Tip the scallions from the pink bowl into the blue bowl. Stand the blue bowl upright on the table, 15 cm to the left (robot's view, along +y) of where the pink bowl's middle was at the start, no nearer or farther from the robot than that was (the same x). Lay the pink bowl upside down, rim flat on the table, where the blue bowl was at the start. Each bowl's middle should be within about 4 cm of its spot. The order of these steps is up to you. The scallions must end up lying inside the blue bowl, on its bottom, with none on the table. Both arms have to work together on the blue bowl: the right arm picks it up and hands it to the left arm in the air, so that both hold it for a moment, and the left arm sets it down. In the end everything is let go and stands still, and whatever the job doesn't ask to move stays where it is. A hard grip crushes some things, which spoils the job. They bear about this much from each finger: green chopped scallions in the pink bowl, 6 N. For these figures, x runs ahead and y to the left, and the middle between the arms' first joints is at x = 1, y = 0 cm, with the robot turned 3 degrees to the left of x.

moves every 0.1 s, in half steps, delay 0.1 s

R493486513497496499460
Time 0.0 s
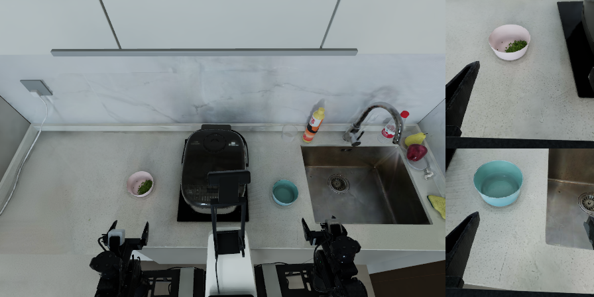C558 R582717315497544590600495506101 L416710311499529596600503500101

R487474526495492498460
R477464563486486499460
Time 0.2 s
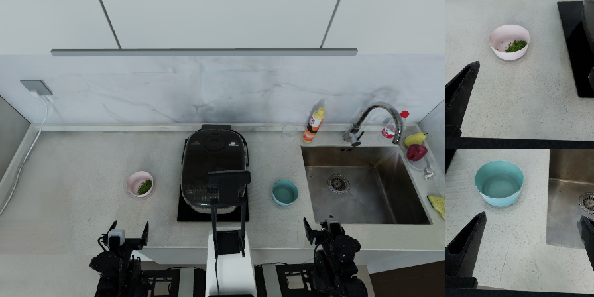C558 R580715317495546589600495509069 L416710311499529596600503500101

R472460591480482497469
R473494617470478500482
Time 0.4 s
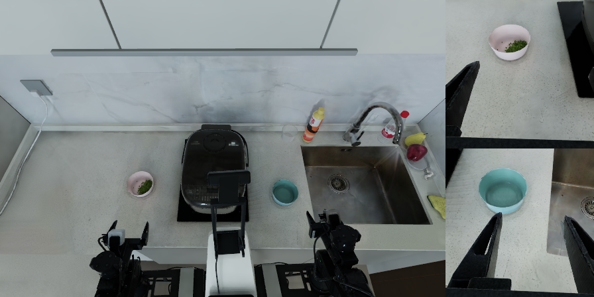C558 R579712322492549587599495512051 L416710311499529596600503500101

R477526629465476503493
R512574621462488505500
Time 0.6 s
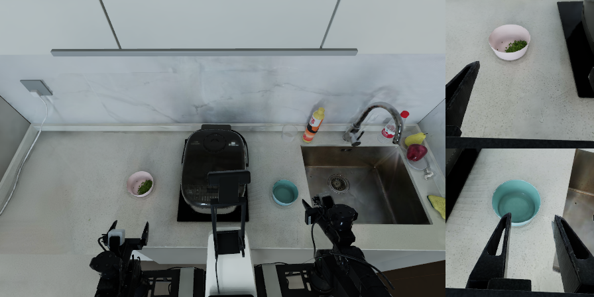C558 R575710333483555582597496522039 L416710311499529596600503500101

R509606612458482511500
R520630582460488515500
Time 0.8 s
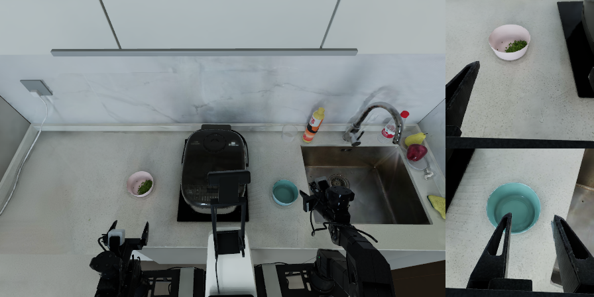C558 R575718346476565572596503529038 L416710311499529596600503500101

R522640556461490517500
R521614525469494515500
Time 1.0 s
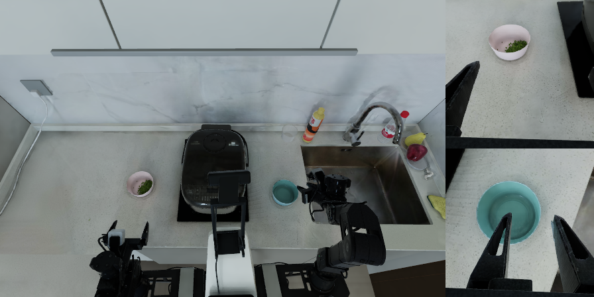C558 R576727351471570566594509532038 L416710311499529596600503500101

R514580508479498512500
R506534503493498504500
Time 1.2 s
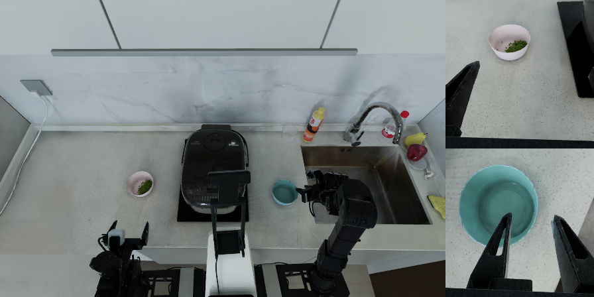C558 R578737353466575557593517532038 L416710311499529596600503500101

R501512502
hold
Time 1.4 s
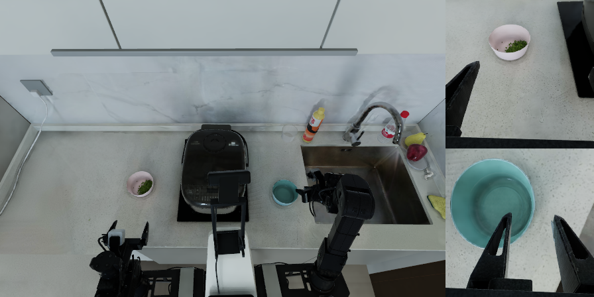C558 R579740353465576555593519532038 L416710311499529596600503500101

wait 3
R494518510
R488534520
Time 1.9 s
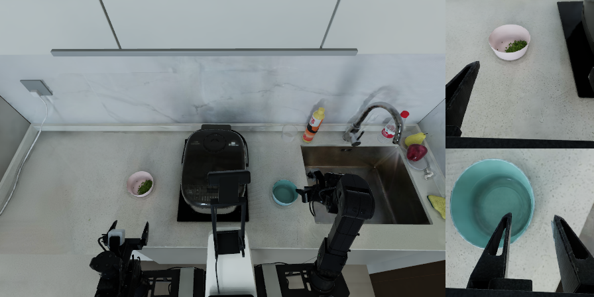C558 R579740354465575556593518532038 L416710311499529596600503500101

R483552523
R479558520
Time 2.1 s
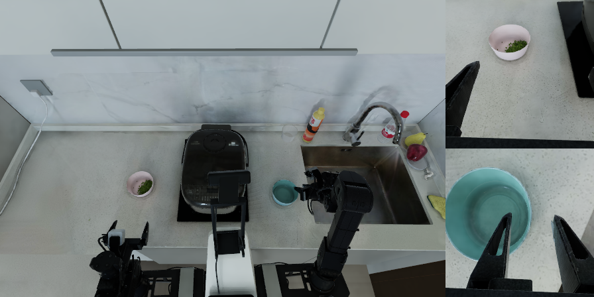C558 R578743357466574557593517533038 L416710311499529596600503500101

R484546516
R488532507
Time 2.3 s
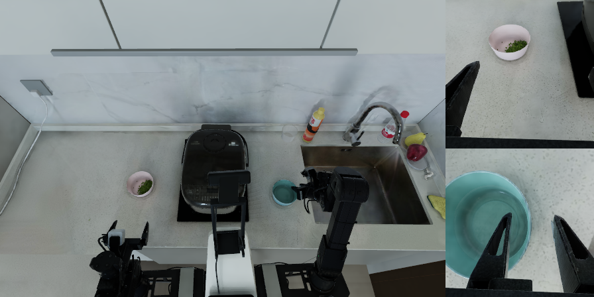C558 R576749359465575556593518533038 L416710311499529596600503500101

R495514503498502501462
R497506499498502501462
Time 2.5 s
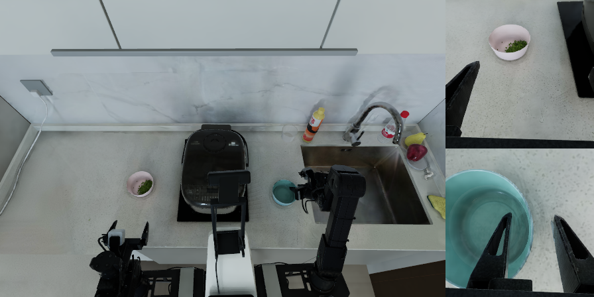C558 R575750360465575556593518533031 L416710311499529596600503500101

R499504498498500501476
R498504496
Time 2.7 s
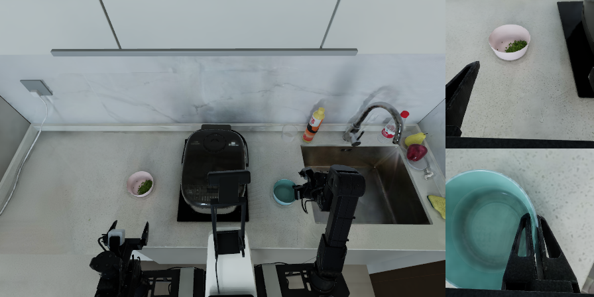C558 R575750360465575557593518533004 L416710311499529596600503500101

R498504496
R500502496
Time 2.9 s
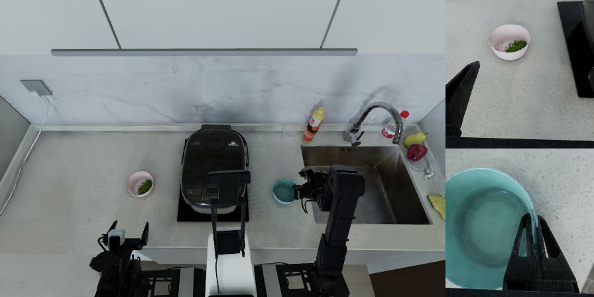C558 R575751360465575557593518533004 L416710311499529596600503500101

R498502496
R497482499
R496462500
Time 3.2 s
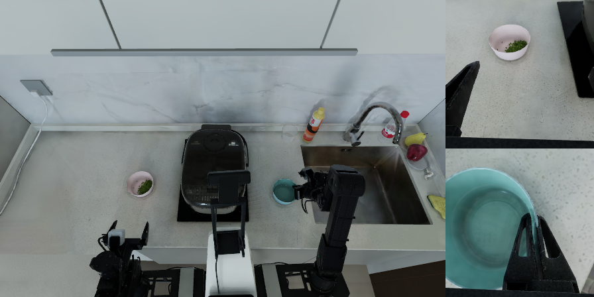C558 R575750360465575556593519533004 L416710311499529596600503500101

R490418503502496499497 L503480505499502498460
R486384508504492500497 L503462510498504496460
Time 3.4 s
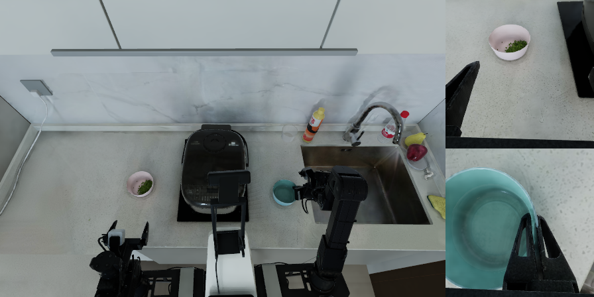C558 R574746358465577553593520532004 L416709311499530596600503500088

R483356511507490501497 L507420526493508492460
R483346511507492501497 L512392539490512490469
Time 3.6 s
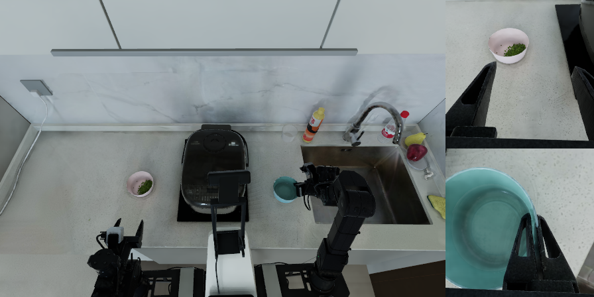C558 R573736358463577553592520534004 L417705312501531595600502498063

R482346512508492498497 L517372559489514488481
R479350512508492498497 L520370569488516486493
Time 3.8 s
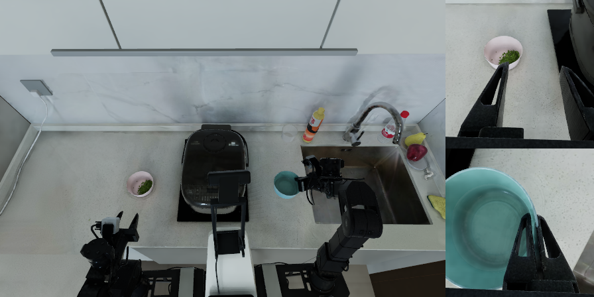C558 R571723359462577552591520537004 L418694316506534594600498494042

R466366512506490499497 L530380584484518488500
R453378514504490500497 L538386593483520489500
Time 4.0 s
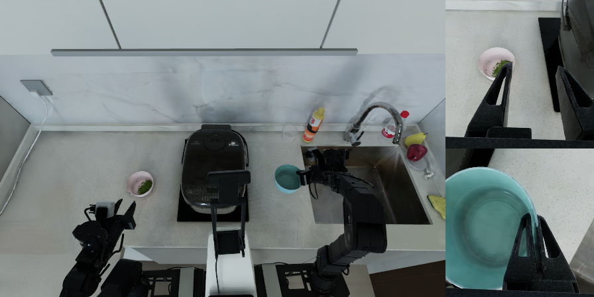C558 R569710359461576552590520539004 L420683323512538592599493489039

R436396517505490502497 L548406604479518491500
R424408519505490502497 L564418609479522491500
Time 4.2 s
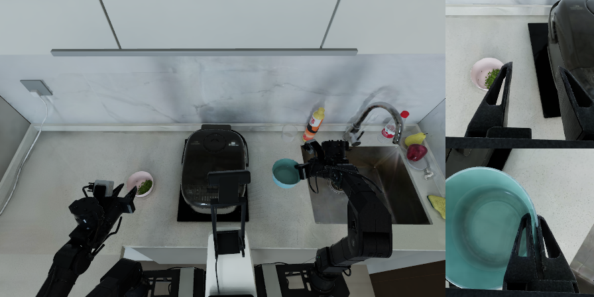C558 R564700361460576551589519542004 L423672332519543588598489485039

R408428519503488501497 L580442609477520495500
R396440523503488501497 L594456608476520497500
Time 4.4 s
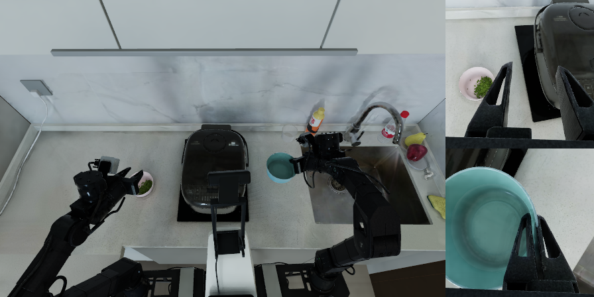C558 R555690363459576551588518544004 L431664345526551582596485479039

R378462523502488504497 L615480597476524497500
R366474526502488504497 L621494591475522500500
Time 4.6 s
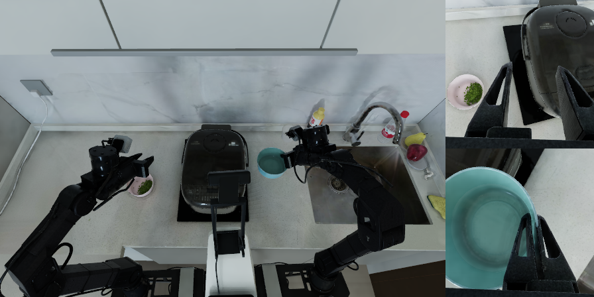C558 R545686366458575550587518546004 L442661355533557576594482473039

R358486528499486503497 L631516572477522504500
R354490530499486503497 L636528560479520507500
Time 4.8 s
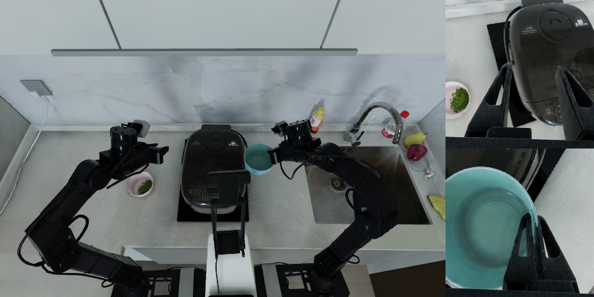C558 R535685368456575549586518549004 L450662360536562570593480469039

R361492529501488502497 L633540534480520509500
R369492527501490502497 L629546523482520508500
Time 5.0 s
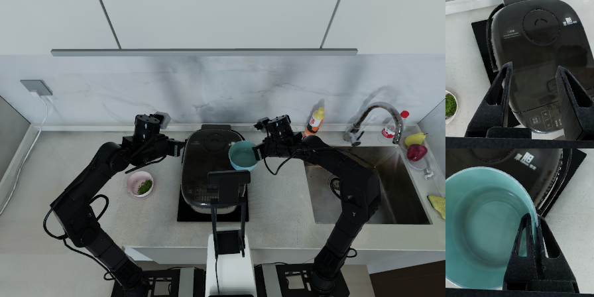C558 R518684371454575547583519553004 L466667366539569561591481463039

R402494522501494502497 L598538508487516505500
R430494518501496502497 L568526504493510504500
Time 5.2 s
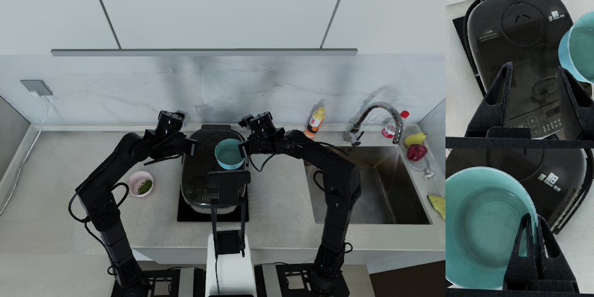C558 R507685373452575545582519555004 L477671367541573554589481459039

R468494508 L531512499
R489490504 L512498500
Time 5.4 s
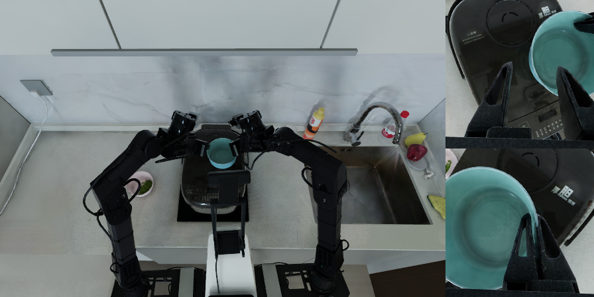C558 R503685375452575545581519556004 L481673367541575552588482457039

R500492500
R502492499
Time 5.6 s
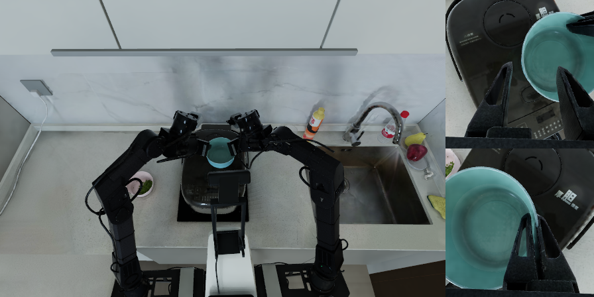C558 R503684375452575545581519555004 L481673367541574553588481457039

R502494499
R503494501
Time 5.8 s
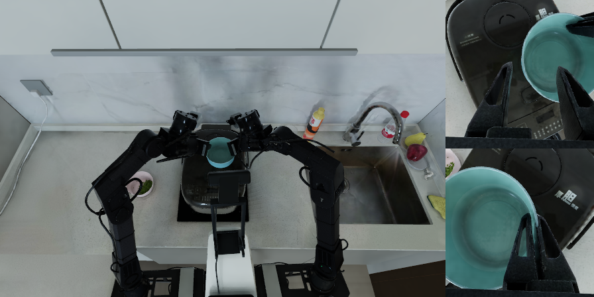C558 R503684374452575545581519555004 L481673367541574553588481457039

R503494501
R501496502
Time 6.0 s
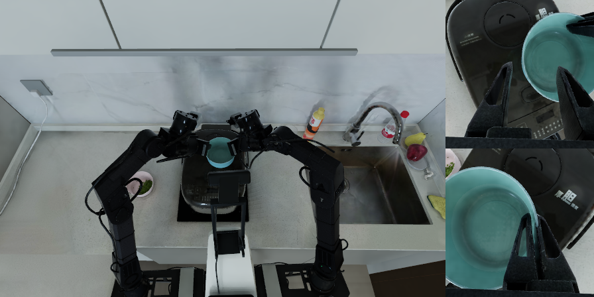C558 R503684375452575545581519555004 L481672367541574553588481457039

hold
hold
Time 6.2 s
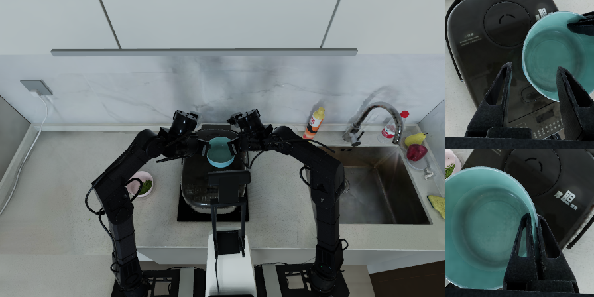C558 R503684375452575545581519555004 L481672367541574553588481457039

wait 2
L503512505
L507524512
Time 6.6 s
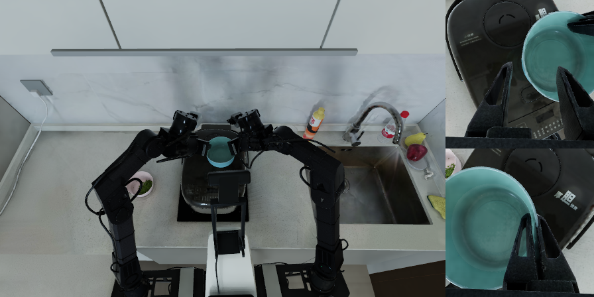C558 R503684375452575545581519555004 L481672367541574553588481457039

L512542521499500498500
L513552527
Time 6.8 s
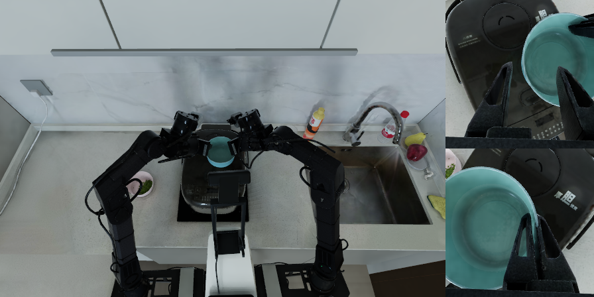C558 R503684375452575545581519555004 L482675369542573553588480458039

L509550525
L507540521498500501500
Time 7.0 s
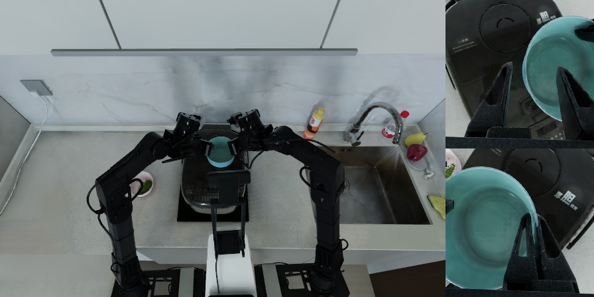C558 R503684375452575545581519555004 L483679371542573553588480458039

L506528515
L504522511
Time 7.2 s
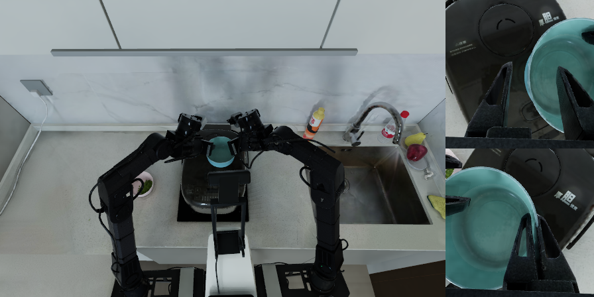C558 R503684375452575545581519555004 L484683373542574553588479458039

L501512506500500500461
L500506504500500500461
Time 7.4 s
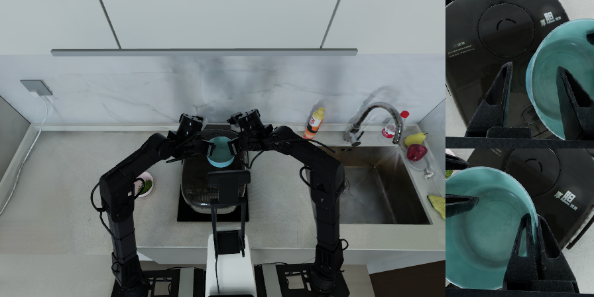C558 R503684375452575545581519555004 L484683373542574553588479458032

L499504503500500500475
L499502503500500500495
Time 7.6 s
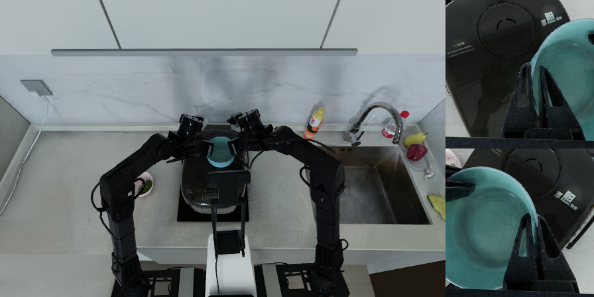C558 R503684375452575545581519555004 L484684373542574553588479458005

hold
hold
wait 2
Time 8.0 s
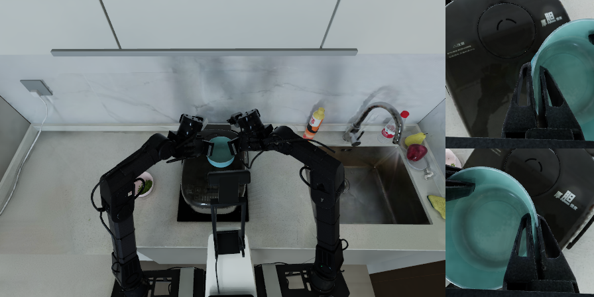C558 R503684375452575545581519555004 L484684373542574553588479458005

hold
hold
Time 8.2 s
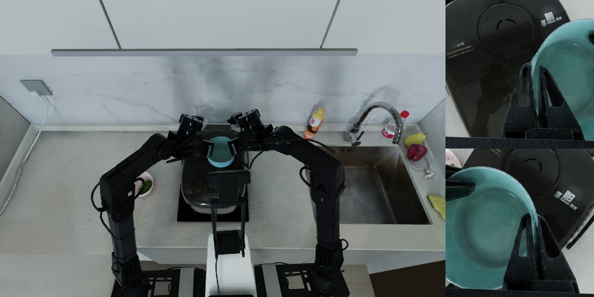C558 R504684375452575545581519555004 L484684374543574553588479458005

hold
R500500500500500500535
R500500500500500500535
R500500500500500500526
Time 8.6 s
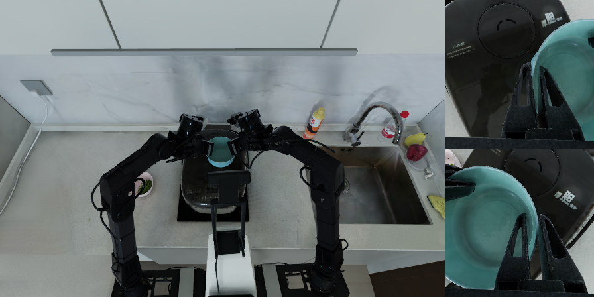C558 R504684375452575545581519555021 L484684374542574553588479458005

R500500500500500500507
hold
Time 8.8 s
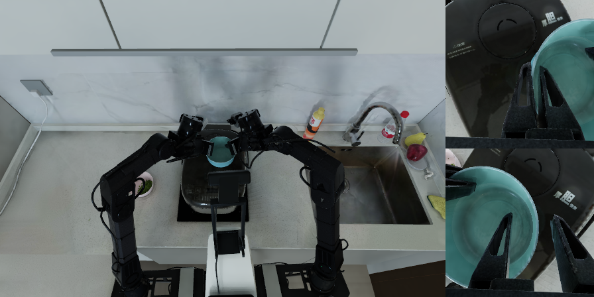C558 R504684375452575545581519555037 L484684374542574553588479458005

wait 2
R507486492
R516470484
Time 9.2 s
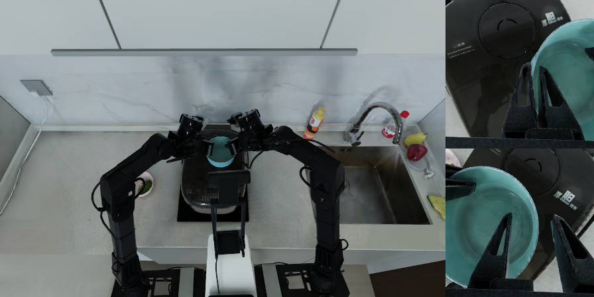C558 R504683374452575545581519555037 L484684374542574553588479458005

R530442472
R540420464500500504500
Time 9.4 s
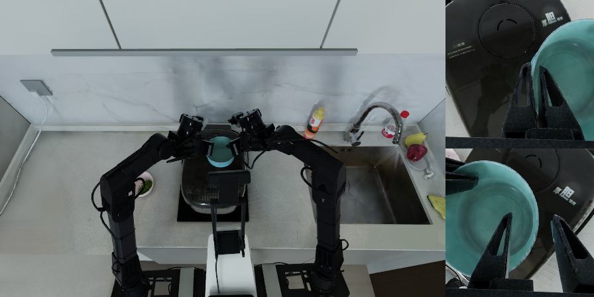C558 R506681373452576545581519555037 L484684374542574553588479458005

R529436473500498512500 L481500499
R516460487498496517500 L462500498
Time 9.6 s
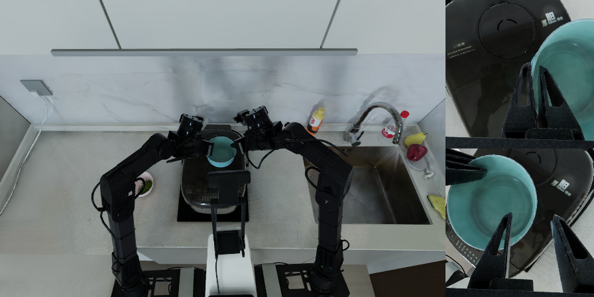C558 R509673369451575544581520556037 L484684374542574552588479458005

R499500503492496523500 L419500499
R491526516489496526500 L390496499
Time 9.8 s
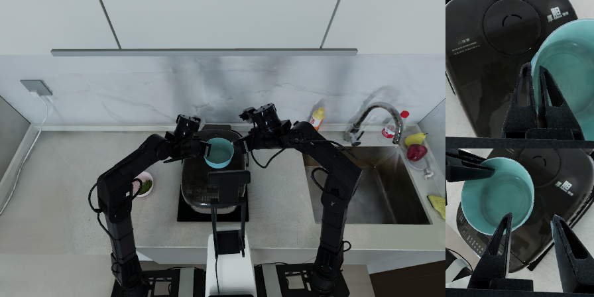C558 R510670368444571543578527557037 L480685373543574551588479457005

R489540522489496526500 L362496498
R487544523489494526500 L354498496503496501496
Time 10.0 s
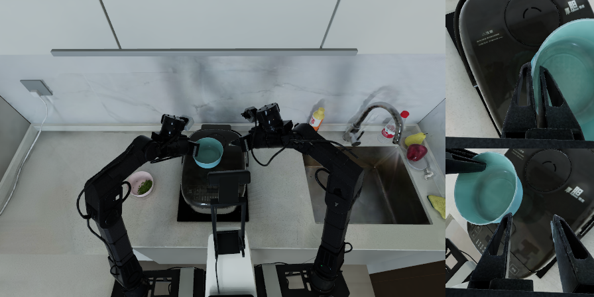C558 R507673370434565538572539558037 L466685373544574551587479456005

R486542524489494529500 L350500498503494501496
R487540526489496529500 L352502497501494502496
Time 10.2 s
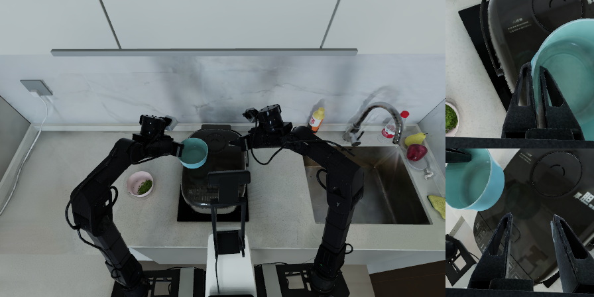C558 R505676372426559533565548559037 L453684373545573552587479455005

R487542526490496528500 L352502497499494503496
R486544524490494528500 L349504496499492503496
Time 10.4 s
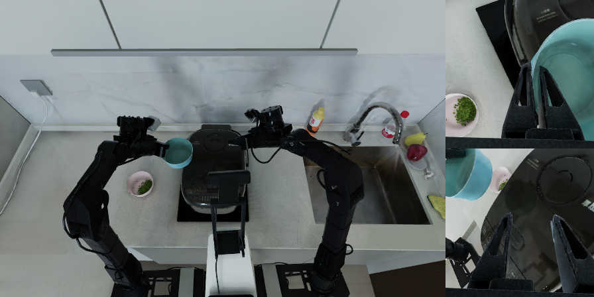C558 R504678374421553531560555558037 L443684373545572553587479455005

R487542518489496522500 L349504496499492503496
R491536516491498516500 L352504497499492503496
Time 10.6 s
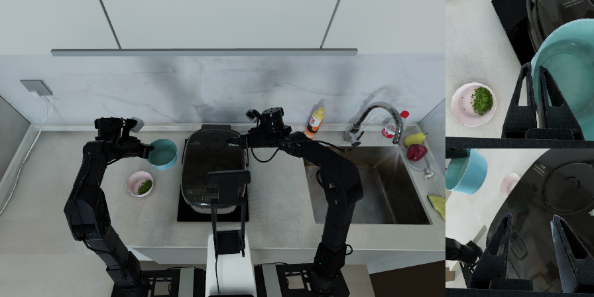C558 R502681376415546528553562558037 L429684372545572553587480454005

R495520507496498509500 L357518501498492501496
R500512504 L361528501498492501496
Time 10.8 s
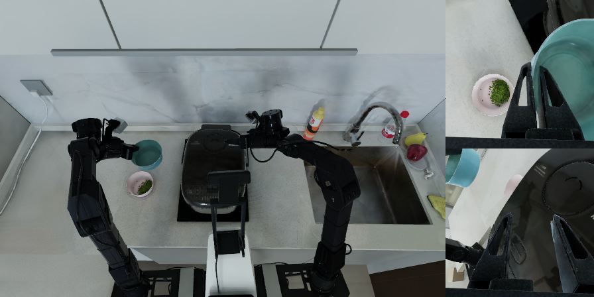C558 R501684377413542526549566557037 L416684372544572554587481454005

R500504500 L369542499498492501496
L375550498497494499496
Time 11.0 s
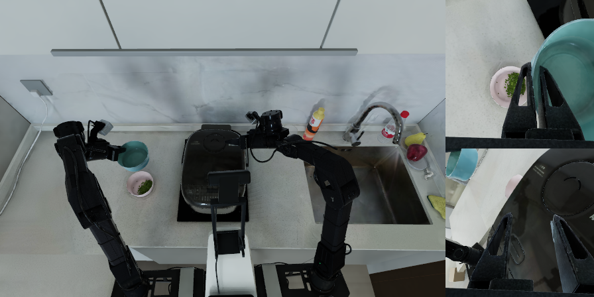C558 R501685378413542526548567557037 L403687372543572555587482455005

L384566497497494499496
L390576499497494499496
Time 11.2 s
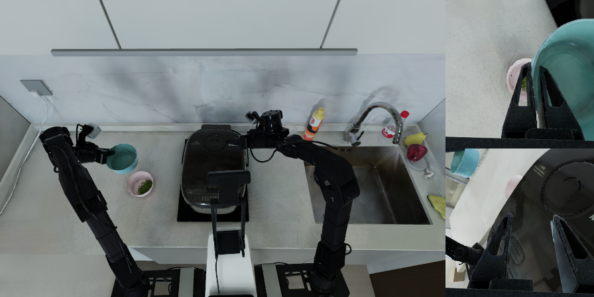C558 R501684378413542526548567557037 L392692372542572555588483455005

L401590498
L403602498
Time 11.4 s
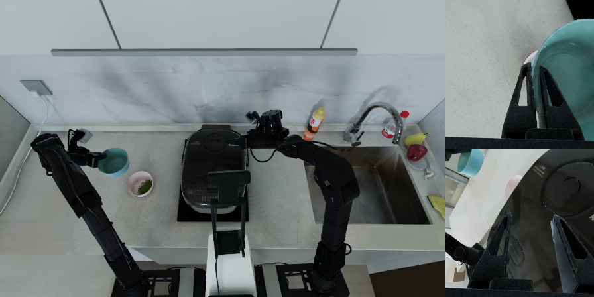C558 R501685378413542526548567557037 L382700371541572555588483456005

L409610500
L412614498
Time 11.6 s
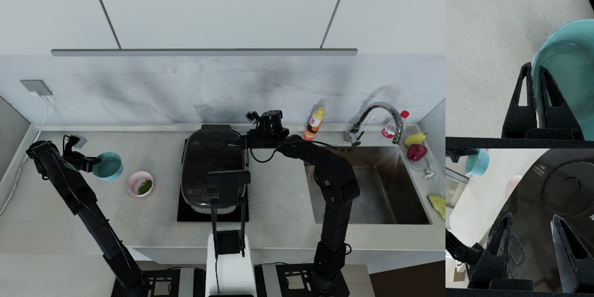C558 R501685378413542526548567557037 L372709372541573555588483456005

L426620497501498497496
L435622497
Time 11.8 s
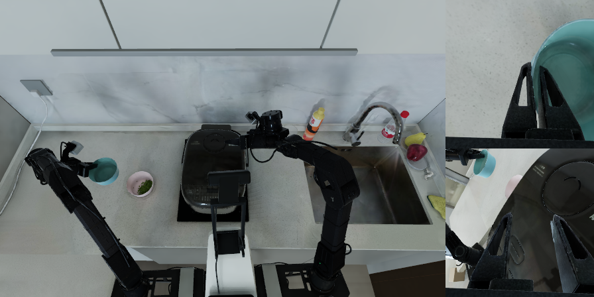C558 R501685378413542525548567557037 L362723372541572556589484457005

L456622495
L469620497
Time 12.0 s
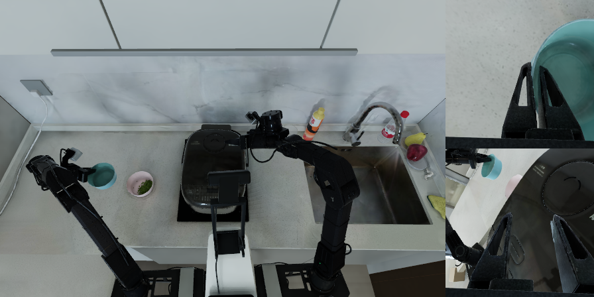C558 R501685378413542525548567557037 L358732372541572556589484457005

L486592496
L496568497
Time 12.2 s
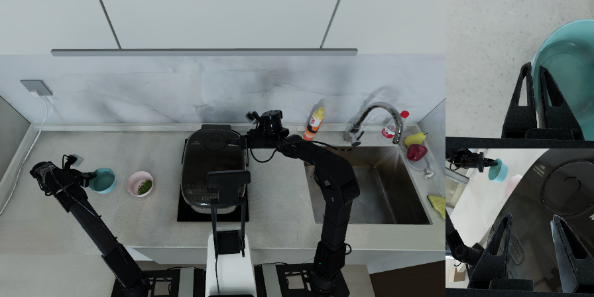C558 R501685378413542525548567557037 L355743372541572556589484457005

L502540499
L503526501
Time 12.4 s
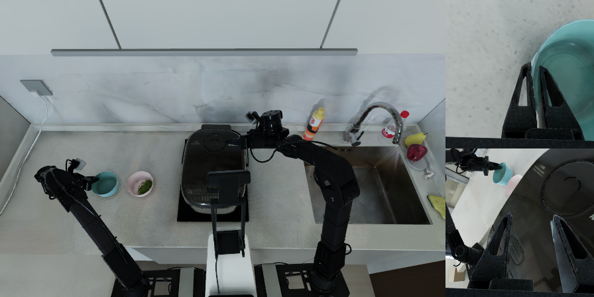C558 R501685378413542525548567557037 L355749371541572556589483457005

L504512500499500498534
L504506500499500498534
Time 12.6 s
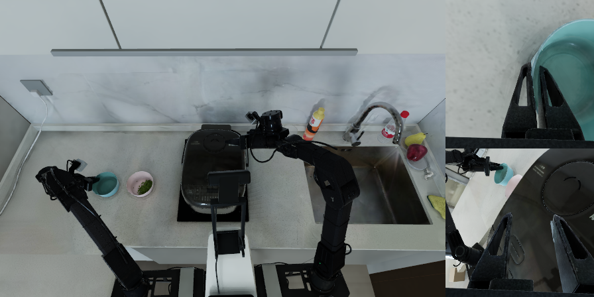C558 R501685378413542525548567557037 L355750372541572556589483457012

L503502501499500498525
L503502501499500498506
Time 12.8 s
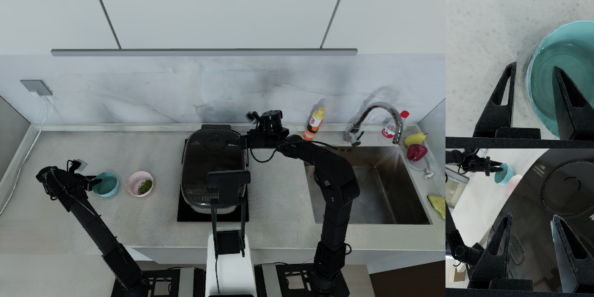C558 R501685378413542525548567557037 L355750372541572556589483457037

L503502501
L504502498
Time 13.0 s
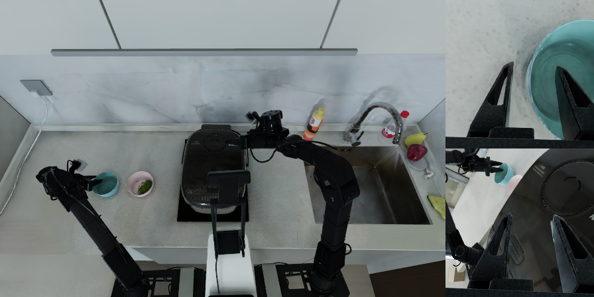C558 R501685378413542525548567557037 L355750372541572556589483457037

hold
L504482500
L505460502
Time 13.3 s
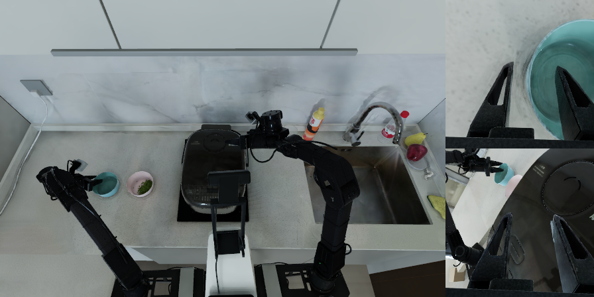C558 R501685378413542525548567557037 L356750371542572556588481457037

L527440503500508500500
L546424509504516503500
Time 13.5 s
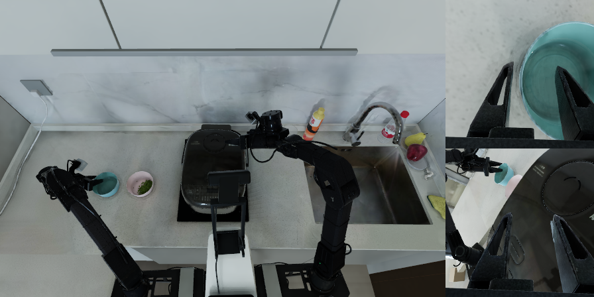C558 R501685378413542525548567557037 L358746371543572554588480456037

L590448510504530498500
L624478510503542496500
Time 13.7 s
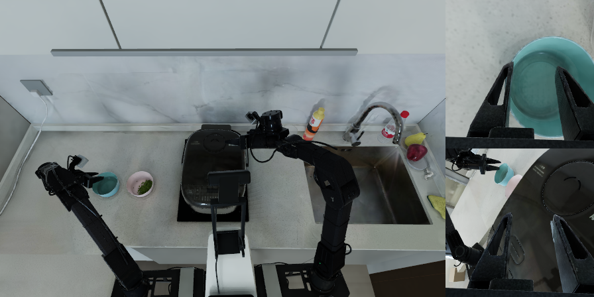C558 R501685378413542525548567557037 L362741372546572553585482451037

L641500507501546493500
L639508504500546491500
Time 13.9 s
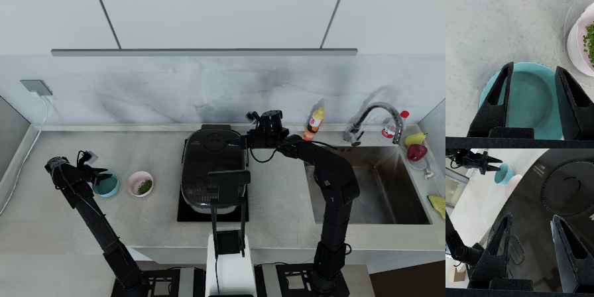C558 R501685378413542525548567557037 L374739373554570546576482438037

L603506501499534494500
L572504502500524496500
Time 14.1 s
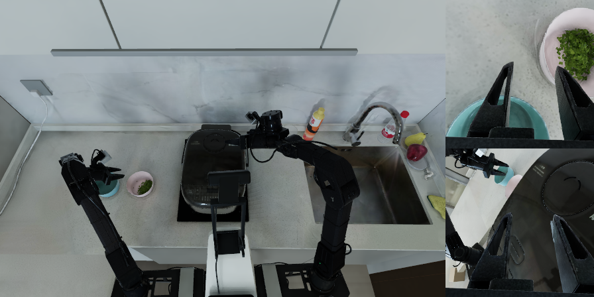C558 R501685378413542525548567557037 L387740373563568537566480427037

L532500501500512500500
L511500499
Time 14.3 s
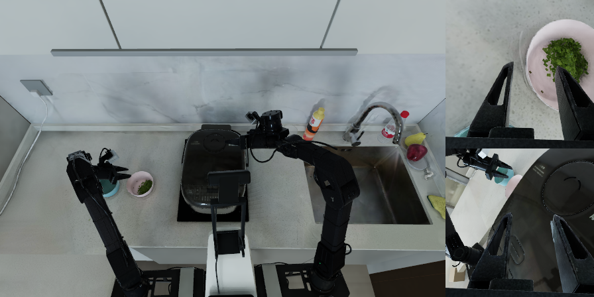C558 R501685378413542525548567557037 L394741374566568532560479423037

hold
hold
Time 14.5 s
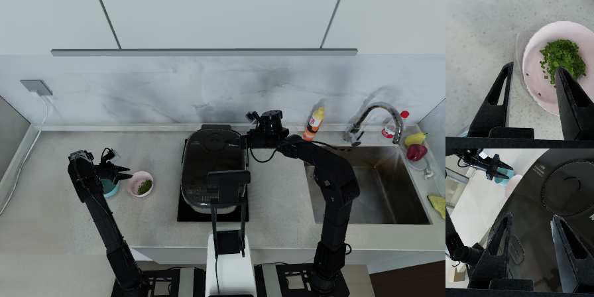C558 R501685378413542525548567557037 L394741374566568532559479422037

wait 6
L506516503
L514534508
L520548512
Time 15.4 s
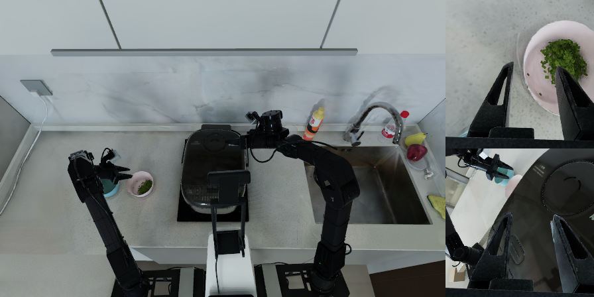C558 R501685378413542525548567557037 L394743374565568533560480423037

L525552512
L520542507
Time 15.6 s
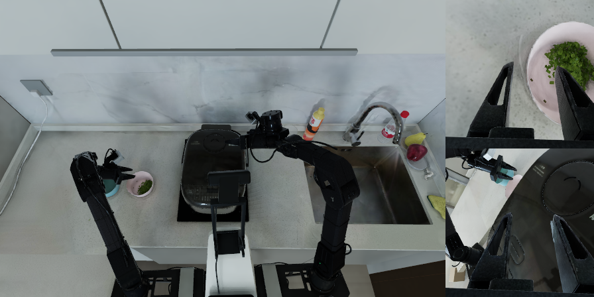C558 R501685378413542525548567557037 L396746375565568533560480422037

L514530504
L506514503499500498463
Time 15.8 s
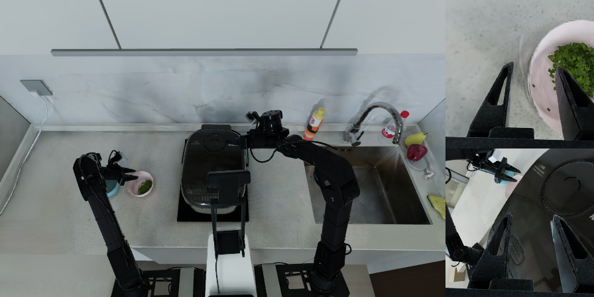C558 R501685378413542525548567557037 L397749376566568532559480422037

L504508503499500498463
L503504501499500498476
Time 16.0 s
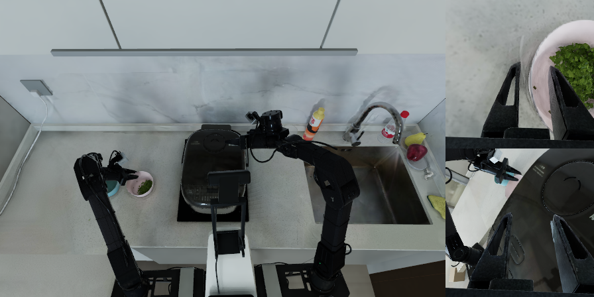C558 R501685378413542525548567557037 L398750376566568532559480422014

L503504501
L503504501
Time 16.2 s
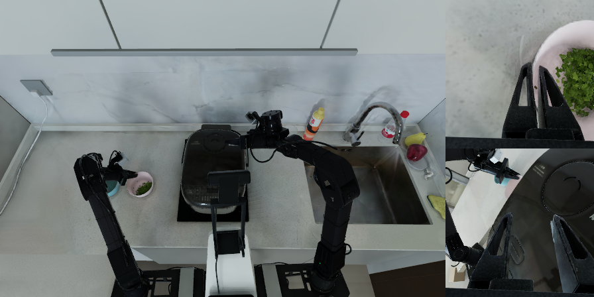C558 R501685378413542525548567557037 L398750376566568532559479422004

L503504501
L500488500499500503496
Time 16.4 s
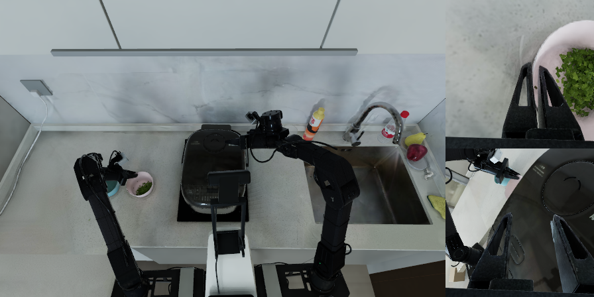C558 R501685378413542525548567557037 L398750376566568532559479422004

L497470499499500507496
L488434500500500516496
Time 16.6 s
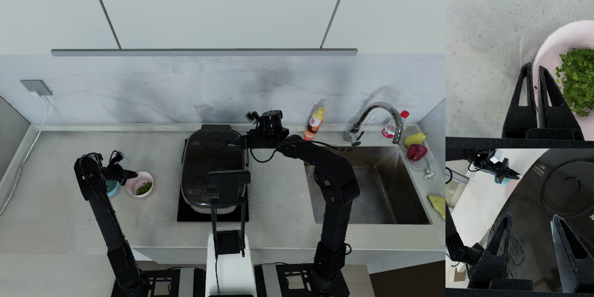C558 R501685378413542525548567557037 L397750375565570531560479423004

L479400503502500524496
L456394508506500536496
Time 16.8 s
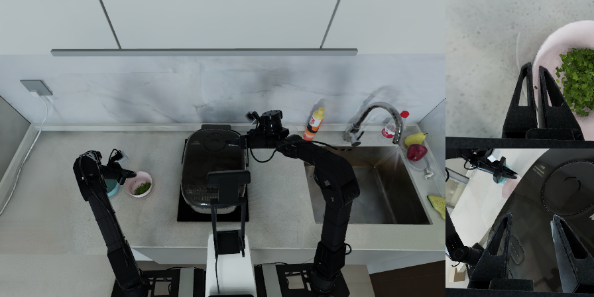C558 R501685378413542525548567557037 L396742375560575529561482423004

L439406506504500541496
L417436502503498546496
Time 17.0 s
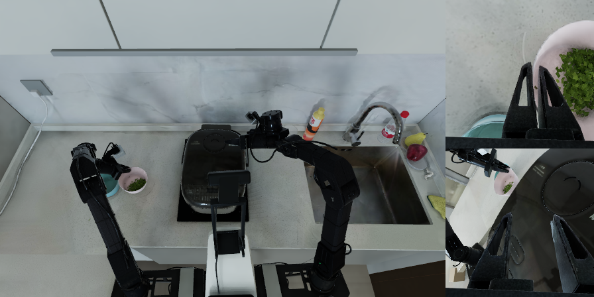C558 R501685378413542525548567557037 L391733376549582530562492422004

L402458501503500551496
L391474501502500554496
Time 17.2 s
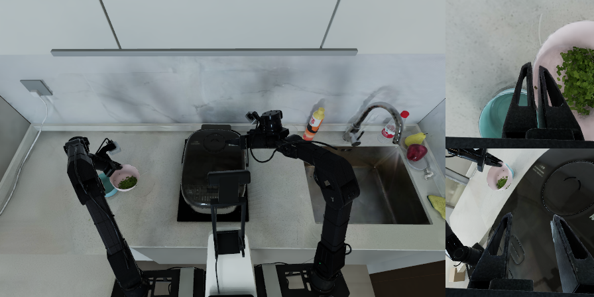C558 R501685378413542525548567557037 L384730376538588530563500422004

L389478502501498556496
L387482503501498556496
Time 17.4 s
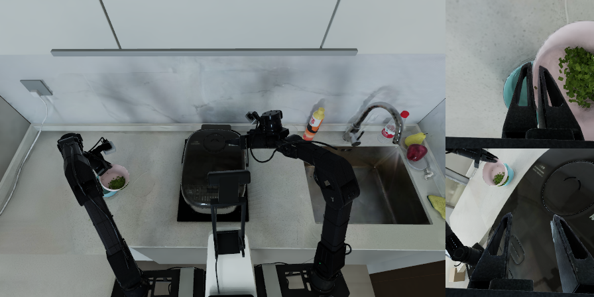C558 R501685378413542525548567557037 L371728375516594529561514422004

L387480503503500555496
L394480501503500551496
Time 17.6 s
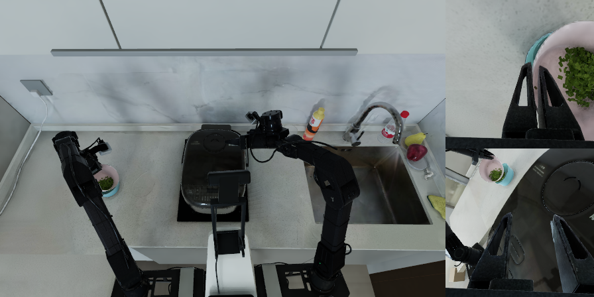C558 R501685378413542525548567557037 L363728375502596529558522422004

L400482500502500549496
L427486499501500536496
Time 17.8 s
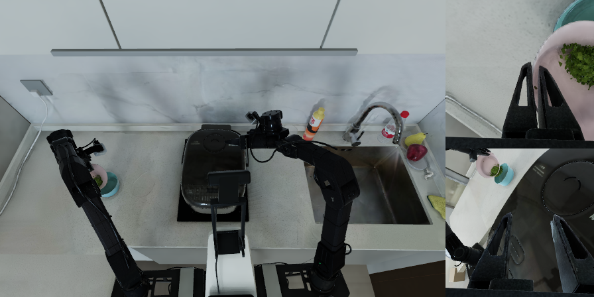C558 R501685378413542525548567557037 L352726376485594529553533422004

L451492497499500523496
L476494497500500512496
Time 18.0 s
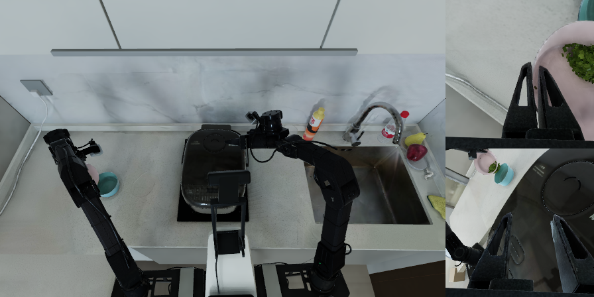C558 R501685378413542525548567557037 L346725376475592529549538422004

L488494500
L495496498
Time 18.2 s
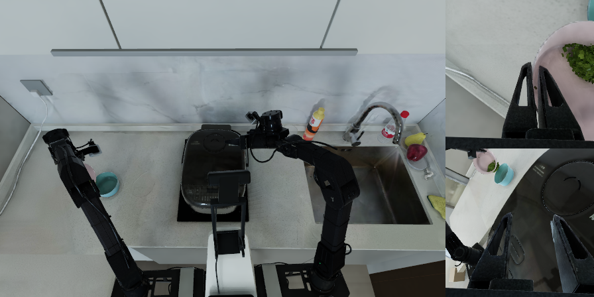C558 R501685378413542525548567557037 L345725376472591529548540422004

L495496498
L495494498
L495494498
L496496497
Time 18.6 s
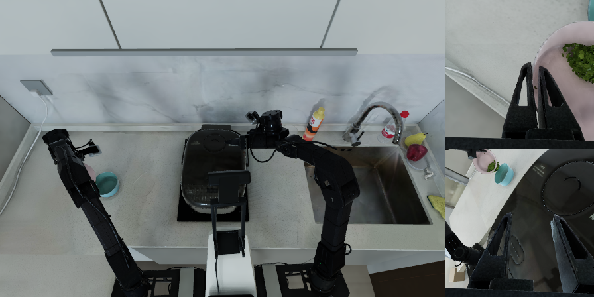C558 R501685378413542525548567557037 L344725376472591529548540422004

hold
hold
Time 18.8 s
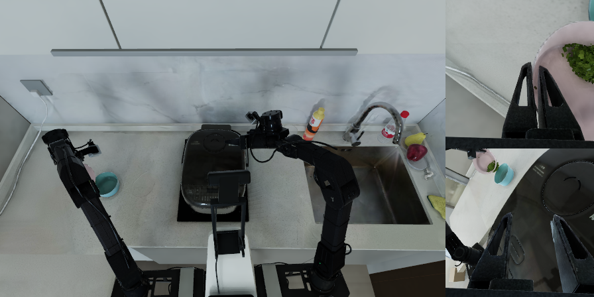C558 R501685378413542525548567557037 L344725376471591529548540422004

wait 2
L504500500500500509496
L509500500501500518496
L528500501499500532496
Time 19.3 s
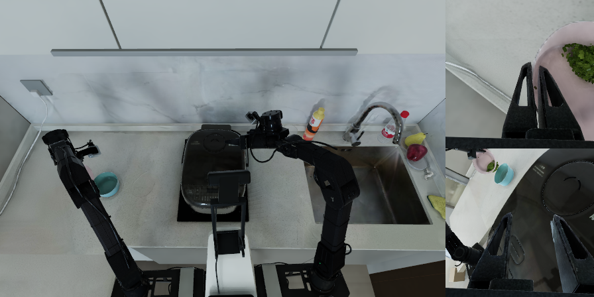C558 R501685378413542525548567557037 L343725375467590529546542422004

L539498504499502544496
L552496503499504548496
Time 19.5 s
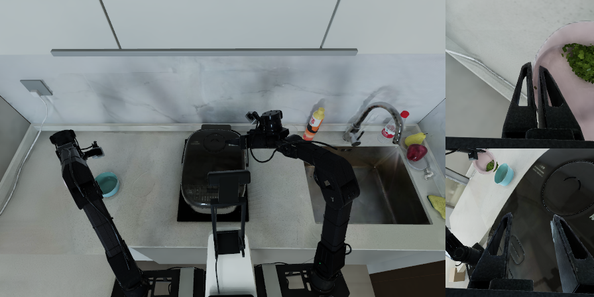C558 R501685378413542525548567557037 L344724375454584528540548422004

L553496501499502548496
L553498501499502548496
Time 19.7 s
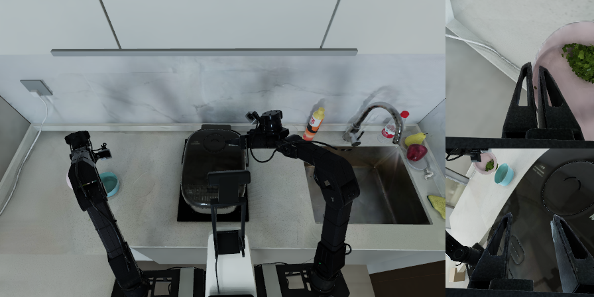C558 R501685378413542525548567557037 L347723375439574528531554422004

L554498502497504549496
L548504504498504542496
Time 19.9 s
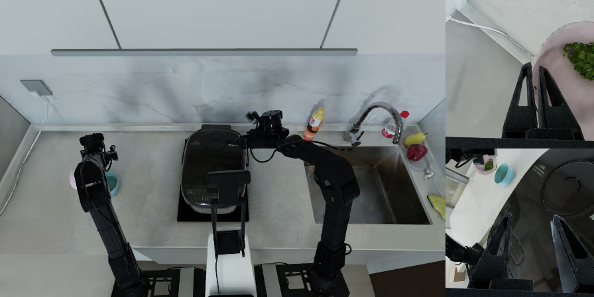C558 R501685378413542525548567557037 L351722375426562527520558421004

L540506503499504532496
L533506502500502530496
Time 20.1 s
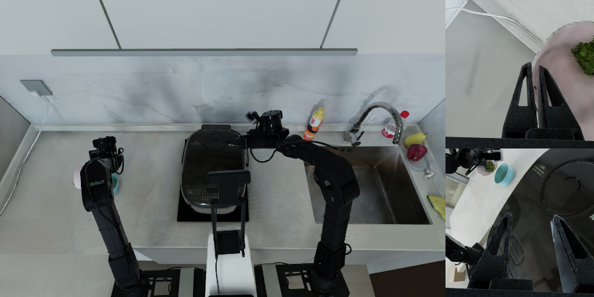C558 R501685378413542525548567557037 L355722376418551527511560421004

L530508502498502529496
L531512503498502529496
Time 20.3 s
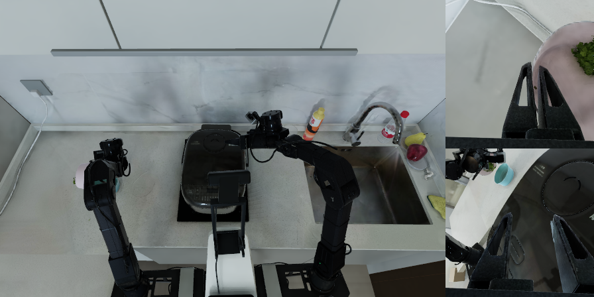C558 R501685378413542525548567557037 L358721376413541528504562421004

L530514502499502528496
L530514502499502528496
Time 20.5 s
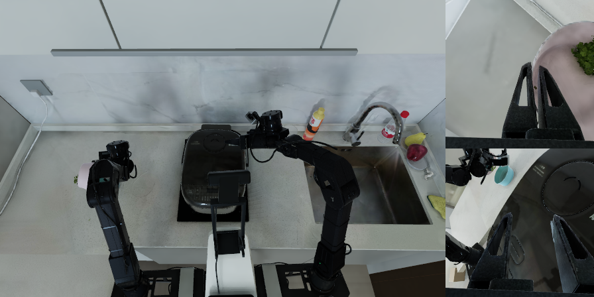C558 R501685378413542525548567557037 L360721376409531527497561421004

L532514501499502528496
L530516502499502523496
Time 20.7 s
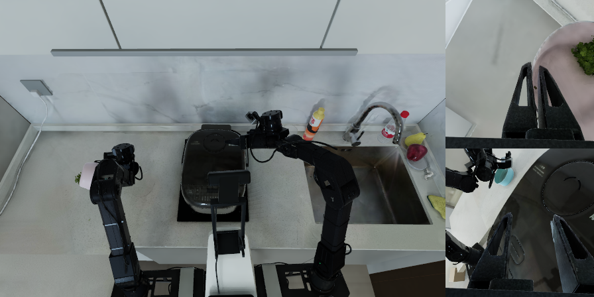C558 R501685378413542525548567557037 L362722376406522527491560420004

L528516501499502519496
L516512500501502511496
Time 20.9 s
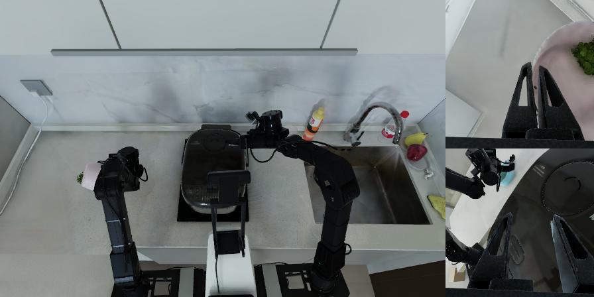C558 R501685378413542525548567557037 L365723376405512527484558420004

L510508501
L504504500
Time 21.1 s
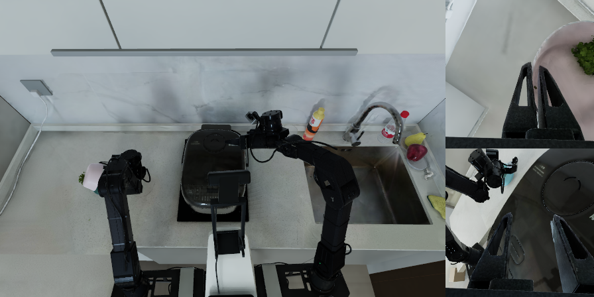C558 R501685378413542525548567557037 L366725376405511528483558420004

L505498502
L505500502
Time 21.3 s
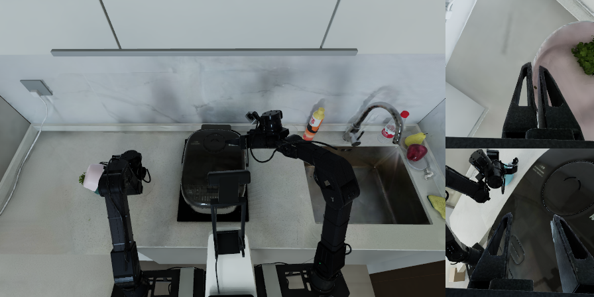C558 R501685378413542525548567557037 L366725376405511528483558420004

L505500502
hold
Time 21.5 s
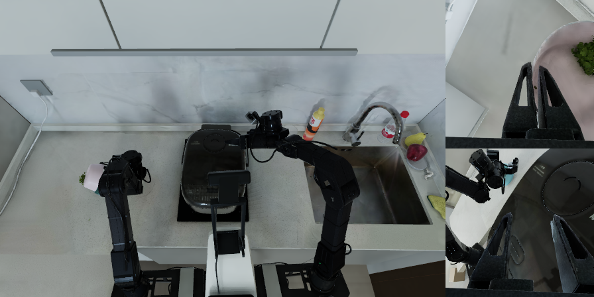C558 R501685378413542525548567557037 L366725376405511528483558420004

hold
hold
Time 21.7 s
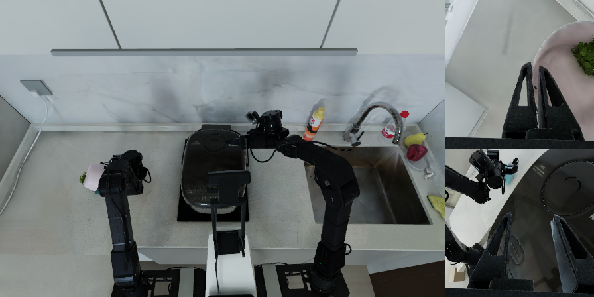C558 R501685378413542525548567557037 L366725376405511528483558420004

hold
L556500501
L611500503
L537502509499506498496
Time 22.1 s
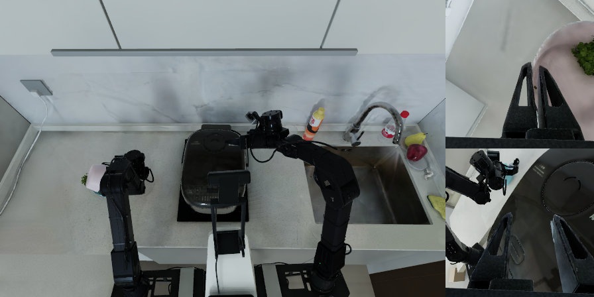C558 R501685378413542525548567557037 L376724376404510526484558420004

L425504505
L402500488498494501496
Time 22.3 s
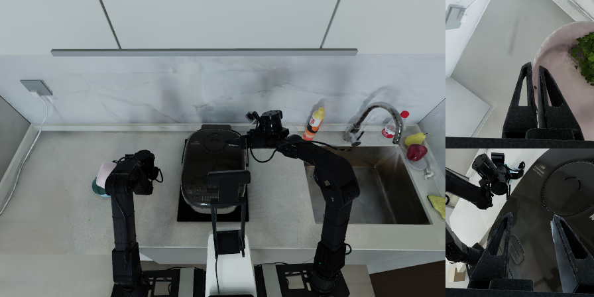C558 R501685378413542525548567557037 L376725378406512531481558421004

L455498488498492501496
hold
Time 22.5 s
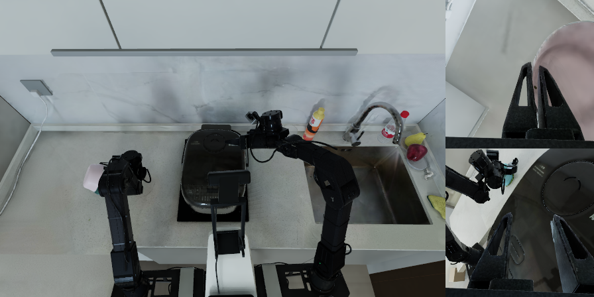C558 R501685378413542525548567557037 L366724376404511527484557420004

hold
hold
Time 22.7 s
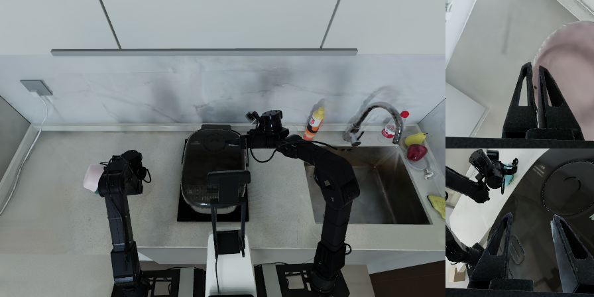C558 R501685378413542525548567557037 L366724376404511527484557419004

hold
L505482502504506495496
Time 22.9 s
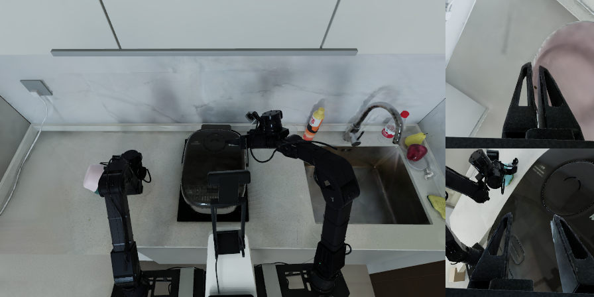C558 R501685378413542525548567557037 L366724376404511527484557419004

L513462502507512492496
L522418502514520483496
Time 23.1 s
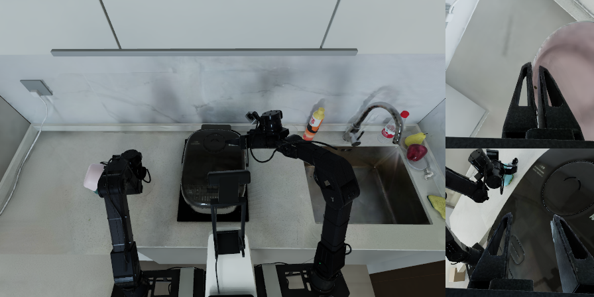C558 R501685378413542525548567557037 L367722376406513531482559421004

L530390500517528477496
L537366496520532473496
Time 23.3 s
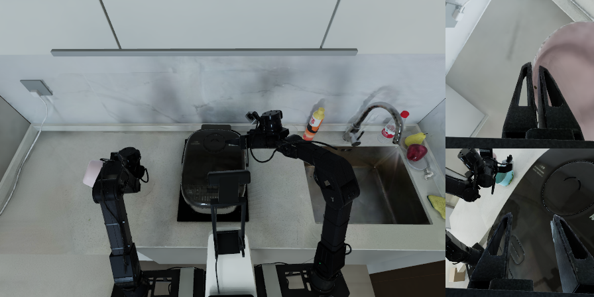C558 R501685378413542525548567557037 L370713377411520541480564426004

L542360498521534472496
L552370499521534472496
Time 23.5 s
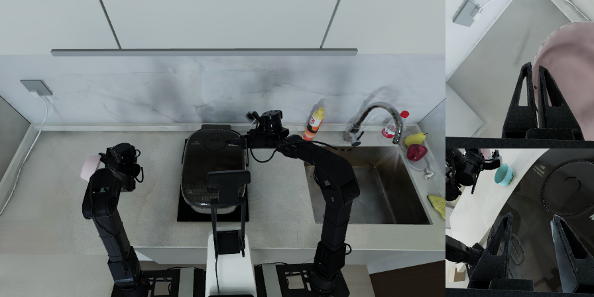C558 R501685378413542525548567557037 L373704377417524550479569431004

L556378499521532472496
L569396501520532473496
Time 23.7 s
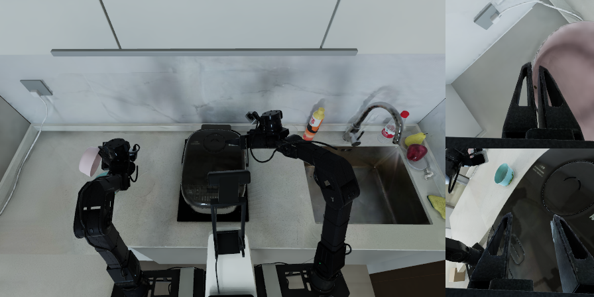C558 R501685378413542525548567557037 L379692377426528561479576439004

L576404502520532473496
L590420501520534473496
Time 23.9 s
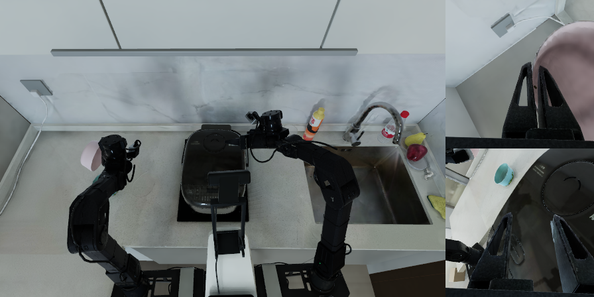C558 R501685378413542525548567557037 L388680378439531573481583448004

L597428502520532473496
L608444502518532474496
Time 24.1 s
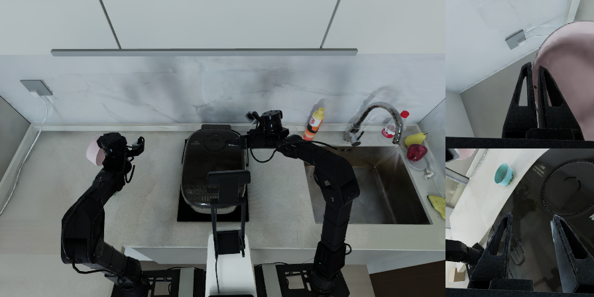C558 R501685378413542525548567557037 L394675378448531579483587454004

L617452504518534474496
L627468503518534474496
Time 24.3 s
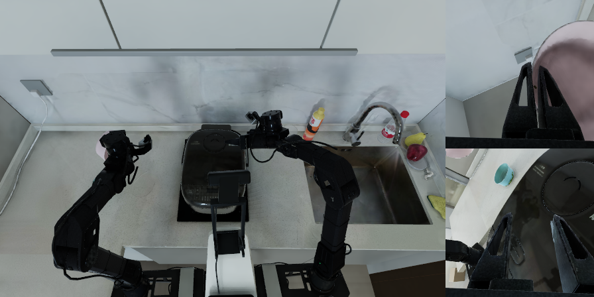C558 R501685378413542525548567557037 L405670378460530586486591462004

L633478502518532474496
L645488503516532475496
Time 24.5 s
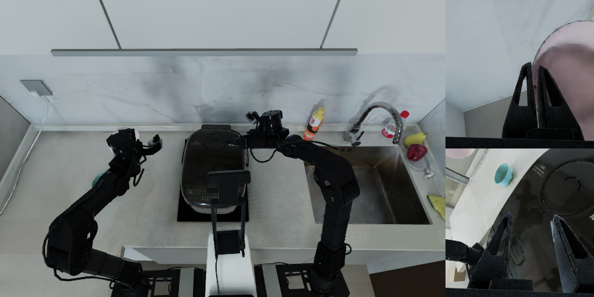C558 R501685378413542525548567557037 L417666378472527592491595469004

L650498502514532476496
L655504504514534476496
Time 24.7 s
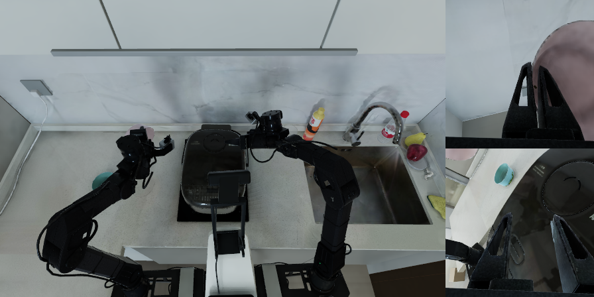C558 R501685378413542525548567557037 L431663378483523596496597476004

L655506504514534476496
L652504503514532476496
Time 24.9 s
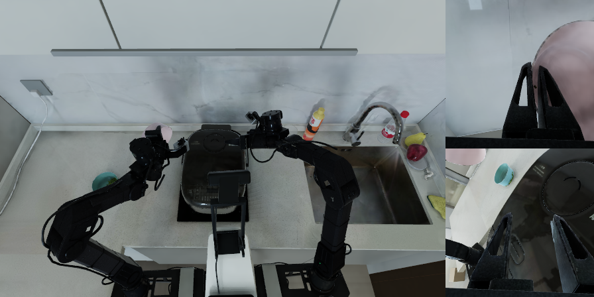C558 R501685378413542525548567557037 L449663379499517599504599483004

L652504503514532476496
L645504503514530476496
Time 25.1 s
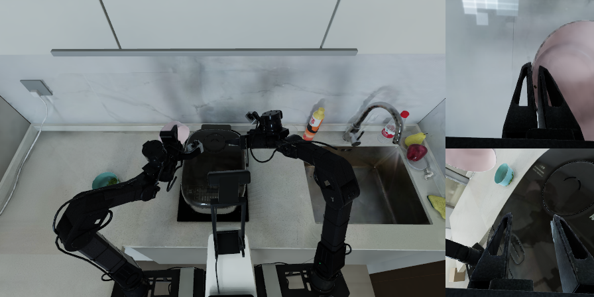C558 R501685378413542525548567557037 L460663379508513599509599487004

L638504502513528477496
L603502501509520484496
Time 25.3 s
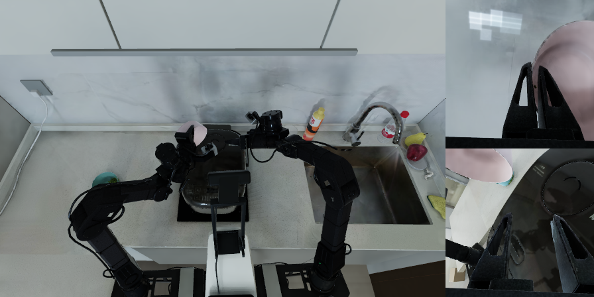C558 R501685378413542525548567557037 L477664379521506598517598490004

L572500502508514489496
L535500501503506494496
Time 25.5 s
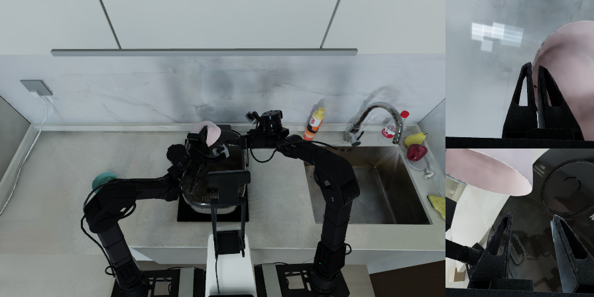C558 R501685378413542525548567557037 L485665379526503596519598491004

L513496502
hold
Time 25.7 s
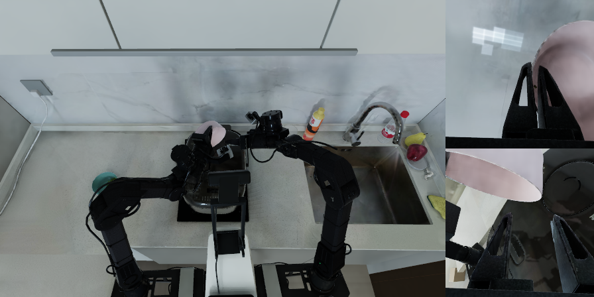C558 R501685378413542525548567557037 L486664379527503596520598492004

hold
hold
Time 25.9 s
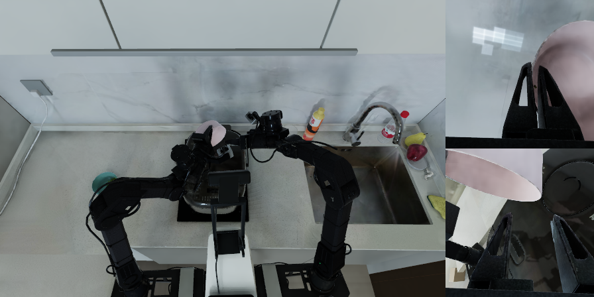C558 R501685378413542525548567557037 L486664380527502596521597492004

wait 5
R485508510497502499500
R472514520
R458522528
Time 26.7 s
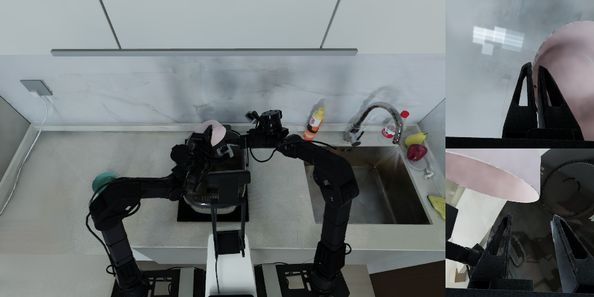C558 R500685379413542526549567556037 L486664380527502596522597492004

R454524528497502499500
R464518522
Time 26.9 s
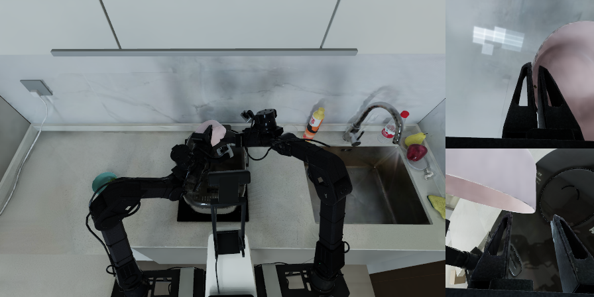C558 R497687382413542526549567555037 L486664380527502596522597492004

R475510513
R488502507500502500462
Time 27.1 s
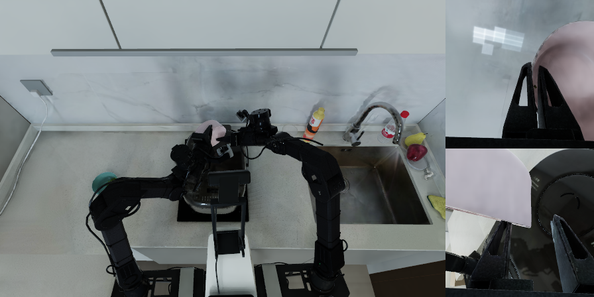C558 R493690384413543526550568554037 L486664380527502596522597492004

R495496503500502500462
R497496499500500500476
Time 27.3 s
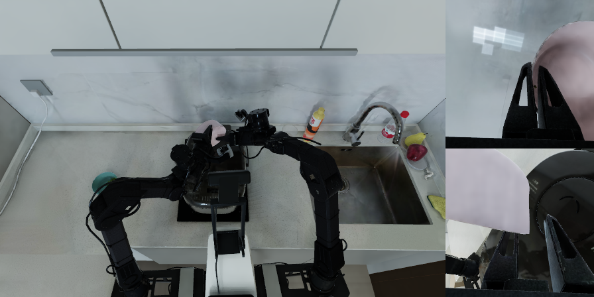C558 R492689384413542526549568554005 L486664380527502596521597492004

hold
hold
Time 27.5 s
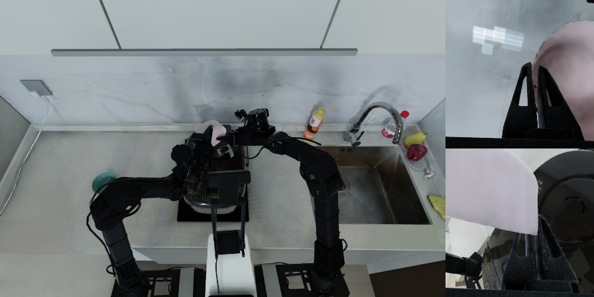C558 R492689384413542526549568554005 L486664380527502596521597492004

hold
hold
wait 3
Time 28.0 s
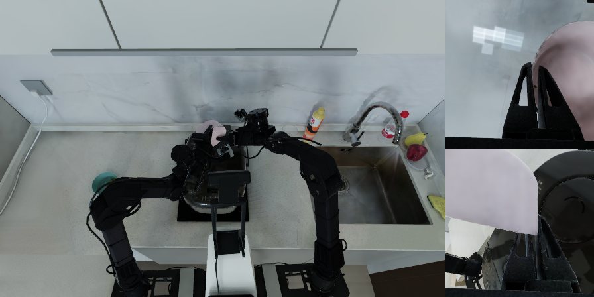C558 R492689384413542526550568554005 L486664380527502596522597492004

L500500500501500502534
L500500500501500502534
L500500500500500500526
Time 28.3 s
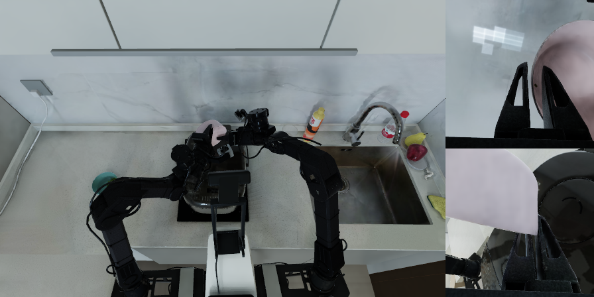C558 R492689384414543527551567554005 L486664380527502596521597492031

R498500496 L500500500500500500507
hold
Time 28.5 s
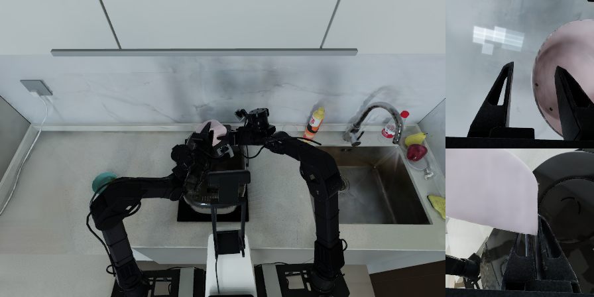C558 R492689384414543527551567554005 L486664380527502596521597492037

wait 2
L493500483
L486500467
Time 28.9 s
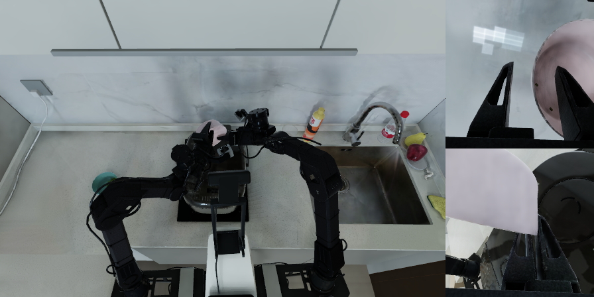C558 R492689384414543527551567554005 L486664379527502596522597492037

L470500437
L459500417499500498500
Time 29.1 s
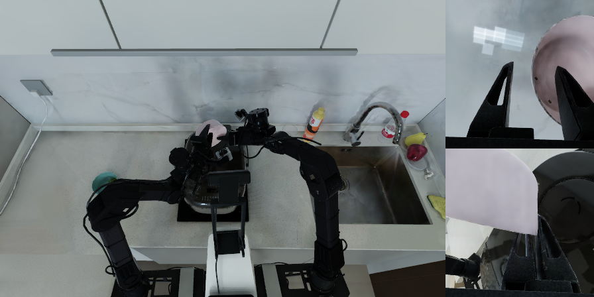C558 R492689384414543527551567554005 L484664376527502596521597492037

R519498497504500500496 L439504422489492492533
R538498495508500498496 L424510437480486488533
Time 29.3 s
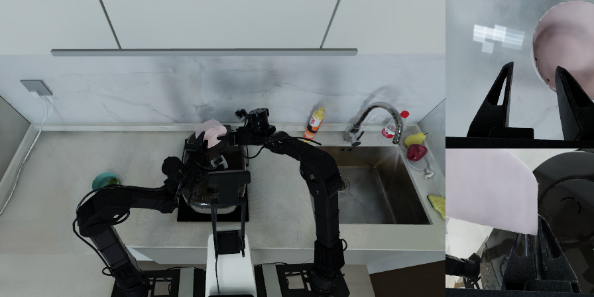C558 R493690384414543527550567554005 L478664366524504597524597490049

R580494492518504495496 L407516464473478483520
R611486490527506495496 L399520482467472482500
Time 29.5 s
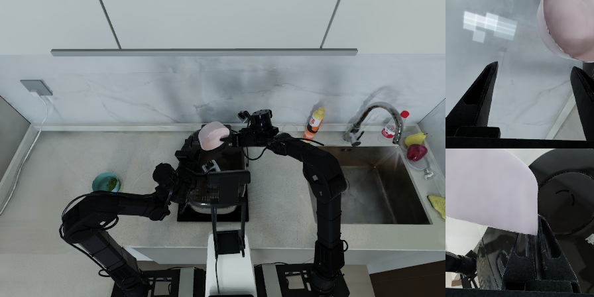C558 R499690383415543529552564557005 L470666362518512598531594483069

R635486483528506494496 L394522494463468482500
R642488481530506493496 L390516499463466482500
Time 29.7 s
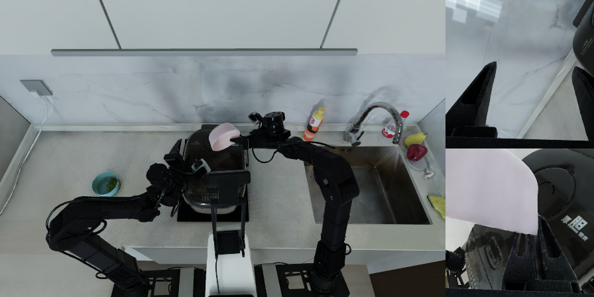C558 R508689382415542533553558562005 L462669361511521597537590476069

R645492482532508492496 L386514501464466481500
R646494484530508493496 L386514501464466481500
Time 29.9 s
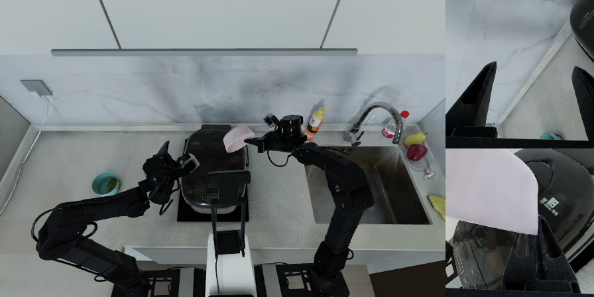C558 R522688380417540538555550567005 L452671361502534594547583469069

R643498483530508493496 L387516498463466482500
R643502486531508490496 L387514498461464483500
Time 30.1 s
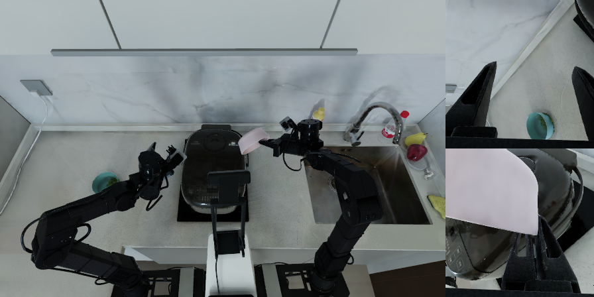C558 R535687378418537543556541572005 L442674361495546588556575464069

R627518485531506490496 L393514500465466485500
R612530489530504493496 L398512501469466485500
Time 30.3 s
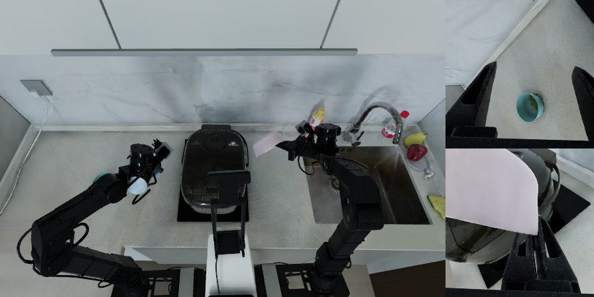C558 R551687376420533549558528576005 L429675360488561579567563461069

R590556489528496494496 L425512500476474490500
R579576493527492492496 L444508501484480495500
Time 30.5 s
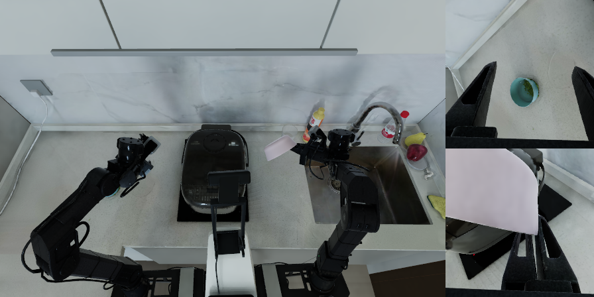C558 R560691375419529551557517580005 L421677360484568571573557462069

R556600494524488494496 L473504501494490497500
R541614496524486494496 L488502502497494499500
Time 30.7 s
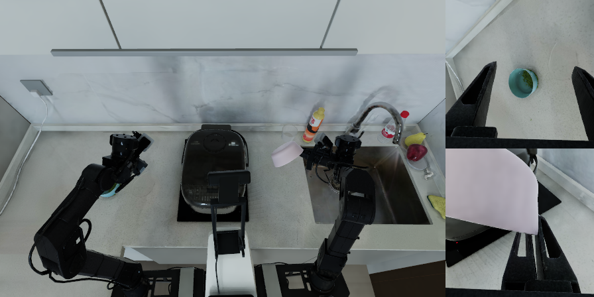C558 R564697375418527551554509583005 L419677360483570569575555463069

R520632496524480494496
R510644497524478494496
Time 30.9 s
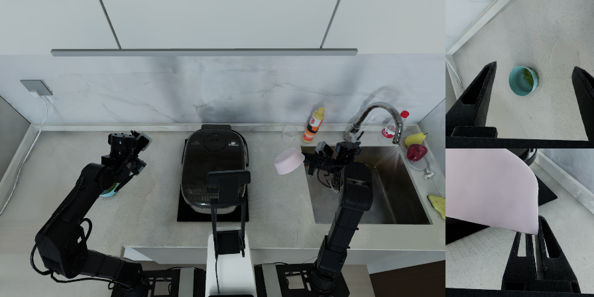C558 R568711374415524547547496588005 L418677360482571569575555463069

R503644496520476496496
R498636496520476496496
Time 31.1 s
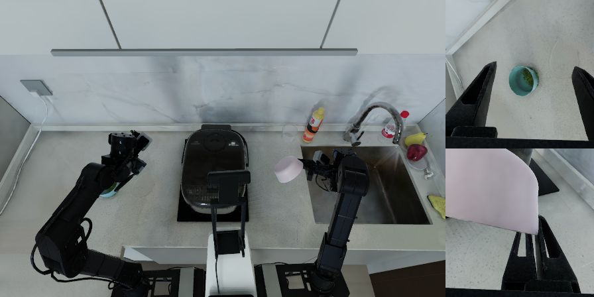C558 R568721374413522543542488590005 L418677360482571568575555463069

R500600500515484499496
R499570503509488500496
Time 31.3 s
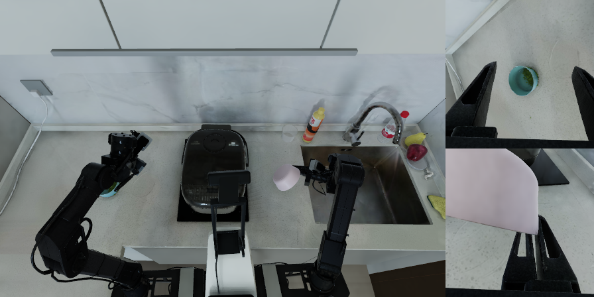C558 R568733374410521538535482592005 L418677360482571568575555463069

R498532501506494499496
R499510503
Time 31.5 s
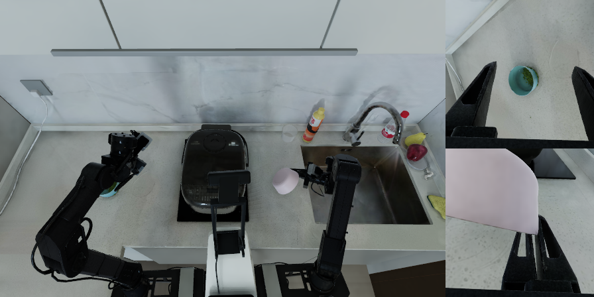C558 R568739374409520536531478592005 L418677360482571568575554463069

hold
hold
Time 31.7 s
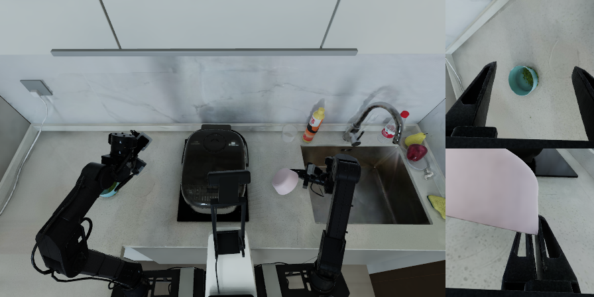C558 R568740374409520535531479593005 L418677360482571568575554463069

hold
R498510501
R496520500
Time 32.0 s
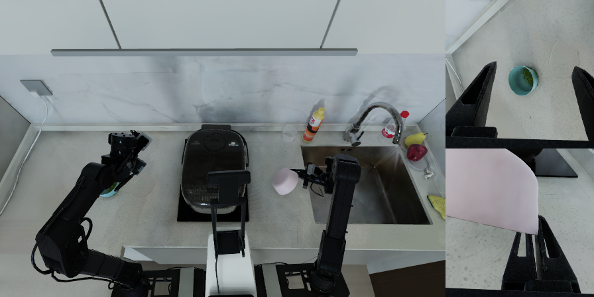C558 R568740374409520535531478592005 L418677360482571568575554463069

R495528498
R495530498
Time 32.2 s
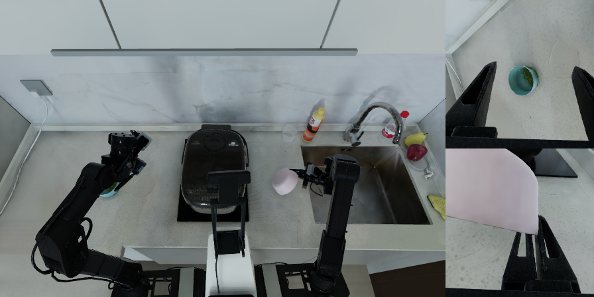C558 R568742374408520535531478593005 L418677360482571568575554463069

R496520497498500501514
R498510496500500500506
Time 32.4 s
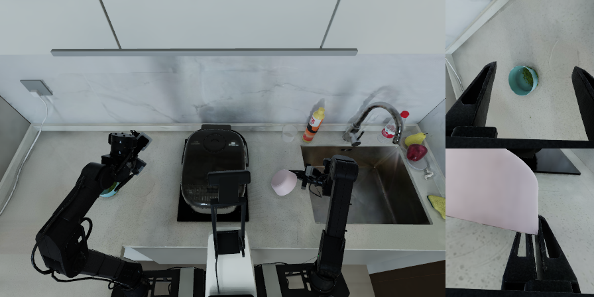C558 R568744374408520535531478593006 L418677360482571568575554463069

hold
hold
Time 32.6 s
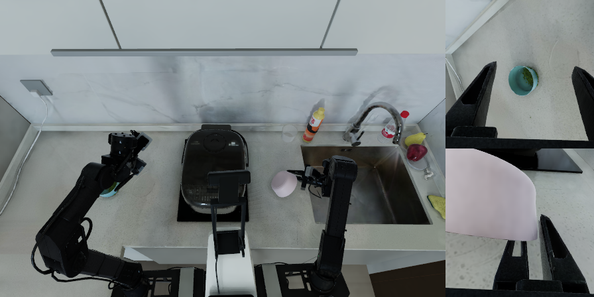C558 R567745374408519535531478593011 L418677360482571568575554463069

hold
hold
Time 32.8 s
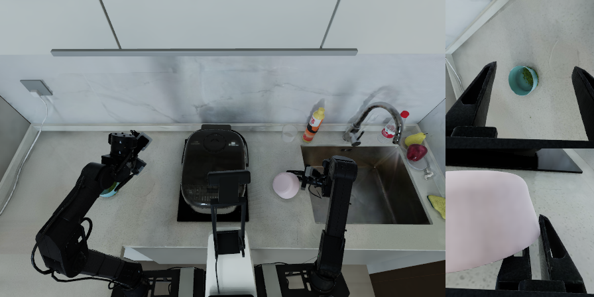C558 R567745374408519535531478593010 L418677360482571568576554463069

hold
R503508501495502498500
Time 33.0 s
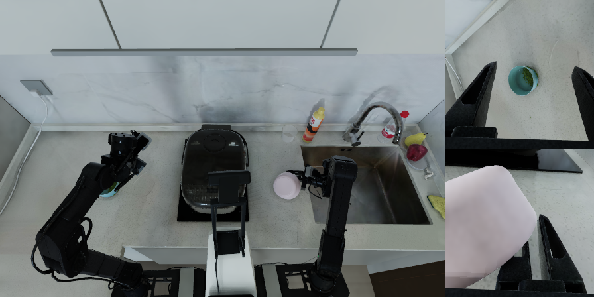C558 R567745374408520535531478593010 L418677360482571568576554463069

R506514499488504500500
R510516497484506500500
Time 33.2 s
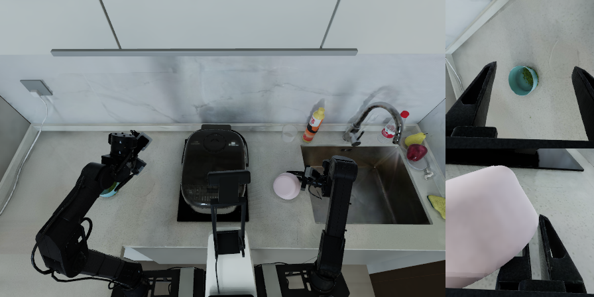C558 R568746373409521535531480593010 L418677360482571568576554463069

R512518498487508498500
R513518499485508497500
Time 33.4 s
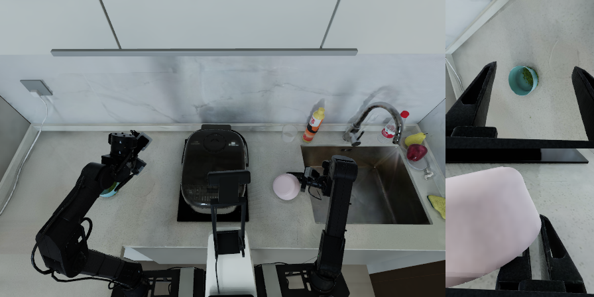C558 R568748373410523536533485593010 L418677360482571568576554463069

R512520498483508498500
R512520498484508500500
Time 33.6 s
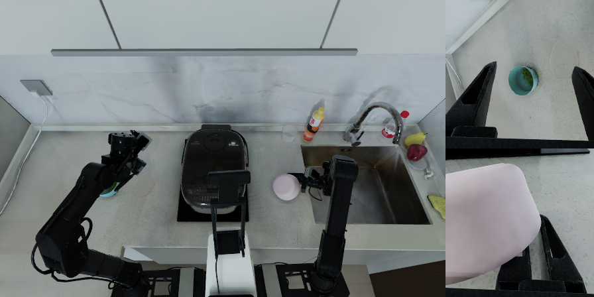C558 R569750372411526537536491593010 L418677360482571568576554463069

R514520497486508499500
R518520495486508499500
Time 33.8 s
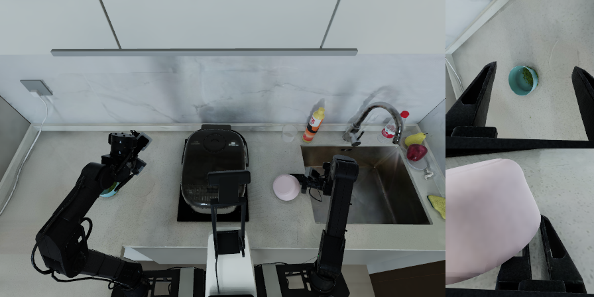C558 R570752372412528538538495592010 L418677360482571568576554463069

R519518494487508498500
R530510493495504498500
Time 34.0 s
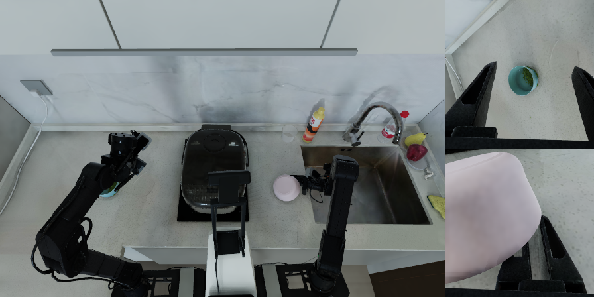C558 R571753372413530538540498592010 L418677360482571568576554463069

R536504487
R539496488496504500500
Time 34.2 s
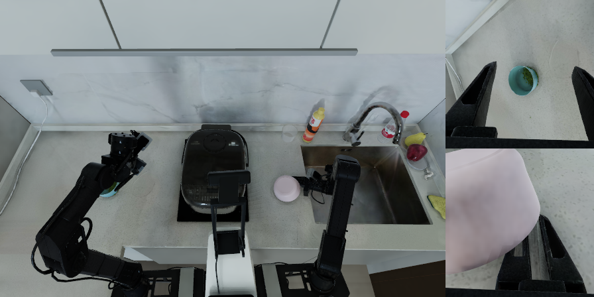C558 R574754370413531539540498592010 L418677360482571568576554463069

R535492490495504498500
R530464488492510490500
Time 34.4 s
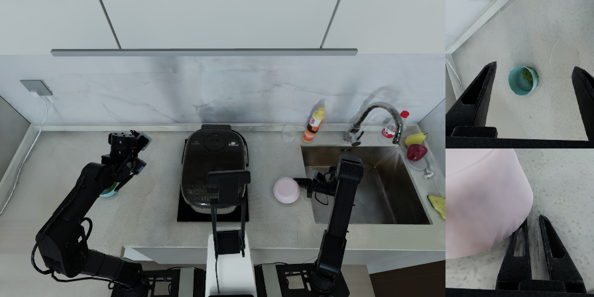C558 R578754368414533539541499591010 L418677360482571568576554463069

R525436487488518482500
R521406480487522473540
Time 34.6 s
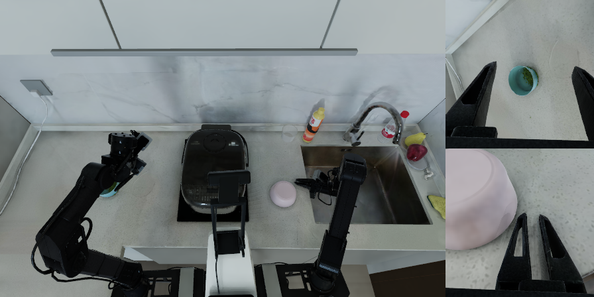C558 R580751367416537541544502590010 L418677360482571568576554463069

R520396473484526467540
R515414478488520474540
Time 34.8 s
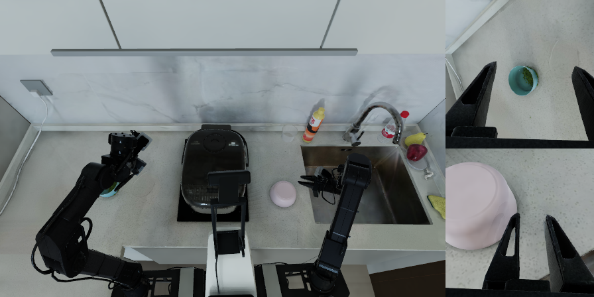C558 R582743365424547545552501586033 L418677360482571568576554463069

R509436484493514483527
R504472491493508492515
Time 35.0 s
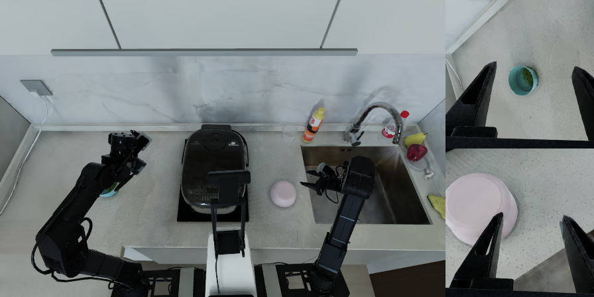C558 R583734364431555548557499582060 L418677360482571568576554463069

R503488496499502498505
hold
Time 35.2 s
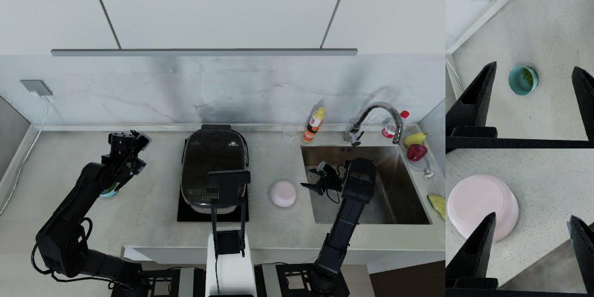C558 R583732363434557548558499581069 L418677360482571568576554463069

hold
hold
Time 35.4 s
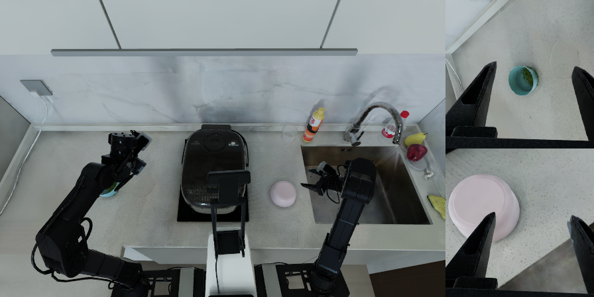C558 R583732362434557548559500581069 L418677360482571568576554463069

hold
hold
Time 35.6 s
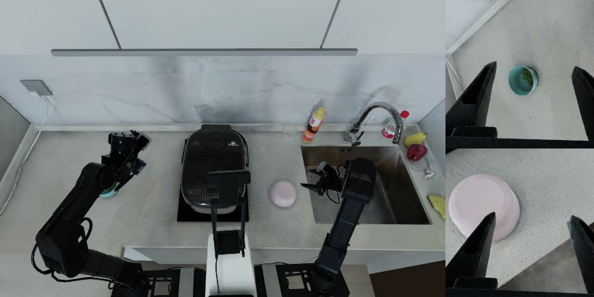C558 R584732362434557548559500581069 L418677360482571568576554463069

hold
hold
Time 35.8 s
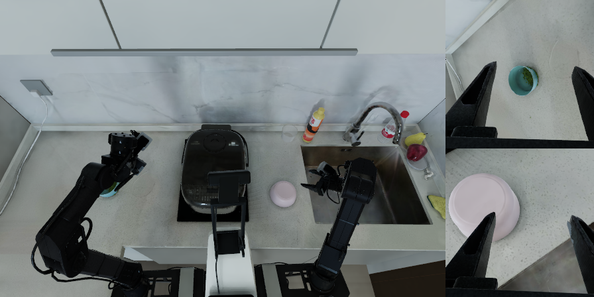C558 R584732362434557548559500581069 L418677360482571568576554463069

hold
hold
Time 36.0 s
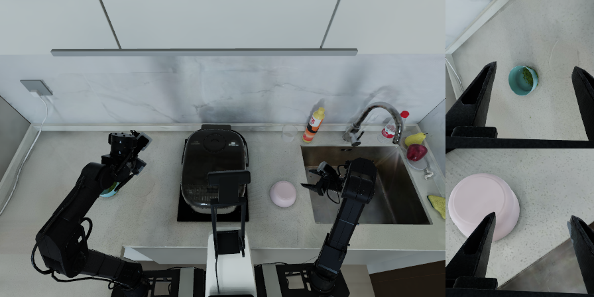C558 R584732362434557548559500581069 L418677360482571568576554463069

hold
hold
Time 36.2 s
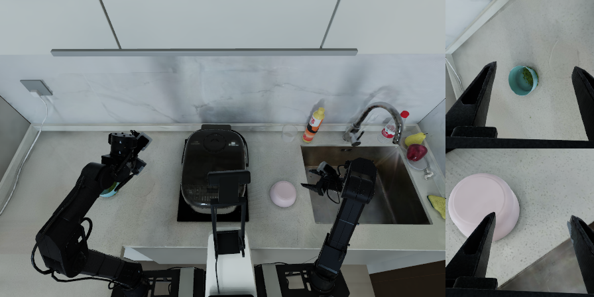C558 R584732362434557548559500581069 L418677360482571568576554463069

hold
hold
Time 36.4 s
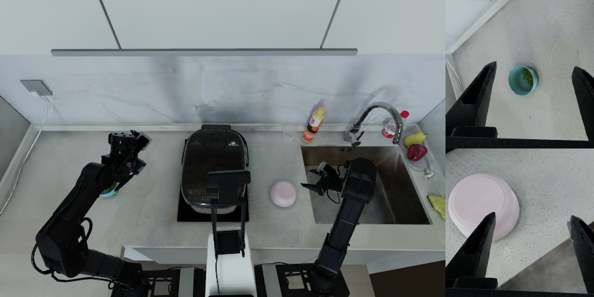C558 R584732362434557548559500581069 L418677360482571568576554463069

hold
hold
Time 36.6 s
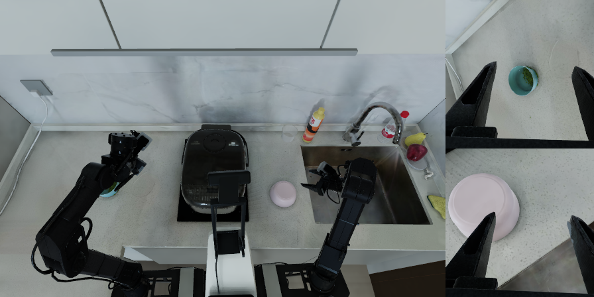C558 R584732362434557548559500581069 L418677360482571568576554463069

done
